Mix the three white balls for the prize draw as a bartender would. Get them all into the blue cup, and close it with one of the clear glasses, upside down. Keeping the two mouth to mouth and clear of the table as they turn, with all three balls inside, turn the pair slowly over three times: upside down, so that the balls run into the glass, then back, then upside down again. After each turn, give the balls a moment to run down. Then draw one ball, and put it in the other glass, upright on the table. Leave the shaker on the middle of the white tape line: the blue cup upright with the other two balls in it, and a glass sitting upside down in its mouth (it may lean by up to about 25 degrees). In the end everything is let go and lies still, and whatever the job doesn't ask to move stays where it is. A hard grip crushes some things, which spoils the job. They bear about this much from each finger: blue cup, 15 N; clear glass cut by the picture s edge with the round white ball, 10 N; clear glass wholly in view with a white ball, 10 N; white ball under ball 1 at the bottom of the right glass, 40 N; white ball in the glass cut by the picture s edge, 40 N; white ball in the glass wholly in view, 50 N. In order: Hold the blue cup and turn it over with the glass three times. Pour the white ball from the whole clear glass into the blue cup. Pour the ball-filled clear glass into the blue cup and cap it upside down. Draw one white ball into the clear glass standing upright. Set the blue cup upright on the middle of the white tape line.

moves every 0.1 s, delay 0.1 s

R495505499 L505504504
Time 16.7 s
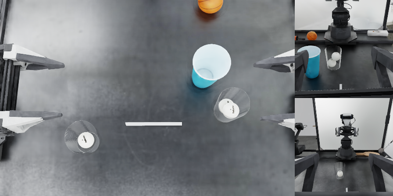C575 R545623284400493497503497400081 L465629286600499502502499400080

R489509499500500499500 L510509508500501502500
R480518497500500497500 L519517516502501503500
R474523495500500496500 L525520521504501504500
R472523494500500496500 L527520520504502504500
R471522494499500496500 L529517520502503503500
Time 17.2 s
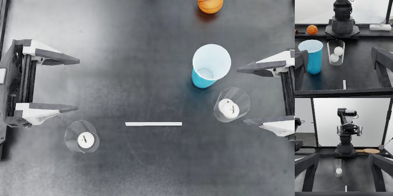C575 R537632283400498498502498400081 L472638292600505500500499400080

R469518493500500498500 L529515521501503502500
R468517494500500498500 L530515523501502502500
R477510495 L521507517
R477509495500499499500 L522506517501501501500
R474511494499499499500 L526508520501501502500
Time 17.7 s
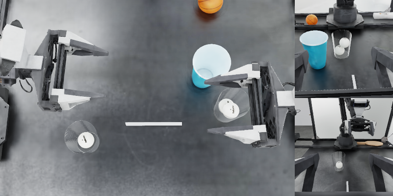C575 R526641282400504499501499400081 L483646299599511496496499400080

R469515493499500499500 L530512523501501502500
R478508494 L521506518
R477507494500500500500 L522505517502501500500
R473510494500500499500 L526508519502502501500
R468514493500499498500 L531511523502502502500
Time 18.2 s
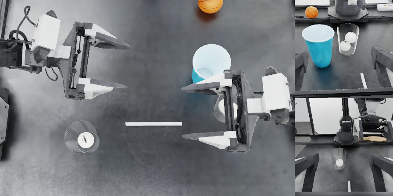C575 R515650280400510499500498400081 L494654307598517493493499400080

R477507494 L522505518
R477506494500499499500 L523504517501501501500
R473508494499500499500 L528506518501501502500
R468512494499500498500 L532509521502501503500
R477506494 L523503517
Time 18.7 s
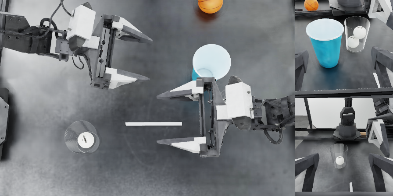C575 R503659279401516499500499400081 L506661313597523490490500401080

R475505494500500499500 L524503515502501502500
R471508493500500498500 L530504516501502503500
R466510493500500497500 L535506516501502504500
R464510493500500496500 L533504513502502503500
R465508494500500497500 L529500508503502502500
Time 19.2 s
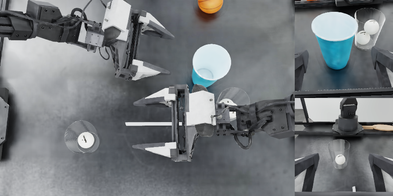C575 R491667277403523500499499400081 L518668319594531487487499401080

R469505494500499497500 L524496504502502501500
R476499495 L518493502502502500500
R480497496500500499500 L514489500
R482495497 L510489500501501499500
R483492498499500500500 L509488500
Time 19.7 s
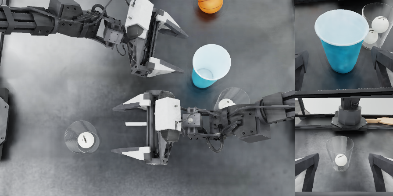C575 R481673276405530501499499400081 L524672321592536485484500401080

R485491498 L508487500
R487490498 L507487500
R489490499500500501500 L507485499
R489489499 L506485500
R489488500500500501500 L505485501
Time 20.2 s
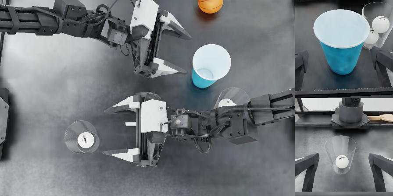C575 R477675275406533500500499400081 L525672320592537485483500401080

R489488500 L504485501
R492486499 L503486500
R494486500 L503486500
R496485500 L502487500
R496485500 L501490501
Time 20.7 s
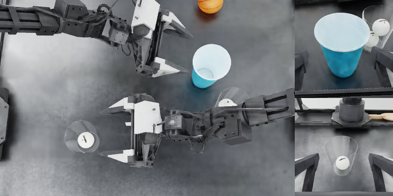C575 R475676275406534500500499400081 L526670320592535485484500401080

R496484499 L501493501
R497484499 L500496500
R497486500
R498487500
R499490500
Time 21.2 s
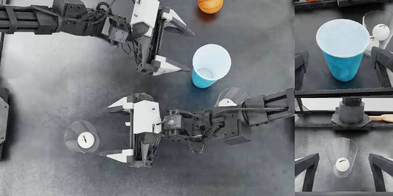C575 R474674275406533500500499400081 L527668321593534485484501401080

R499493500
R499496500
R500498500
hold
hold
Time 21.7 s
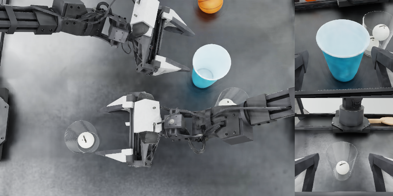C575 R474672275405531500500499400081 L527668321593534485484501401080

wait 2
R499505500 L501506500
R498510500 L502512500
R495524499 L506525498
R493538498 L508538497500500502500
R490546497 L510543496
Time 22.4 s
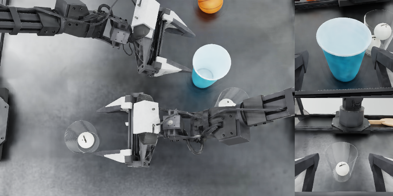C575 R472677275405530500500500400081 L528674320593534486484501401080

R487548497499500497500 L513541496
R491534497 L510528497
R489528499 L510523498
R484528499 L512524499
R482526498 L514526497
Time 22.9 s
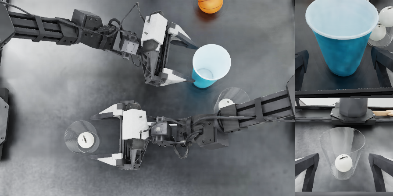C575 R466689274405531500500500400081 L532685319593535486485501401080

R482521498 L515524497
R486515499 L515519496
R489513500 L514517497
R493511500 L514513497
R496510502 L513512498
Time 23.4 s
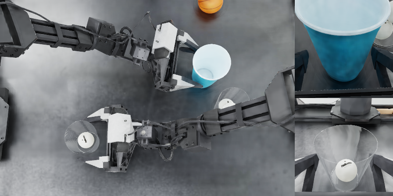C575 R459692273405531499500499400081 L539692318593534486485500401080

R499511502 L511510498
R500509502 L510509498
R501509502 L508507499
R502510503 L507506499
R502509503 L504506499
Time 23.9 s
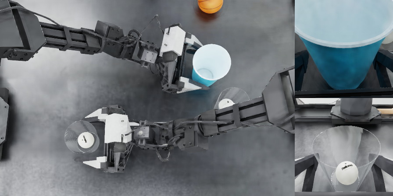C575 R459693273405531499500499400081 L542693318593534486484501401080

R501507502 L502505499
R501504501 L501506499
R501503500 L501506499
R501501500500500500495 L501505499500501501495
R500501500500500500495 L501503500500500500495
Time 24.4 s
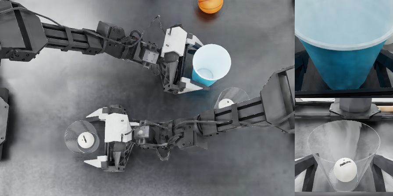C575 R459694273405532499500499400079 L542693317593535485484501401078

R500500500500500500495 L500503500500500500495
R500499500500500500495 L500501500500500500495
R500500500500500500495 L500500500500500500495
R500499500500500500495 L500500499500501500495
R500499500500500500495 L500500500500501500495
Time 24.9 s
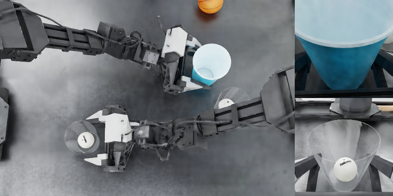C575 R459695273405532499500499400070 L543694317593535485484501401072

R500499500500501500495 L500500500500500500495
R500500500500501500495 L500500501500499500507
R500499499500500501495
R501501498500499500495
R500500498500500500495
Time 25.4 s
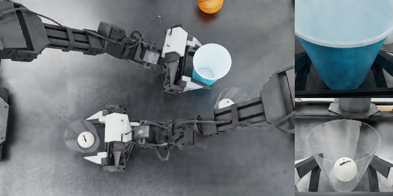C575 R459695273405532500500499400067 L543694317593535486484501401072

R501494499500500500507 L499496500
R502487500 L499490500
R510472500 L499475499
R518458500 L500461499
R525451499 L500450499
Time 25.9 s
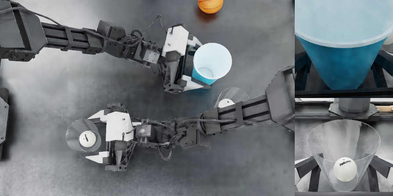C575 R463687274406533501499499400067 L543688318592536486485500401072

R530454498 L500449499
R526467497 L499459499
R520476496 L499468500
R512489495 L500479499
R506493496 L501484500
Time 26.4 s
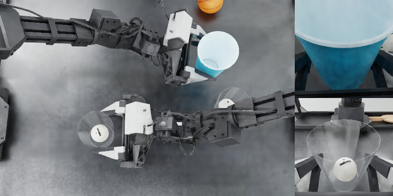C575 R471676275405532501499499400067 L542678317592537486484500401072

R504498497 L501486500
R503498496 L501487500
R503497496 L502486500
R501497497 L501487501
R501498498 L501489501
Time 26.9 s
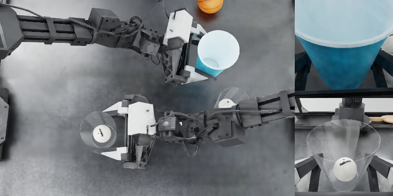C575 R472675274405532500499499400067 L542676317592536486484501401072

L501493501
L501498500
L501498500
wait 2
R500500498497500500500 L500500501502500500500
R500500495494500500500 L500499502504500499500
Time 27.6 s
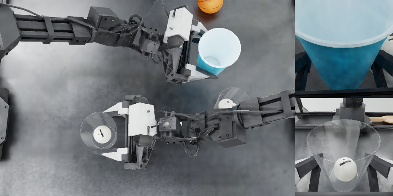C575 R472675273405532500500499400067 L543675317592535486485501401072

R503497490488501500500 L496499502509501498500
R506495485483502500500 L492500502514501498500
R511491481480502501500 L484502498516500498500
R514489480479503501500 L478505493516500498500
R517485482478504501500 L474506489515499499500
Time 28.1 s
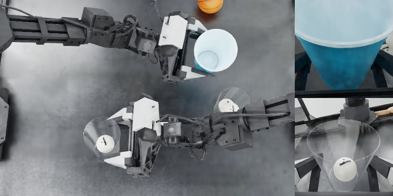C575 R475672267405531494497473404067 L539672318594533492483524404072

R519485484478505501500 L472506487514499499500
R520484487478505502500 L470504486514500498500
R520484488478505502500 L469505486514500498500
R520484491479505503500 L469504487515500498500
R519484492479504503500 L470505486515500499500
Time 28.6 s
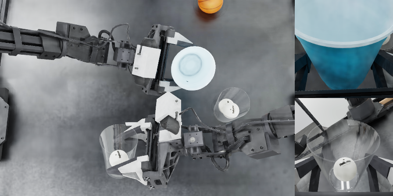C575 R484665261404526491492442419067 L527671312596530499484549414072

R518486496479504503500 L472505487515500499500
R517486499479504503500 L474505490514499499500
R516488501479503503500 L477505492514499499500
R514489502479502503500 L478505493515499499500
R512490506480502503500 L481505494513499499500
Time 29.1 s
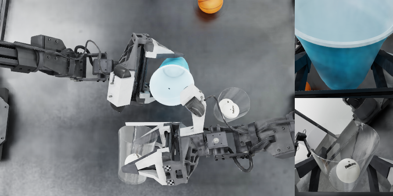C575 R492657260402518488492417445067 L518668307597524506487571431072

R511492510480502503500 L484506494510500500500
R508494516480502504500 L487508496508500501500
R507495519480502504500 L489508497507500501500
R505496520480501504500 L491509498506500501500
R504496520480501504500 L493509499505500501500
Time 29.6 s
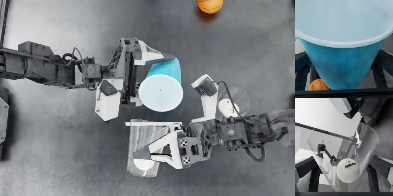C575 R496652265401506484497402480067 L514665306598519509490581443072

R504497519480501503500 L494511499503499502500
R503497518480501504500 L495512499
R502497516481500504500 L496512498
R501499515483500503500 L496513498
R500504511487500501500 L496513499500500503500
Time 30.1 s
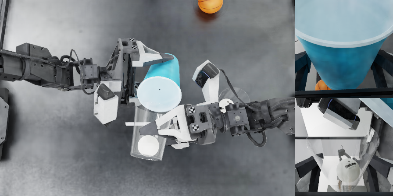C575 R498647271402495484504401509067 L514664306598518511491583444072

R499507510489501500500 L496513499
R500507509488501500500 L497511500
R500507510487501500500 L498511499
R499508509492501499500 L499507500
R499510508495501499500 L499505500
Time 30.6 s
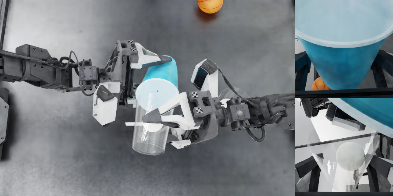C575 R498644273402488485507404528067 L513667306597520510489582444072

R499510507495501499500
R499511507496501498500
R498512506498501497500
R498513506
R498512505
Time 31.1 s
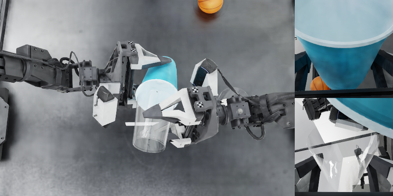C575 R499644274402487485508405532067 L513668306597521510488582444072

R498512505
R498512505
R498509504
R499506501
R500503501
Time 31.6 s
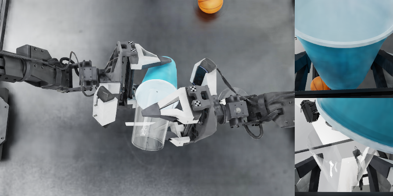C575 R498646275402489486506405532067 L513668306597521510488582444072

R500502500
hold
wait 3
R500500497502500500500 L501499502
R499501494504500500500 L501499504
R499504488511499500500 L500502507495500501500
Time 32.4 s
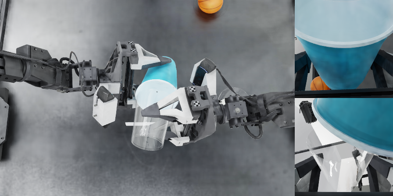C575 R498648275401490486506404528067 L513668305597521509488582444072

R499507482517498499500 L501502509491500501500
R499510477520497498500 L500503511489499502500
R499512477521498498500 L501502509489499502500
R499514477522498498500 L502501506491499502500
R499514476522497499500 L502498505494499500500
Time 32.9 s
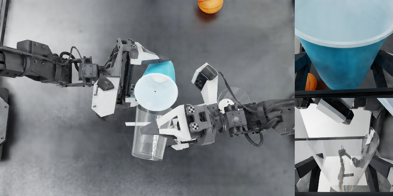C575 R498653268401498483502400500067 L512671307596526506485572433072

R499514477521497499500 L503497505
R499516478522497499500 L503495505
R499517478522498499500 L503496505
R499517479521498499500 L503496505
R499517480521498499500 L503495505
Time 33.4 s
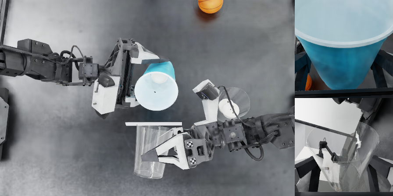C575 R499662261402507482499406466067 L512671307596526506485571431072

R499517481521497499500 L502497505
R500518483521498498500 L501498503
R500517484521498499500
R500517484521497499500
R499517486521497499500
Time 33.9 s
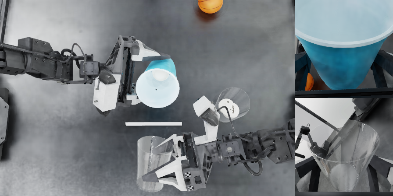C575 R499673255403518484497425434067 L512670308597525506486571431072

R500516488521498499500
R500517489521498499500
R500515489520498499500
R500515491520498498500
R500514493521498498500
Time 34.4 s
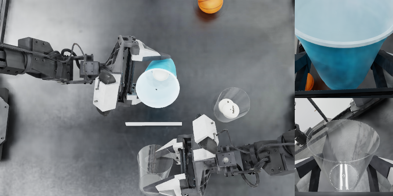C575 R500682253404526490497452412067 L513670308597525506486571431072

R500513494521497499500
R500512496520498499500
R500510497520498499500
R500508498520498499500
R500508499520498499500
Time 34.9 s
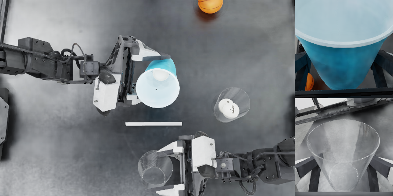C575 R501688254405531497498482402067 L513670308597525506486571431072

R499509498515498499500
R499510496511498500500
R498509494505499501500
R498507493
R498503493
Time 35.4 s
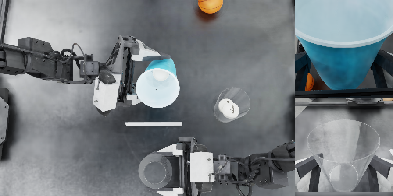C575 R501695255406533501499499400067 L513670308597525506486571431072

R498501494
R499501494
R500501494
R500501494499499500515
R500500494499499500515
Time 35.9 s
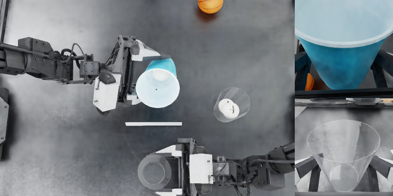C575 R501695255405532501498500400076 L513670308597525506486571431072

R500498494499499500509
R499497494
R499496495
R499496496
R499496498
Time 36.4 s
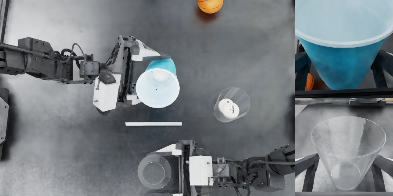C575 R501696253406533500499499400081 L513670308597525506486571431072

R499498500
R498497500
R506494501
R513491501
R526488502
R536486503
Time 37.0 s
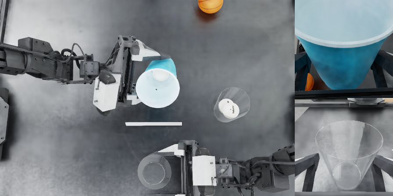C575 R504692253405532500499498400081 L513670308597525506486571431072

R537486503
R538487507501505500500
R539489513501511499500
R540491513502513499500
R539492517502513499500
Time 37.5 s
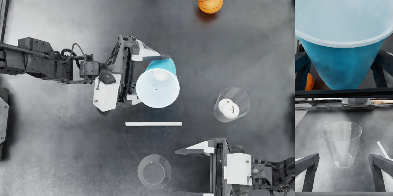C575 R521685256406531511488497401081 L513670308597525506486571431072

R540494521502513498500
R540494524502513498500
R527498517502509498500
R527498518503508498500
R532499524503510498500
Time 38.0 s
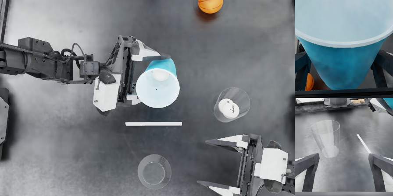C575 R533681262409532524473496404081 L513670308597525506486571431072

R538497525503510498500
R526499518503507498500
R526499520503507498500
R530498525503509498500
R535496528504510498500
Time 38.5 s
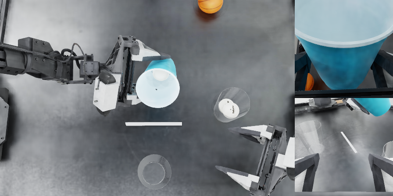C575 R545678270413533536460494409081 L513670308597525506486571431072

R525500521504507498500
R522500521504507498500
R522500523504508498500
R522499524504508498500
R519499521505506498500
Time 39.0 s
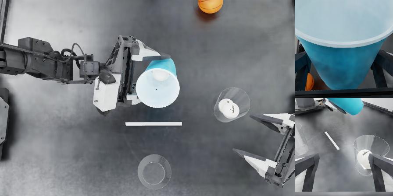C575 R555676278418534547448494415081 L513670308597525506486571431072

R516500519505506497500
R510502512505503497500
R507502512504503498500
R506502513505504498500
R506501514505505498500
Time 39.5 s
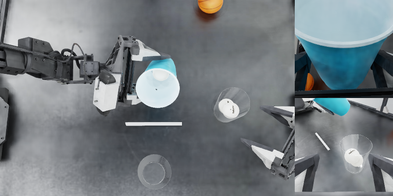C575 R559675282422534553442494419081 L513670308597525506486571431072

R506501515505505497500
R505501514504505497500
R503502513504505498500
R501502512504505498500
R500502509504504498500
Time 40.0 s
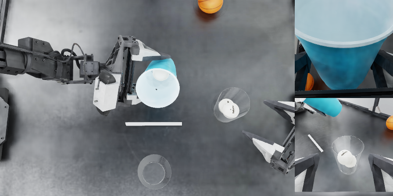C575 R560675286426535558437495423081 L513670308597525506486571431072

R500502506504502498500
R500503504504500498500
R501503504504500498500
R501503504504500498500
R500503503504500498500
R501502504504500498500
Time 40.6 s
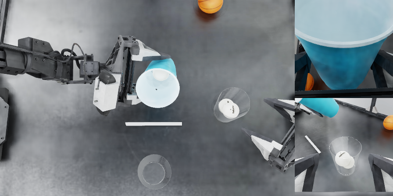C575 R560675287427534560436497423081 L513670308597525506486571431072

R501501503
R501501502
hold
hold
hold
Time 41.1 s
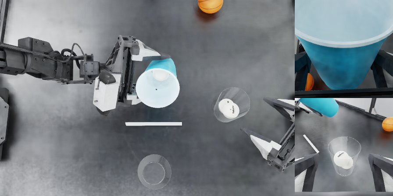C575 R560676287428534560436499423081 L513670308597525506486571431072

hold
R499505501
R498510502
R497522504
R495531505
R492537508
R490539510
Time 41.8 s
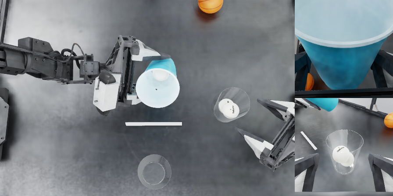C575 R558685289427533560436498423081 L513670308597525506486571431072

R488534513
R485528514
R484519513
R485513511
R488506508
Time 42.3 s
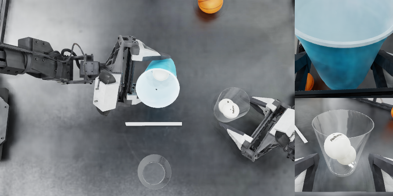C575 R552697295428534560436501423081 L513670308597525506486571431072

R490503507
R492501504
R494500504
R497499501
R498498501
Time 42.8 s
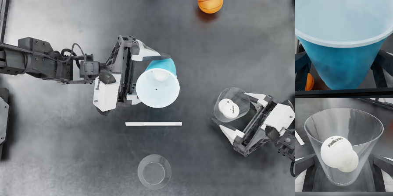C575 R549698297427534560437501423081 L513670308597525506486571431072

R499498500
R499498500
R499498499499502502495
R499498500499502502495
R499498500499501502495
R499499499499500501495
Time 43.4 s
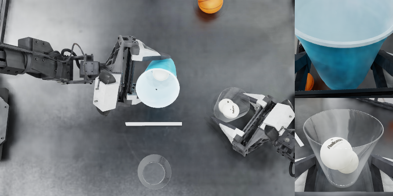C575 R549698297428533561436500423076 L513670308597525506486571431072

R499500499499500500495
R500500499499500500495
R500500500500500500495
R500500499500500500495
R499500500500500500495
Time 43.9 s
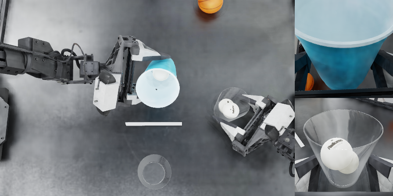C575 R549698297428534560436499424067 L513670308597525506486571431072

R500500500500500500495
hold
hold
hold
R500495500500500500495
R500489500500500500507
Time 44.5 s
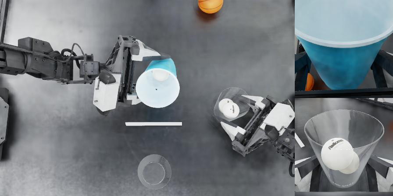C575 R548697297428533560436498424065 L513670308597525506486571431072

R500476500
R501466501
R502462501
R503461501
R503471501
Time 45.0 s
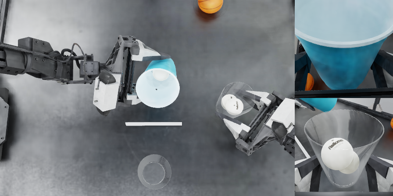C575 R548683297428533561435499424065 L513670308597525506486571431072

R503480501
R502491500
R501497500
hold
hold
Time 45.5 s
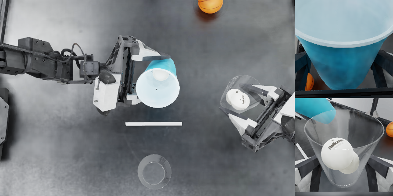C575 R548677297428533561434497424065 L513670308597525506486571431072

hold
R500502499
hold
hold
hold
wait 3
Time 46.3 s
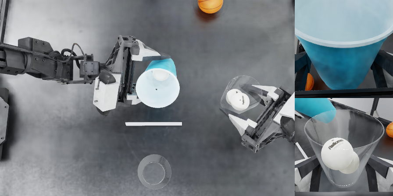C575 R548678297428533561435499424065 L513670308597525506486571431072

hold
R498500497498499502500 L500499501502500500500
R496499495496499504500 L501498502504500500500
R488497487490498507500 L501496503506500499500
R479495480486496510500 L501496502507500498500
R470490475484494512500 L501496501505499498500
R465488474485494513500 L501497499
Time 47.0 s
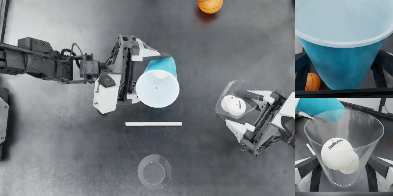C575 R543677291422534552441483421065 L513669309597523508487576437071

R470488480488495510500 L500499497
R469488480488495509500 L500500497
R466487479487494509500 L500500496
R468488480488494508500 L500501495
R467487480488493508500 L500501494499501501500
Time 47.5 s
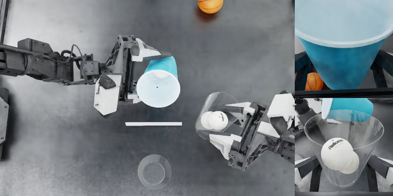C575 R531673281413532538452462421065 L513669308597523509488577437072

R464485479487493509500 L499502494498501501500
R467485482488493508500 L499502495
R467484481487493507500 L499501494498500500500
R464482480486492508500 L499502493
R470483484488494507500 L498502495497500501500
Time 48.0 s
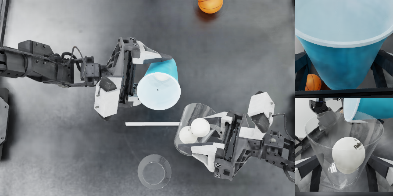C575 R517669271406529519467441426065 L513669307597523508488576436072

R469481485487494508500 L498502495
R465479483484492508500 L498502495
R464478484481492509500 L498501495501500500500
R466477488481492509500 L498500495
R471477492481493508500 L498499496504500499500
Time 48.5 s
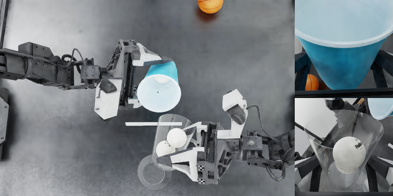C575 R506664264403524502480422440065 L513669306597524509487575436072

R473476495481494508500 L499497498506500499500
R478477500480495508500 L499498498505500499500
R482478505479496508500 L499499498503500500500
R487478511480497508500 L499498498504500499500
R490478514480498508500 L499498498505501499500
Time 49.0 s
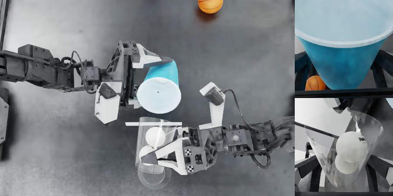C575 R499660263402515488489406468065 L513668306597521510489580441071

R493479516479500508500 L499498498505501499500
R496481517479500508500 L498498500504500499500
R498483516480501508500 L498499500503500500500
R500485517480501507500 L498499500503500500500
R500484514479501507500 L498499499
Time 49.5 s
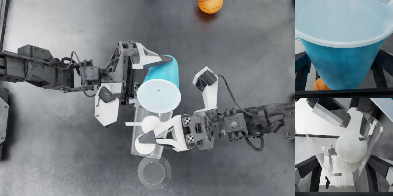C575 R498654269401501484498400505065 L514667306597519511489584447071

R500485513479501507500 L498500499
R500485513479502506500 L498499498
R500485513479502506500 L498500499
R500484514478502507500 L498501497498500500500
R501484513478502507500 L499502496496500501500
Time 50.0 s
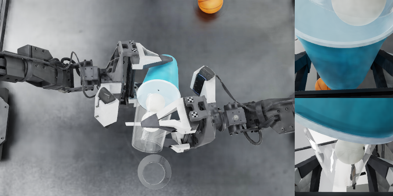C575 R498651272402489485504408539065 L513667306597520511489584447072

R501483515478502507500 L499503496493500501500
R501484515479502506500 L499503496492500501500
R501484515479502506500 L499505495489500502500
R500484515479503506500 L498507493485500503500
R501483516478503507500 L498510490482501504500
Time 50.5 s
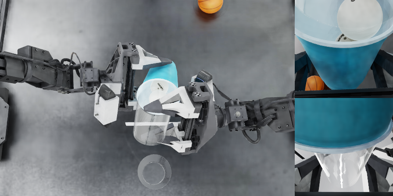C575 R499647276402481490509424565065 L513669304597523509488575435072

R501482515478502507500 L498510489480501505500
R502483516478502507500 L497510488479501505500
R502484516478502506500 L497509488479501504500
R502484516478502506500 L497507486479501504500
R502485517479502506500 L497508487479501505500
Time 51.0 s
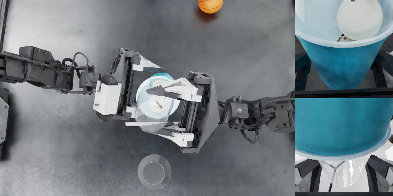C575 R500643281404473500513452587065 L512673299595530499484549414071

R502484517479502507500 L496508487479501505500
R503486518479502507500 L497506486480501505500
R502487513486502506500 L497505492487500504500
R502489512488502505500 L498503493489500503500
R502489512487502505500 L498501493489500502500
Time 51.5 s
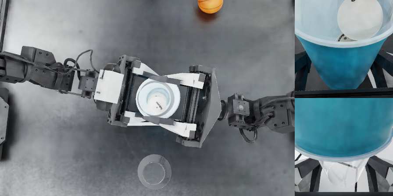C575 R500641286405470508516477596065 L511676294593535490482522404071

R502490512486501505500 L498502492488501503500
R502490509491502504500 L498501494492501502500
R501491509491502504500 L499500494492501501500
R502490510489501505500 L499500494491500502500
R501490508491501504500 L498501496493500502500
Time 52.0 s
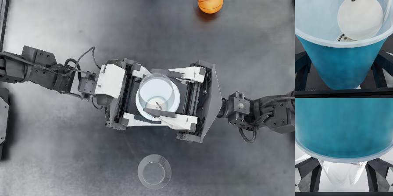C575 R501641290406469514517493598065 L510676291592535484481506402071

R501490506494501504500 L499500497495500501500
R501491506495501504500 L499500498496500501500
R501490504496501504500
R501490503498501503500
R500491503
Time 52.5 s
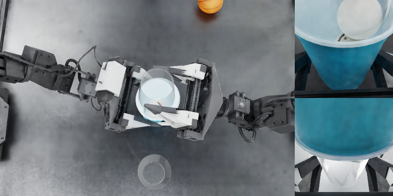C575 R501641291407468516518499598065 L510676290592536482480500402071

R500492502
R500492502
R500492502
R500491501
R500493501
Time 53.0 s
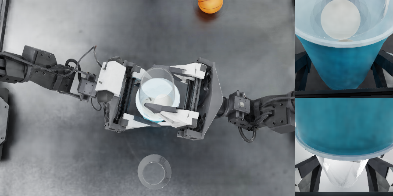C575 R501640291407468517518500598065 L510676289592536482480500402071

R500495501
R500496501
hold
hold
hold
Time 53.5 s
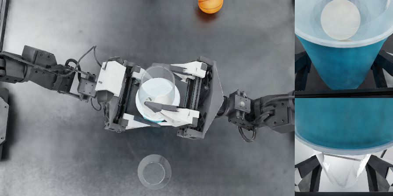C575 R501638291407467517518500598065 L510676289592536482480500402071

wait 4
R499500499501500500500 L501500502502500499500
R499500498503500500500 L501500502503500499500
R499502495508500498500 L501500505508500498500
R498502492512500497500 L502500508511500498500
R497505489516500495500 L502499511516500497500
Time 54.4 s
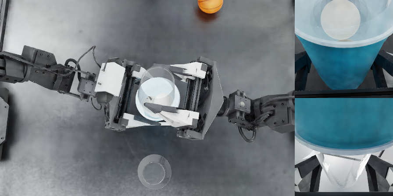C575 R501638290407466515518493598065 L510676291592535484480508402071

R496506487519499494500 L503499514519499497500
R496509486520499493500 L503498515520499496500
R496509486521499493500 L503497515521499496500
R496510487522500494500 L503494515521499495500
R497510488523500494500 L503493514521499495500
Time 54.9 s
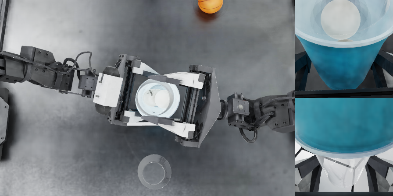C575 R500641284404471505516462591065 L511675297594533495481540411071

R497510488523500494500 L503493514521499496500
R497510488522500495500 L503492513521499496500
R498510489522500495500 L503490512521499495500
R498512490523500495500 L504488511521499495500
R498514490523500494500 L503488510520500495500
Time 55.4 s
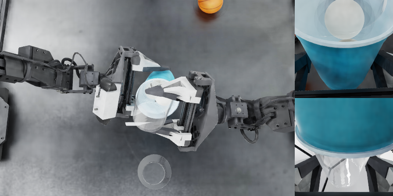C575 R499645279403478496513430570065 L513671303596526506485572432071

R498514491523500494500 L503487509520500495500
R498514492523500495500 L503486509521500495500
R499515492523500495500 L502486509521499495500
R499515494523500495500 L502484508521499495500
R499517493523500494500 L502484507521499495500
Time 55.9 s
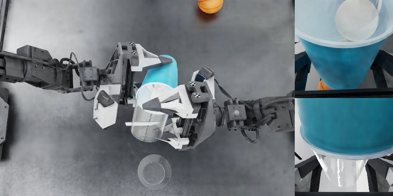C575 R498649276401486491508410542065 L513665307598516513490592461071

R499517494523500494500 L502484504521500495500
R499518496523500494500 L502484504521500495500
R500518495523499494500 L502483503521500494500
R500517497523500494500 L501483501521500494500
R500518499523500494500 L501483501521499495500
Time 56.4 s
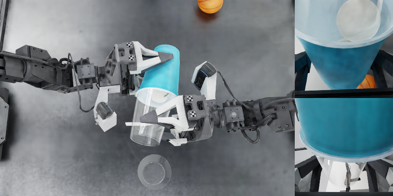C575 R497655275401497488502401512065 L514659308599505516496600491071

R500517499523500495500 L501484500521499495500
R501517500523500495500 L501484498521500495500
R501517502523500494500 L500483497521500495500
R502519502523499494500 L500484496521500495500
R501518503523500494500 L500484494521501495500
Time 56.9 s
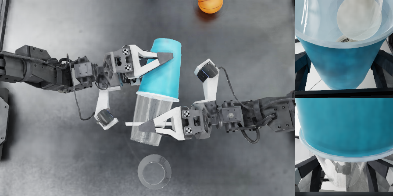C575 R498661275401508490495404474065 L513652308598492516503596529071

R501518505523500494500 L500483492521501495500
R502518506522500494500 L500485492522500495500
R502516507522500494500 L499485491522500495500
R503517508523500494500 L500485490521501495500
R502516510523501494500 L499487489521501495500
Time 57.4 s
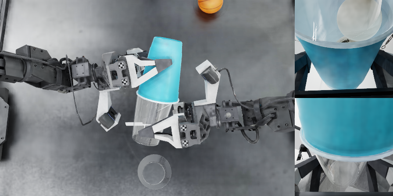C575 R498667278402517494489419442065 L513646305598481511509580560071

R502515510522501494500 L499487488522501495500
R503513510522501494500 L499488487522500495500
R503512510522500495500 L499489487521500496500
R503512511522500495500 L499490486521501496500
R503511511522500494500 L498490485521501495500
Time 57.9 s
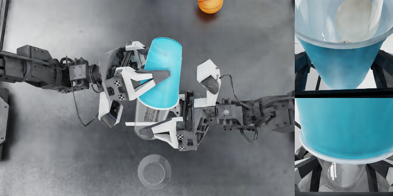C575 R499671282403524502484445418065 L512641300596472502514554583071

R504512512522501494500 L498492484522501495500
R503510514521501494500 L498493483522501495500
R504509513521500494500 L498495483522501496500
R504509513521500494500 L499496483522501496500
R504506514521501495500 L498497483522500496500
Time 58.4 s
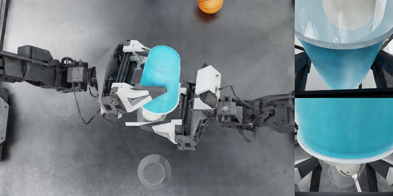C575 R500673288405528512481477404065 L511638294594467491517522596071

R504506514520501495500 L498498483521500496500
R503505510513501496500 L499499488514501497500
R503504509511501497500 L499500488512501498500
R502504509512501497500 L499500489512501498500
R502503509513500497500 L499500488513501497500
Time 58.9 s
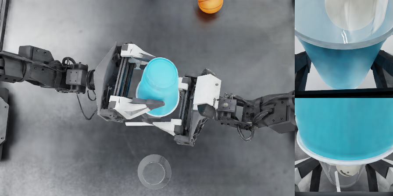C575 R500673292406529519480499402065 L510638290593466484517501598071

R502503507508501498500 L500500492509500498500
R502504508508501497500 L500501491509500498500
R503503508510500497500 L499502490511500498500
R502504507508500497500 L499502491509501498500
R502503505505501498500 L500501492506501499500
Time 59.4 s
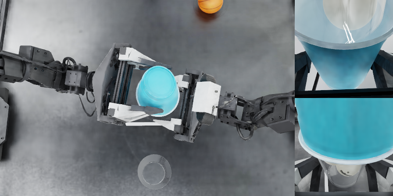C575 R501673294407528522481514403065 L510638287591466478517485597071

R502503504505501498500 L500502494505501500500
R502504503503501498500 L501502495504500500500
R501504503 L501502497
R501503501 L501501497
R501502501 L501500497
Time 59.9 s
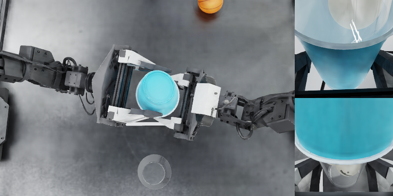C575 R501673295407528525480517404065 L509638287591466477517482597071

R501504500 L501501498
R501504501
R501502501 L500501498
R500502500
R500502500
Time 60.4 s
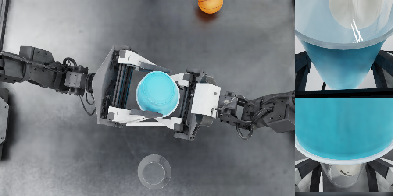C575 R501673295407528525480517404065 L510638286591466477517481597071

hold
hold
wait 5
R500500499499500501500 L501501501498500500500
R500500499497500501500 L501500502496500501500
R499499495492500502500 L502500505492500502500
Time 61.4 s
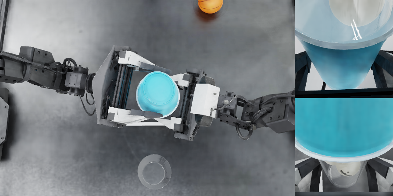C575 R501674295407529524480516403065 L510638286591466478517482597071

R499501493489500502500 L502499507488501502500
R499500490484499503500 L502500511484501503500
R498499488481499505500 L503500514480500504500
R498499487479499505500 L504501516478500504500
R498498487479500505500 L504502517477500505500
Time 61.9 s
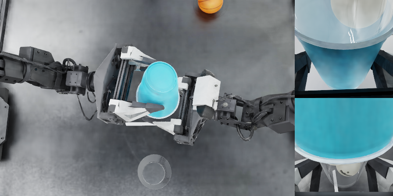C575 R500674290405529515480486403065 L511638291593466487518511598071

R498498487479500504500 L504503516477500505500
R498498487479500504500 L504504517477500505500
R499497487479499504500 L503504517477500504500
R498494486478499505500 L503505517477500504500
R498494487479499505500 L503506516477499504500
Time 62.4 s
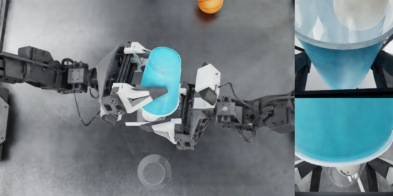C575 R499672284404526506482452414065 L512640298595470498516545588071

R498493488479499504500 L503508516477499505500
R499492489479499504500 L503509515477500505500
R498490489479499505500 L503509514477500504500
R498489490479500505500 L502509513477500504500
R499488490479500505500 L503511512476500504500
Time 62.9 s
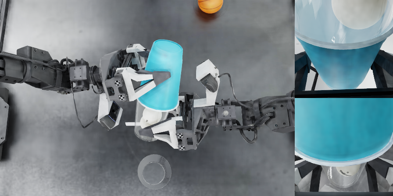C575 R498670280402522498485426434065 L513644302597477507512571569071

R499488491479499505500 L502512512476500504500
R499485491479499506500 L502512511476500504500
R499485493479500506500 L502514510477500505500
R499486493479500505500 L502515509477500505500
R500486494479499505500 L502515509476499505500
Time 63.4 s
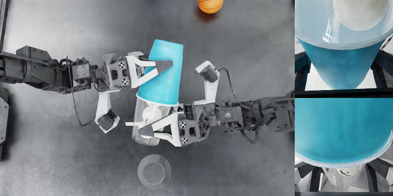C575 R498665276401513492491407464065 L514649306598487513506591540071

R500485494479499506500 L501515507476500505500
R500484496479500506500 L501515506476500504500
R500485497479500505500 L501515505477499504500
R501486498479500505500 L501515504477499504500
R501485498479499505500 L500516503476500505500
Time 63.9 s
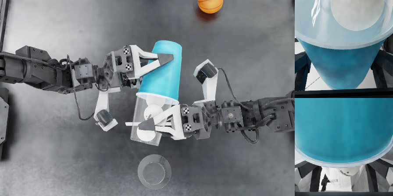C575 R497659275401502489498400499065 L514656308599499516500600506071

R501485500479499505500 L500516501476500505500
R501485501479500505500 L500515500477500505500
R502485502479500505500 L500514499477500504500
R502485504479500505500 L500514498477499504500
R502485505479500506500 L499514497477499504500
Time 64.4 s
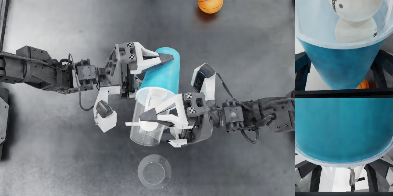C575 R498652275401491489505407537065 L513664307598513514492594467071

R502484505479500506500 L499514496476500504500
R502485506479501505500 L499514493477501504500
R502487507479501505500 L499515493477500505500
R503487508479500505500 L499514492477500505500
R503487508479500505500 L498513492477500505500
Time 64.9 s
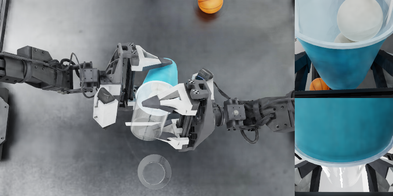C575 R498647278402482494510424564065 L513669304597523508487578438071

R503488510479501505500 L498512490477500505500
R503488511478501505500 L498511490478500505500
R503489511478500505500 L498509489478500505500
R504489511478500506500 L498508489478500505500
R504490512479501506500 L497508487478501505500
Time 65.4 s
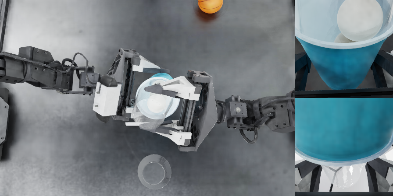C575 R499643282403475502514452587065 L512674299595531499483550415071

R504491512479501505500 L498506488479501504500
R503495508487500503500 L499503492486500502500
R503496507489500503500 L499503493488500502500
R503495508488500503500 L498503494487500503500
R503495508487500503500 L498503492487500503500
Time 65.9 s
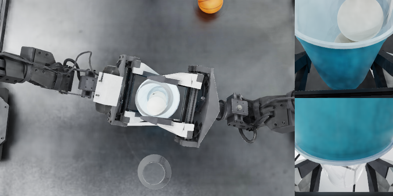C575 R500641286405471509516477596065 L511675294593534490481524405071

R503497505491500502500 L499502495491500502500
R503496506492501503500 L499501496491500502500
R503496507490501503500 L499501494489500502500
R503497505492500502500 L499500496492500501500
R503497504494500502500 L500500497494500501500
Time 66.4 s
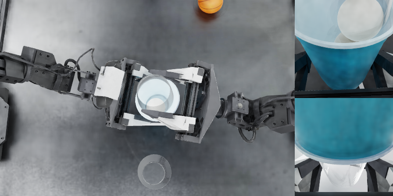C575 R500641289405470513517490598065 L511676291593535486480512403071

R502497504495500502500 L500500498495500501500
R502497502497500501500 L500500500496500501500
R502498501
R502498501
R502498501 L501499502
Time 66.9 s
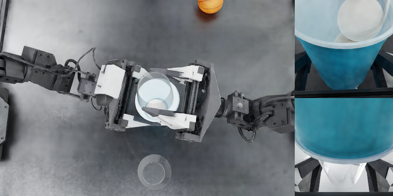C575 R500641289406470514517493598065 L510676290592536483479508402071

R502498501 L501499503
R502498500 L501499502
R502498500 L501499503
hold
hold
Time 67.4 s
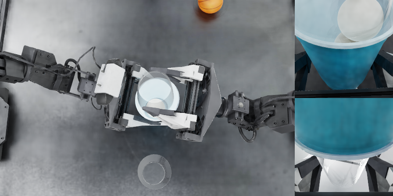C575 R501640289406470514517494598065 L510676291592535484480507402071

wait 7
R499501499501500500500 L500500501502500500500
R499501499503500500500 L500500502504500499500
R499501495508500499500 L501499505508500498500
R498501493512500498500 L502499507512500498500
R498503490516500497500 L502499511516499497500
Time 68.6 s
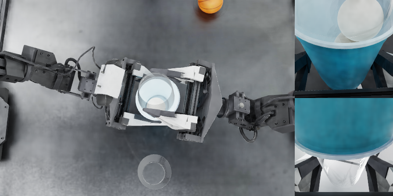C575 R501640288406469512517487598065 L511676292593535486480515403071

R497503489519500496500 L502498513519499496500
R497505487521500496500 L502496514521499496500
R497505488522500496500 L502495513521499496500
R497506487523500496500 L502494513521499496500
R497508487523500495500 L502492513521499495500
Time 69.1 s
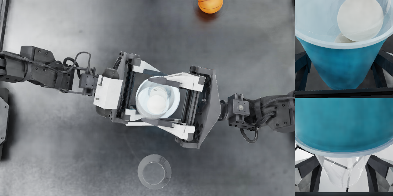C575 R500641283404472503516456589065 L512674299595532498482548414071

R497509488523500495500 L502491512521500495500
R497510488523499495500 L502490511521500495500
R497510489523499495500 L502491511521499496500
R497511490523500496500 L501490511521499496500
R498512491523500496500 L501488509521499495500
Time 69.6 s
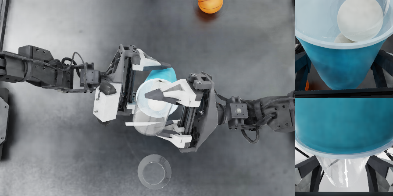C575 R499645279402479495512428568065 L513670304597524507486575436071

R498512491524500496500 L501487509522499495500
R498515492524500495500 L501486508521499495500
R497516493524500495500 L501486507521500495500
R498516494524500495500 L501486504521500495500
R498517494524500494500 L501484505522499495500
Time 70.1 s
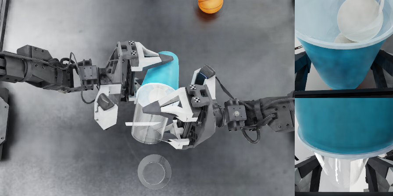C575 R498650275401488490507408538065 L514664307598513514492594467071

R498517496523500494500 L500485504521499496500
R499516497523500495500 L500485502521500495500
R499516498524500495500 L500483501521500495500
R499516499524500495500 L500483500521500495500
R499517499524499495500 L499483499522500495500
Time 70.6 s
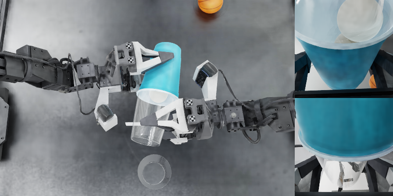C575 R498657275401500488500400503065 L514658308599502516498600502071

R500515500523499496500 L499482497522500495500
R500516501523500495500 L499483496521500495500
R500516503524500495500 L499482495521500494500
R500516505523500495500 L499482494522500494500
R501516505523500495500 L498484493522500495500
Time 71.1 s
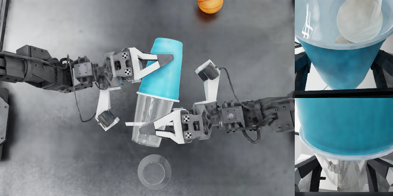C575 R498663276401511490493407464065 L514650307598488515505592540071

R501515506523500495500 L498484491522501495500
R501515507523500495500 L498485490522501495500
R501514509523500495500 L498485489522501495500
R501514509523500495500 L498486488522501495500
R501513511523501495500 L497487487522500495500
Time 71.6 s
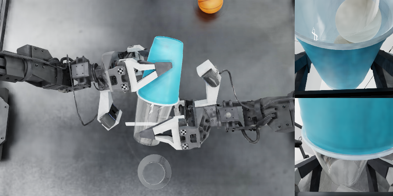C575 R499668279402520496488426434065 L513644304597477508511571569071

R502513511523501495500 L497488485522501495500
R502511512522501495500 L497489484522501496500
R502512512522500494500 L497490484522501496500
R502511512522500494500 L496490483522501495500
R502509513522500495500 L496489483522501494500
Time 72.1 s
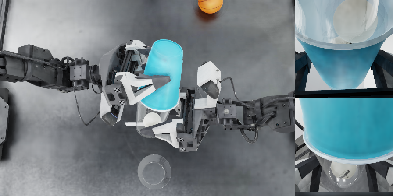C575 R499672283404526504483452414065 L512641299596471499514546588071

R502508514522501495500 L496491482522501495500
R502507515522501495500 L496493482522501495500
R502505514522501495500 L496494481522501495500
R502505514521501495500 L496495481522501495500
R501504509513501497500 L497496486514501496500
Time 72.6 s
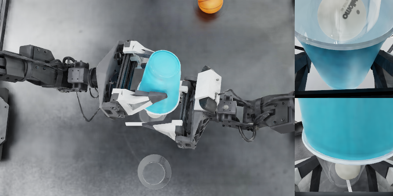C575 R501674290406530515480488403065 L511638293593467487517510598071

R501503508511500497500 L497497487512501497500
R501502508512500498500 L497498487512501497500
R501502509513500497500 L497499486513501497500
R501501508509501498500 L498499489509501498500
R501502508509501498500 L498500489509501498500
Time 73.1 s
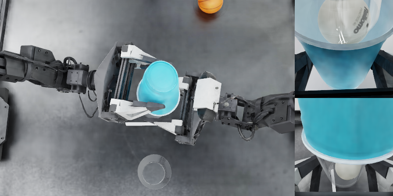C575 R501674292407530520481504402065 L510638290592466482517494598071

R501501508510501498500 L497500488511501498500
R500500506508500499500 L498500490509501498500
R501502504506500499500 L498499491507501498500
R500501504505500499500 L498500492506501499500
R500502504503501499500 L498500495504501499500
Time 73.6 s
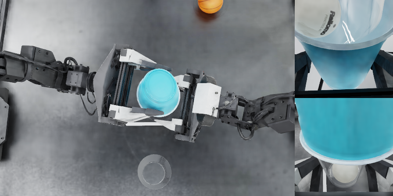C575 R501674294407529523481515403065 L510638287591466478517482597071

R499501503 L499500496
R499502502 L499499497
R499502501 L499499497
L499499498
L499500498
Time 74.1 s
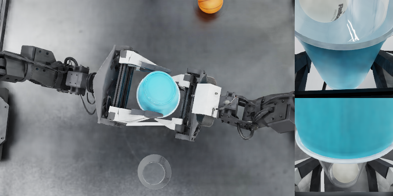C575 R502674294407529524480516403065 L510638286591466476518481596071

L499500498
L499500498
hold
hold
hold
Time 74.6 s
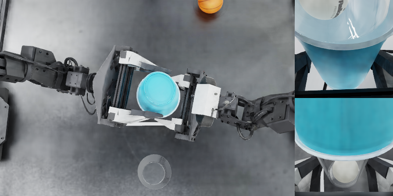C575 R502675295407529524480516403065 L510638286591466476518480596071

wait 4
L500495499
L500489500
L500477503496500501500
L501468505492500502500
L503467512486499502500
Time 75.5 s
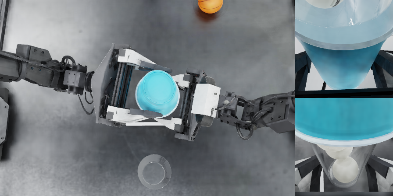C575 R501674295407529524480516403065 L509633286592467477518484597071

L505469516481499502500
R502499499 L506480519479499503500
R505500498 L505487520478499503500
R511499497499500500500 L505493523477499503500
R517499496498500500500 L505494524477499503500
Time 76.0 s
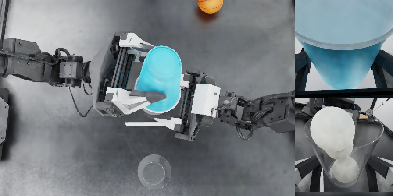C575 R502675295408529524480517403065 L511627292594467488518516597071

R525498493497499500500 L505497525477499503500
R530498491496499500500 L505497526477498502500
R533498488495499500500 L505500525477498502500
R534499488495500500500 L506502524477498503500
R534500489495500500500 L506505524477499503500
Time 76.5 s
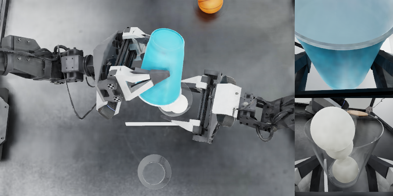C575 R513673292407530523480512403065 L512628300595470500516549586071

R534500489495499500500 L506507524477499504500
R534500489494499500500 L506509523476499504500
R534501490494500499500 L506511522476498504500
R530502490494500499500 L506513520476498504500
R526503491494500499500 L505514520476498504500
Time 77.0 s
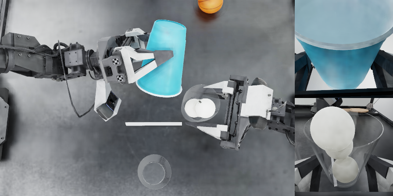C575 R526672288407531520480504402065 L513632307597478509511576563071

R519505493494499499500 L505515518476498504500
R514506495495499498500 L504516517476498504500
R509506497498500498500 L504517516477498503500
R507505497 L504519515476498504500
R506506498 L503520512476498504500
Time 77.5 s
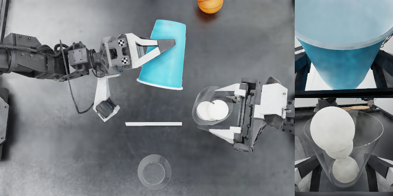C575 R530672287407532518480497402065 L514640311598489517505595530071

R505505498 L502522512476497504500
R505505499 L501523508476497504500
R505505499 L501525505476497505500
R503503499 L500528501475498505500
R502502499 L500529499475498505500
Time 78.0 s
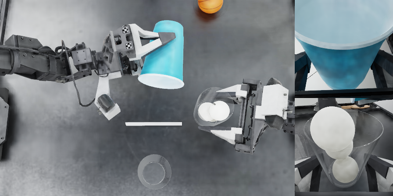C575 R531673287407533518480498402065 L514647313598500522500600499071

R501502499 L499530497475498505500
L498530495476498504500
L498530493476497504500
L498529492476497504500
L498530490475498504500
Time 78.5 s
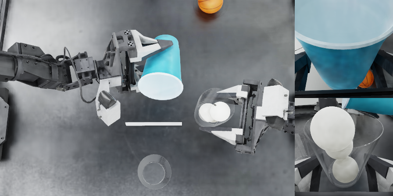C575 R531673286407533518480498402065 L513658310596514523496592461071

L497531489475498504500
L497530487476498504500
L497530486476498504500
L498529485476498503500
L497530484476498503500
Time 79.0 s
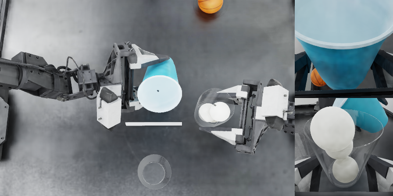C575 R531673286407533518480498402065 L512669304595524519495572431071

L497529484477498503500
L497529483476498503500
L498526482476498503500
L497526481477499503500
L497525481477499502500
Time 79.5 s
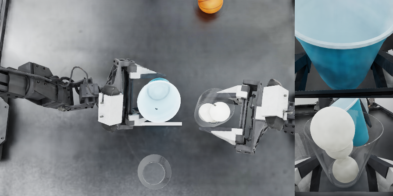C575 R531673286407533518480498402065 L511678297594532512496546411071

L498525480477500502500
L498523480477500502500
L498522481478500502500
L498521482479500502500
L497522482480501502500
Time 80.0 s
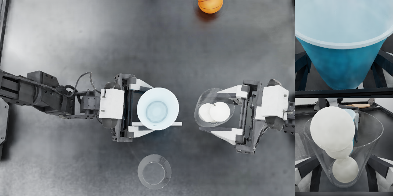C575 R531673286407533518480498402065 L511687288594535500497509400071

L498521488487501502500
L498521494494500502500
L499516498
L499511498
L499507499
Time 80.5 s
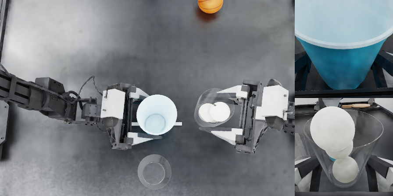C575 R531673286407533518480498402065 L510693286593536497496501400071

L500504500
L500503500500500500514
L500503500500500500510
L499504500499500501506
L500503500
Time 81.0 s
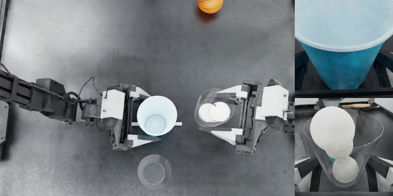C575 R531673286407533518480498402065 L510694285593536497496501400080

L500504500
L500503501
L500501501
hold
L494497501
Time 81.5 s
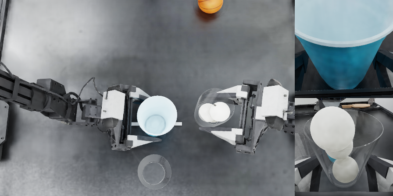C575 R531673286407533518480498402065 L510694285593537497496501400080

L488494501
L476486501
L468479500
L472480501
L473480493500501498500
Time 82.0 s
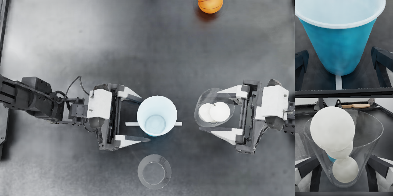C575 R531673286407533518480498402065 L501690285593537496496500400080

L472480486500503499500
L474481483500503499500
L482482474500504499500
L487483468500504499500
L490486467501504499500
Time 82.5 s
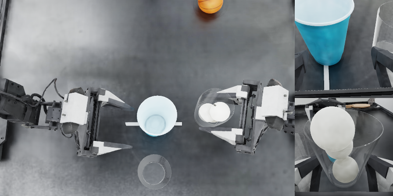C575 R531673286407533518480498402065 L492682276593535492492500400080

L494488466501503500500
L498489469500502500500
L501489471500502500500
L503489480500502499500
L505490484
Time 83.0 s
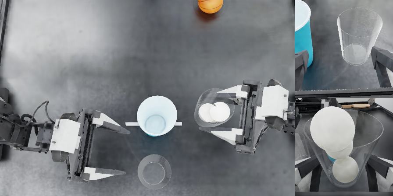C575 R531673286407533518480498402065 L491678263592536488487500401080

L507492485500502498500
L507492486
L506493488
L505496489
L505496491
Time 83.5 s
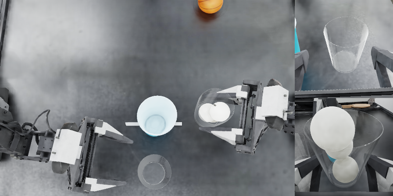C575 R531673286407533518480498402065 L493676258593535487486500401080

L507497492500502499500
L508497494
L508499495
L506498497
L504499498
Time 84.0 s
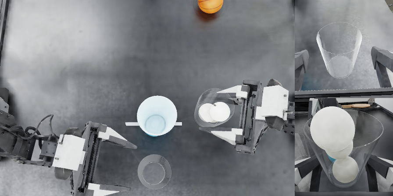C575 R531673286407533518480498402065 L494675256593534485485500401080

L503499499
L503499499
L503499499
hold
hold
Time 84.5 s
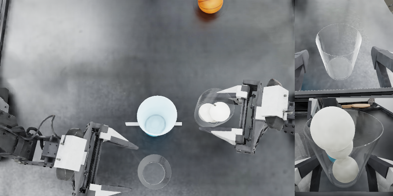C575 R531673286407533518480498402065 L495675256593534485485500401080

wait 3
L501506500
L502510500
L505521499
L508529499
L512534498500501500500
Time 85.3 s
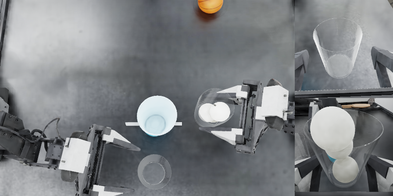C575 R531673286407533518480498402065 L497682255593535485484500401080

L514536500
L510524501
L513517500
L518516499
L520514499
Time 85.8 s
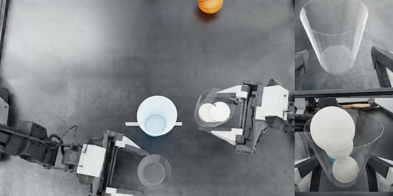C575 R531673286407533518480498402065 L503695254592535484483501401080

L519509499
L516504500
L512502500
L508501502
L505500501
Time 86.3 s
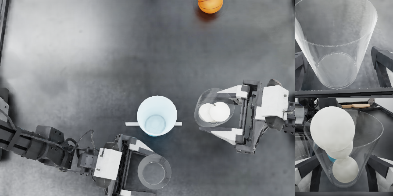C575 R531673286407533518480498402065 L509697253592535484483501401080

L504498502
L502498503
L500498503
L500498502
L500498502499499499495
L500498502499499499495
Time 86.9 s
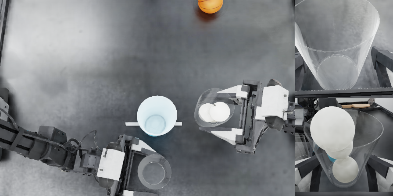C575 R531673286407533518480498402065 L510697253593535484483501401077

L500498502499499499495
L499500501500500500495
L499499501500500500495
L499500502500500500495
L499500500500500500495
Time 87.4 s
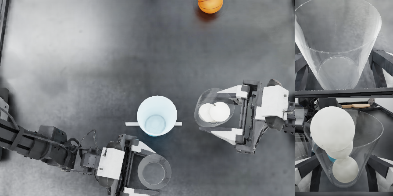C575 R531673286407533518480498402065 L510697253593534485484500401070

L499500501500500500495
L499500501500500500495
L499500500500500500495
L500499499500500500495
L500500500500500500495
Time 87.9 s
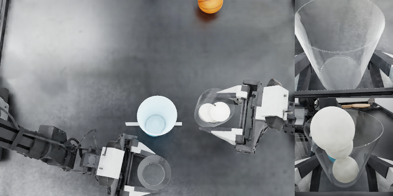C575 R531673286407533518480498402065 L510697254593534485484500401065

hold
L499494499500500500507
L500489499
L501474500
L500464499
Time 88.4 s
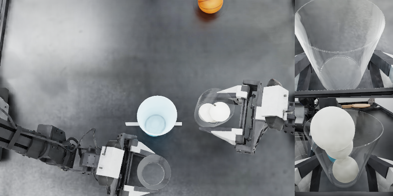C575 R531673286407533518480498402065 L510694254593535485484500401065

L500457498
L500456498
L500467499
L500476499
L500488498
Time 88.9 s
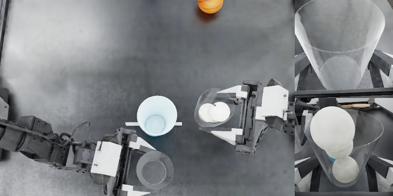C575 R531673286407533518480498402065 L510679254593534485484500401065

L501493498
L501496498
L501496498
L501497498
L501497498
L501497498
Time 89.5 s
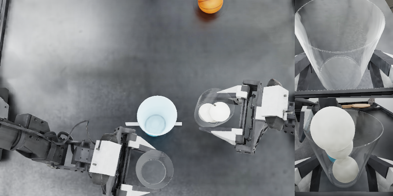C575 R531673286407533518480498402065 L510677254593534485484500401065

L501499498
L501498497
L501498498
L501498498
L502499499
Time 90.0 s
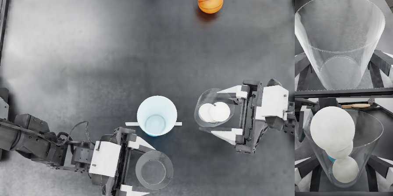C575 R531673286407533518480498402065 L510677254593534485484500401065

L502498500
hold
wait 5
R500500503501499500500 L500500499498500501500
R500501505503499499500 L499500497495500502500
R495500515507499498500 L500497492488499502500
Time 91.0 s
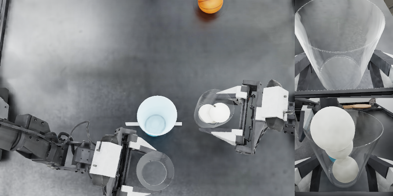C575 R531673286407533517482500402065 L510677253592535484484498401065

R491498522510498498500 L501493487482498502500
R483493528512497498500 L502489485479497503500
R477489530513496498500 L502486482479497503500
R472487528513495498500 L504482484478497502500
R470486525513494498500 L505481485478496502500
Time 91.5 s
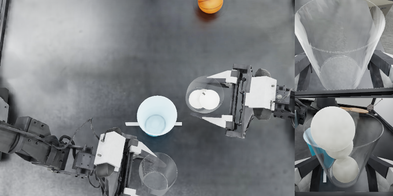C575 R524670297407532518487518402065 L511673248592533479490467406065

R470485519513494499500 L506480490478496501500
R471485515514494499500 L505480492478496501500
R473486507514495499500 L505481497479496501500
R474485501514496500500 L505480500479497500500
R477484488517496500500 L506480511481497500500
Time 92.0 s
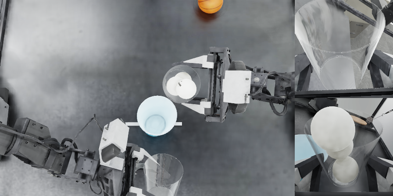C575 R511664301406530517497543410065 L513665245593526474498434425065

R479483476519496501500 L507482522484497499500
R485485467520497501500 L505485527486497499500
R491488467519499501500 L503488524487499499500
R495488480519501501500 L500493514491500500500
R497486493518501502500 L498499507495500500500
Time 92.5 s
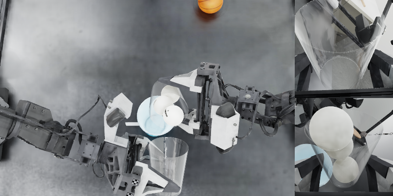C575 R507660289405525520503569428065 L516659253594520473500420441065

R498485503516502502500 L497501501
R499486504516502502500 L496502500
R498485501514501502500 L497504501
R498485499513500502500 L497503501
R498486500513500502500 L497503501
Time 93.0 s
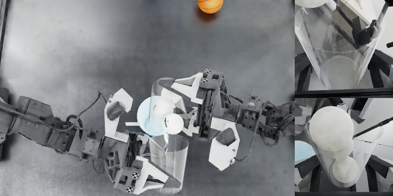C575 R507655290406518527501586448065 L516658253594519472499419442065

R498485499513500502500 L498502500
R498485499513500502500
R497485498512500502500
R498485498512500502500
R498486497512500502500
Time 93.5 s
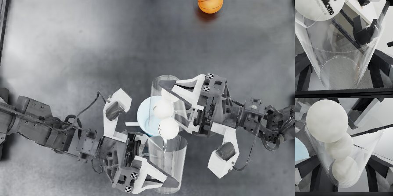C575 R507651290405511530501595468064 L515659253594519472500419442065

R498488497508500502500
R498489497507500502500
R498489497509500502500
R498491498507500502500
R498492498504500502500
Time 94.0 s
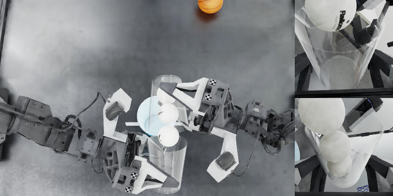C575 R507648289405506532500599483064 L515659253594519472500419442065

R498492497504500501500
R498494498
R498495498
R498495499
R499496499
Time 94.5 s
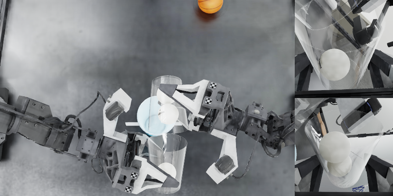C575 R506647288405505532501599487064 L515659253594519472500418442065

R499496499
R499496500
R499497500
R499498500
hold
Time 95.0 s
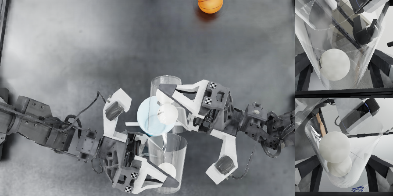C575 R506647288405504532500599486064 L515659253594519472500418442065

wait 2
R503500501 L500504498502500500500
R505501500 L500508495504500500500
R512502501 L499517491511501500500
R518506501 L497526489516502500500
R519511501492500500500 L495534489520502500500
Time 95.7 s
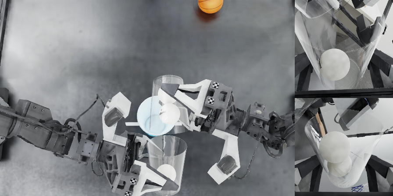C575 R509647288405504532499599485064 L515663251594522474497429430065

R518516499485500500500 L495537491521501500500
R517519499481500499500 L494538494521501501500
R516520497480500498500 L494537497521501501500
R516520497480500498500 L494537500521501501500
R516520497480500498500 L494537502522501501500
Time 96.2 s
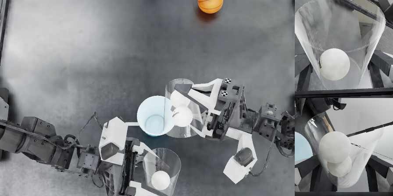C575 R514652287405511530498591459064 L513676249594528479494454411065

R516520496480500498500 L494535503522501500500
R516519495480500498500 L494533505522501500500
R515519493480499498500 L495531506521501500500
R515519493480499498500 L496530508521501500500
R515518493481499498500 L496529508518500501500
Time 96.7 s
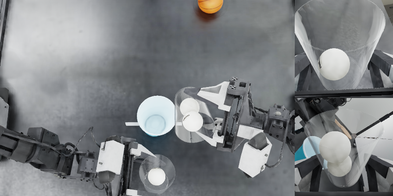C575 R520658285405520524498572431064 L511688251594532488491488401065

R514517492481499498500 L496526506515500501500
R514517491481499498500 L496523503508500501500
R514517491481500498500 L498520501
R514516490481500498500 L498515500
R514516489481499497500 L499511500
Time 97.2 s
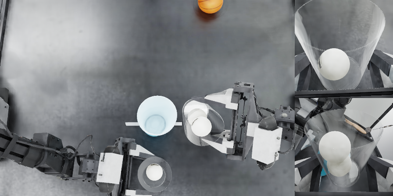C575 R524663281405527516498547412064 L510696253594534492491501400065

R513513490481499498500 L500507499
R513513490481499498500 L500505499
R512513489481499498500 L500503499499500500516
R512512488482499498500 L500503499499500500516
R512512488482498497500 L501503499499500500510
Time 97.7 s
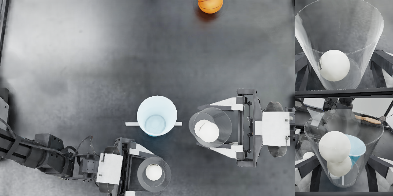C575 R528666276405530506498515401064 L510696253594534492491501400079

R512510488482498497500 L500504499
R511510489482499497500 L494498500
R510510491482500498500 L488492500
R509508491484499498500 L477483502
R508507492487499498500 L470475505
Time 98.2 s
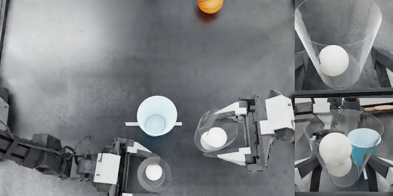C575 R530667271405531495499483402064 L506695253593535492491501400080

R507506493490499498500 L469475505
R506507495492499498500 L470476511500499500500
R506506496493499498500 L471476517501498501500
R506506496494499498500 L472476521501498501500
R505506498496499498500 L478478528501497501500
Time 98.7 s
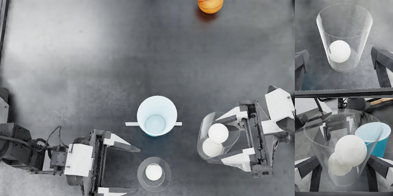C575 R531666268405530489500467406064 L494684257594534492492500400080

R505507500498500498500 L484480534501497501500
R505507501499500498500 L488481540501496501500
R505507501 L491483541501496501500
R504507501 L495485538501497501500
R504507502 L497488533
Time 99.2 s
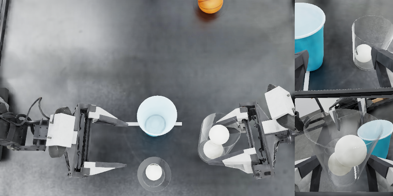C575 R532666267405530488500463407064 L490673273594534497497500400080

R504507502 L498492526501498501500
R504506501 L499496521
R502504501 L501498517
R501503501 L502498516500498501500
R500502501 L504496514
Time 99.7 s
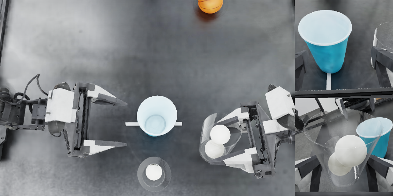C575 R532668267406531488500463407064 L490671281594534499499501400080

L505495511
L505495510
L507496509500498500500
L508496507
L509497506
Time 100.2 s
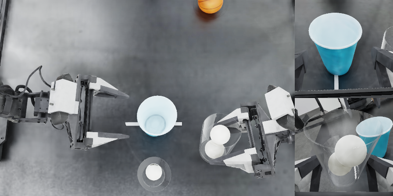C575 R533668267406531488500464407064 L492670284594534500499500400080

L506499506
L504501504
L503501504
L503501503
L502502503
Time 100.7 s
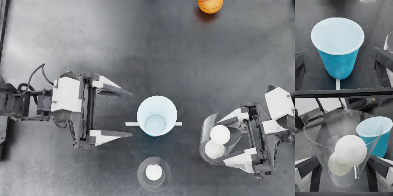C575 R533668267406531488500464407064 L493669284594534500500501400080

L502502503
L501501503
L501501502
hold
hold
hold
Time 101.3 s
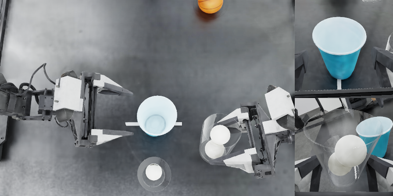C575 R533668267406531488500464407064 L493669285594535501500501400080

hold
L502504500
L503509500
L506521500
L509530501
L512533500
L513533501500499499500
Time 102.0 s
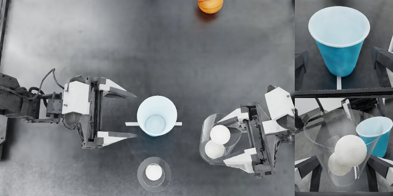C575 R533668267406531488500464407064 L497681285594535501501501400080

L513529501
L513526500
L514520499
L514517499
L513512499
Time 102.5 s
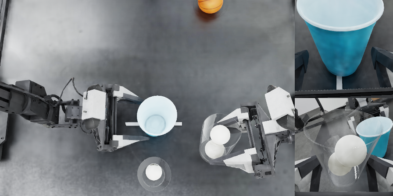C575 R533668267406531488500464407064 L503691285594535501501500400080

L513509500
L512505500
L511504500
L509503499
L508502500
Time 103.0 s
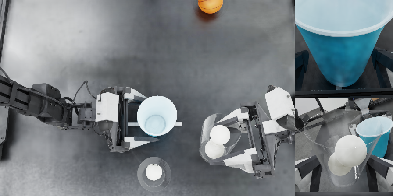C575 R533668267406531488500464407064 L509694285594534501501500400080

L506500500
L504500500
L502499500
hold
hold
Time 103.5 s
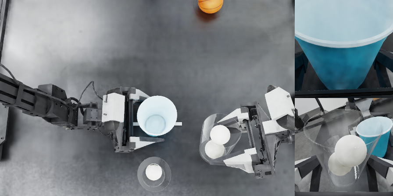C575 R533668267406531488500464407064 L511695285594534501501500400080

L498499500
L499498500500500500495
L498499500500500500495
L499498500500500500495
L499498500500500500495
L499497500500500500495
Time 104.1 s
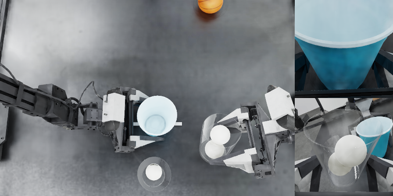C575 R533668267406531488500464407064 L511695285594535501501500400073

L499497500500500499495
L499499500500500500495
hold
hold
L500495500500500500507
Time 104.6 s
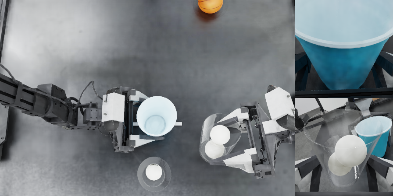C575 R533668267406531488500464407064 L511694285594534501501500400071

L499490500
L500476499
L500466500
L500461500
L499460500
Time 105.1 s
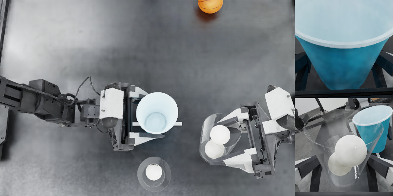C575 R533668267406531488500464407064 L511683285594534501501500400071

L499470500
L500478500
L501490500
L502495500
L503499499
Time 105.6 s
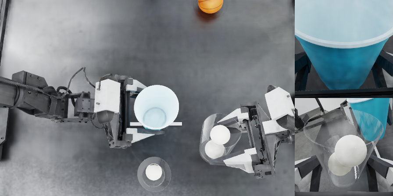C575 R533668267406531488500464407064 L510675285594534501501500400071

L503498500
L503499499
L504498499
L503499499
L502500499
L502499499
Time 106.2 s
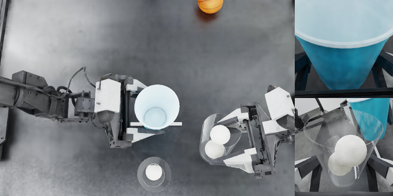C575 R533668267406531488500464407064 L510674286594534502502500400071

hold
hold
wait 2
R499499498497500500500 L500501501502500500500
R499499495495500500500 L500502504505500500500
R492496490489501500500 L500501508510501500500
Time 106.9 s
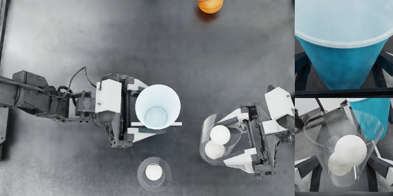C575 R533668267406531488499462408064 L511674286594534502501503400071

R485493485484502500500 L500501514516502500500
R474490481482503501500 L500500518519503500500
R466489481482504501500 L501499522520503500500
R461488485483505501500 L501499522520504499500
R459488487484505502500 L501498521520505499500
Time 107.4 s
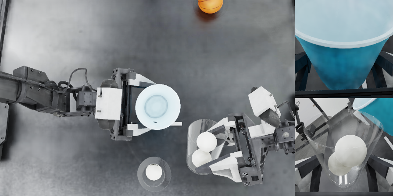C575 R520665261405527486493437423064 L511674293594533506494535406071

R472491490490503502500 L501499515513503499500
R472490495490504502500 L502498515513503498500
R466488496486505502500 L503497516517504498500
R463486499483505503500 L504494519520504497500
R464486502483505504500 L503493519520504497500
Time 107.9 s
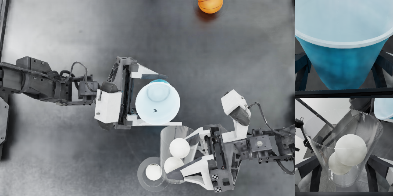C575 R508662258404524486490424436064 L512673298595529507489556418071

R469486506482505504500 L503491517520503496500
R473484508481504505500 L503490517520503496500
R480486513480503506500 L502492513516502497500
R485486515479503506500 L502494511512501497500
R490487517480502507500 L501496508509501498500
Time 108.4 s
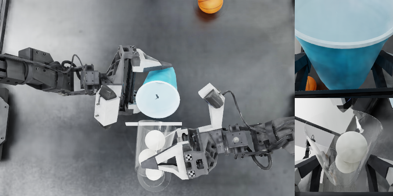C575 R498658262402515487491407465064 L513669304597522509488578438071

R494486517480501507500 L501495508508500498500
R497485517480500507500 L501495507507500498500
R500488516480500505500 L500495506505499498500
R502491514480500505500 L499497505503499499500
R503491511480500505500 L499497505502499499500
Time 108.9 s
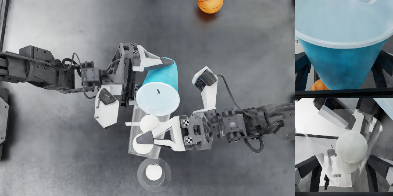C575 R497653269401502485498400498064 L514668305598520510488584448071

R504491510480500505500 L500498505
R503491509480500505500 L499498504
R503491509479500505500 L499499504
R503491509479500505500 L499499503
R503490509479500505500 L499500502497499500500
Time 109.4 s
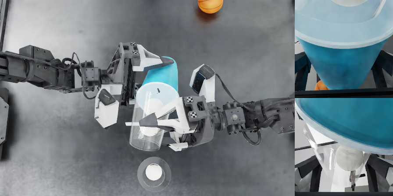C575 R498649273402489486505407535064 L514668305598519510489585448071

R503491509479500504500 L499503500495499501500
R503491510480501504500 L499504499493499501500
R503492510480501504500 L499504498492499501500
R503491510479501504500 L498507495488500502500
R503489510479501505500 L498510492483501504500
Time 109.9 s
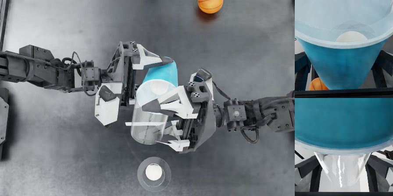C575 R498646276402481491510422562064 L514668305597520509489579440071

R504489511479501505500 L498512489480501505500
R504489511479501505500 L497513489479501505500
R504490512479501504500 L497511489479500505500
R504490512479500504500 L497511488479500505500
R504490513479500505500 L497511486479501505500
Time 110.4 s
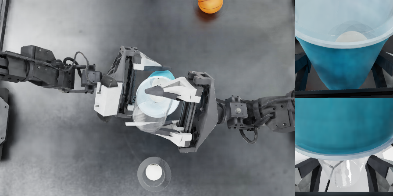C575 R499642281404472500514450586064 L513673300596529500484552416071

R504490513479501505500 L497509484479501505500
R504492514478501505500 L496509484479501505500
R504492514479501505500 L496507484480501505500
R503494510486501503500 L497506489487501504500
R503495508489500503500 L497506490489501503500
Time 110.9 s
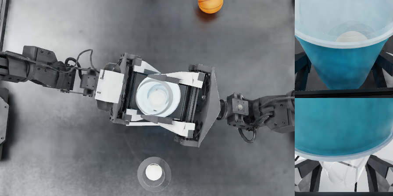C575 R500640287405469509517476596064 L512675296594533492483526405071

R503495508488500503500 L497505489488501503500
R504494509487500504500 L496504489488501503500
R503495507491500503500 L497503491492501502500
R503495506492500503500 L497503490492501502500
R503496508490501503500 L496503490490501503500
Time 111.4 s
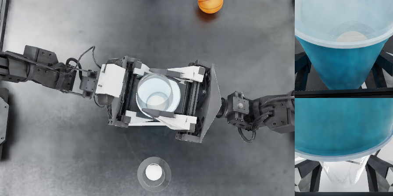C575 R500639289406467514517493598064 L512676293593533486482509402071

R503497507492501502500 L497504490492501503500
R502497504494500501500 L497503492494501502500
R502496504495500502500 L497502493495501501500
R502497502496500501500 L498502494497501501500
R502496501 L498503495
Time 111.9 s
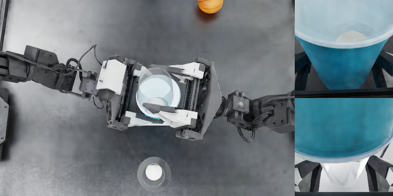C575 R501639291407468517518501598064 L511676291593533483482501402071

R502495500 L497503496
R502496501 L498503496
R502495501 L498503496
R502496501 L498503496
R502498500 L498503497
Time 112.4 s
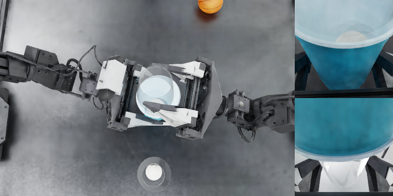C575 R501638291407468517518502598064 L511676290593534483481501402071

L498501500
L499502500
hold
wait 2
R499500500500500498500
R499499500499499497500
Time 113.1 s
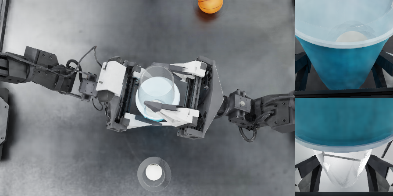C575 R501638291407468517518502598064 L511677290592534483481501402071

R498500500499499493500
R496503500498500490500
R495503501498500489500
R493505501499500488500
R493504502499501489500
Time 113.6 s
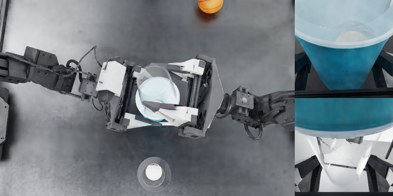C575 R500640291403482517517503599064 L511677290592534483481500402071

R491502501499501491500
R491503501499501494500
R491504501499501497500
R493503500501500502500
R495505499502500505500
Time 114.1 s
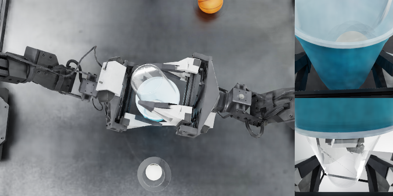C575 R498642292402491519519503598064 L511677290592534483481500402071

R499505499502500508500
R502505498502499510500
R505507498503499510500
R505506498503500510500
R506505498503500510500
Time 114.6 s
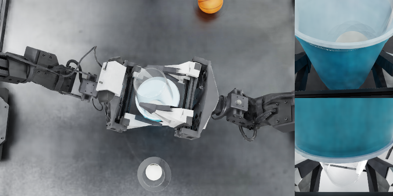C575 R500642291405473518518503598064 L511677290592534483481500402071

R506505498502500510500
R505505498502500507500
R504505499502500504500
R502506499
R500506500
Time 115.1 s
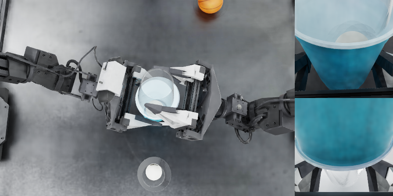C575 R502642291408464517517502598064 L511677290592534483481500402071

R499506500
R500506500
R499506499
R500504500
hold
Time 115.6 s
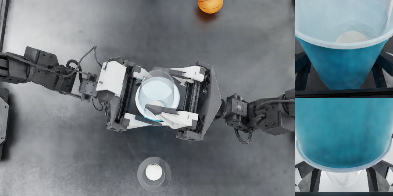C575 R502643291408464517517502598064 L511677290592534483481500402071

hold
hold
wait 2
R500500500500500500517
R500500499500500500517
R507500499499500500511
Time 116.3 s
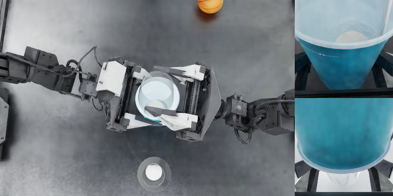C575 R502644291408465517518502598080 L511677290592534483481500402071

R514499497
R526496494499500497500
R535490491499499495500
R534490490499499494500
R534490491498499491500 L499505497500499500500
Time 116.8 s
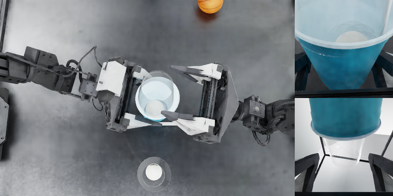C575 R514642289406472518518503598081 L511677290592534483482500402071

R535489492498500487500 L499510494500497500500
R530490492498499488500 L499512493
R523492493498499492500 L498523489500497501500
R518495495499499495500 L497533488500495501500
R511498496 L497526490499497501500
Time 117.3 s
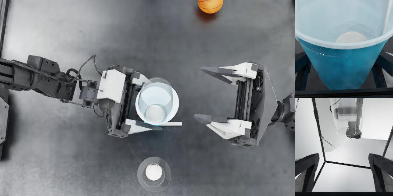C575 R525638287403483518518503598081 L511684287593534487486501401071

R504500497 L497523493499497500500
R501501497 L498523498500497500500
R500502497 L498524498
R499502498 L498520496
R499501497 L499512497
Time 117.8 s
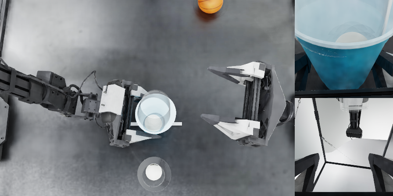C575 R526638287403484518518504598081 L510693285593535490490500401071

R499501498 L499507498
R499501498 L499504498
L500502498
L500501498
hold
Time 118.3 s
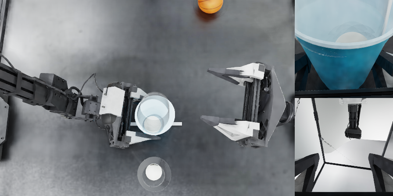C575 R526638287403485517517503598081 L510695285593535490490500401071

L500501498501500500514
L500501499501500500510
L499501499500501500507
hold
hold
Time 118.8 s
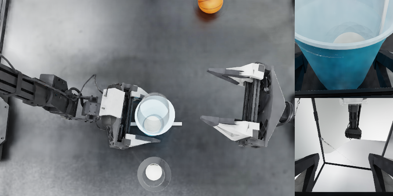C575 R526638287403485517517503598081 L510695284593535490489501401080

hold
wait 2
L494500502
L488500503
L474497504
L466490505
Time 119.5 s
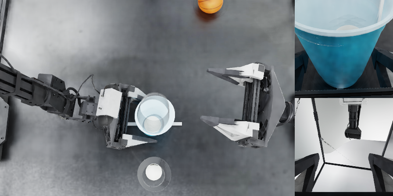C575 R526638287403485517517503599081 L504695285593536489489500401080

L472489505
L473483504
L471478503
L473478504
L478480503
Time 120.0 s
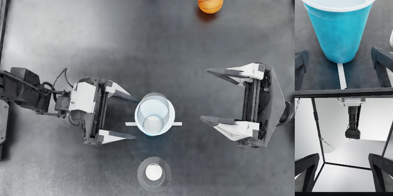C575 R526638287403485517517503599081 L492688287593535490489500401080

L483481502
L486483502
L489486501
L491490501
L493492501
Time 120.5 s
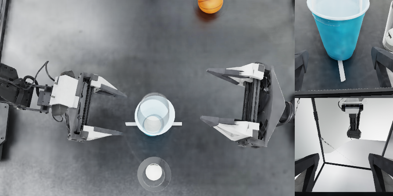C575 R526638287403485517517503599081 L488681287593534489489500401080

L493493501
L494493501
L495493501
L495494501
L496496501
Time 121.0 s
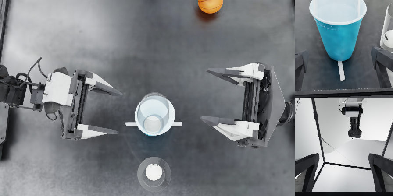C575 R526638287403485517517503599081 L486678287593534489489500401080

L497499501
L498501501
L499502501
L499501501
L499502501
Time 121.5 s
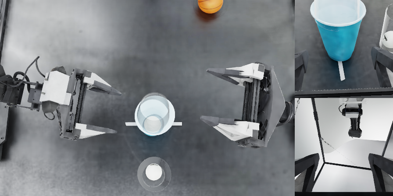C575 R526638287403485517517503599081 L485677287593534490489501401080

hold
hold
hold
hold
hold
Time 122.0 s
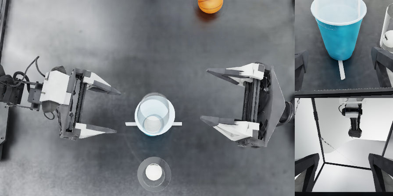C575 R526638287403485517517503599081 L485677287593535490489500401080

hold
hold
hold
hold
hold
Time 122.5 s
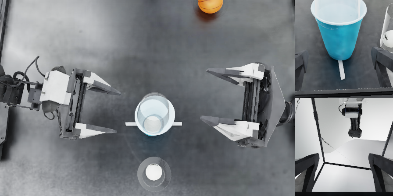C575 R526638287403485517517503599081 L485677287593535490489500401080

done
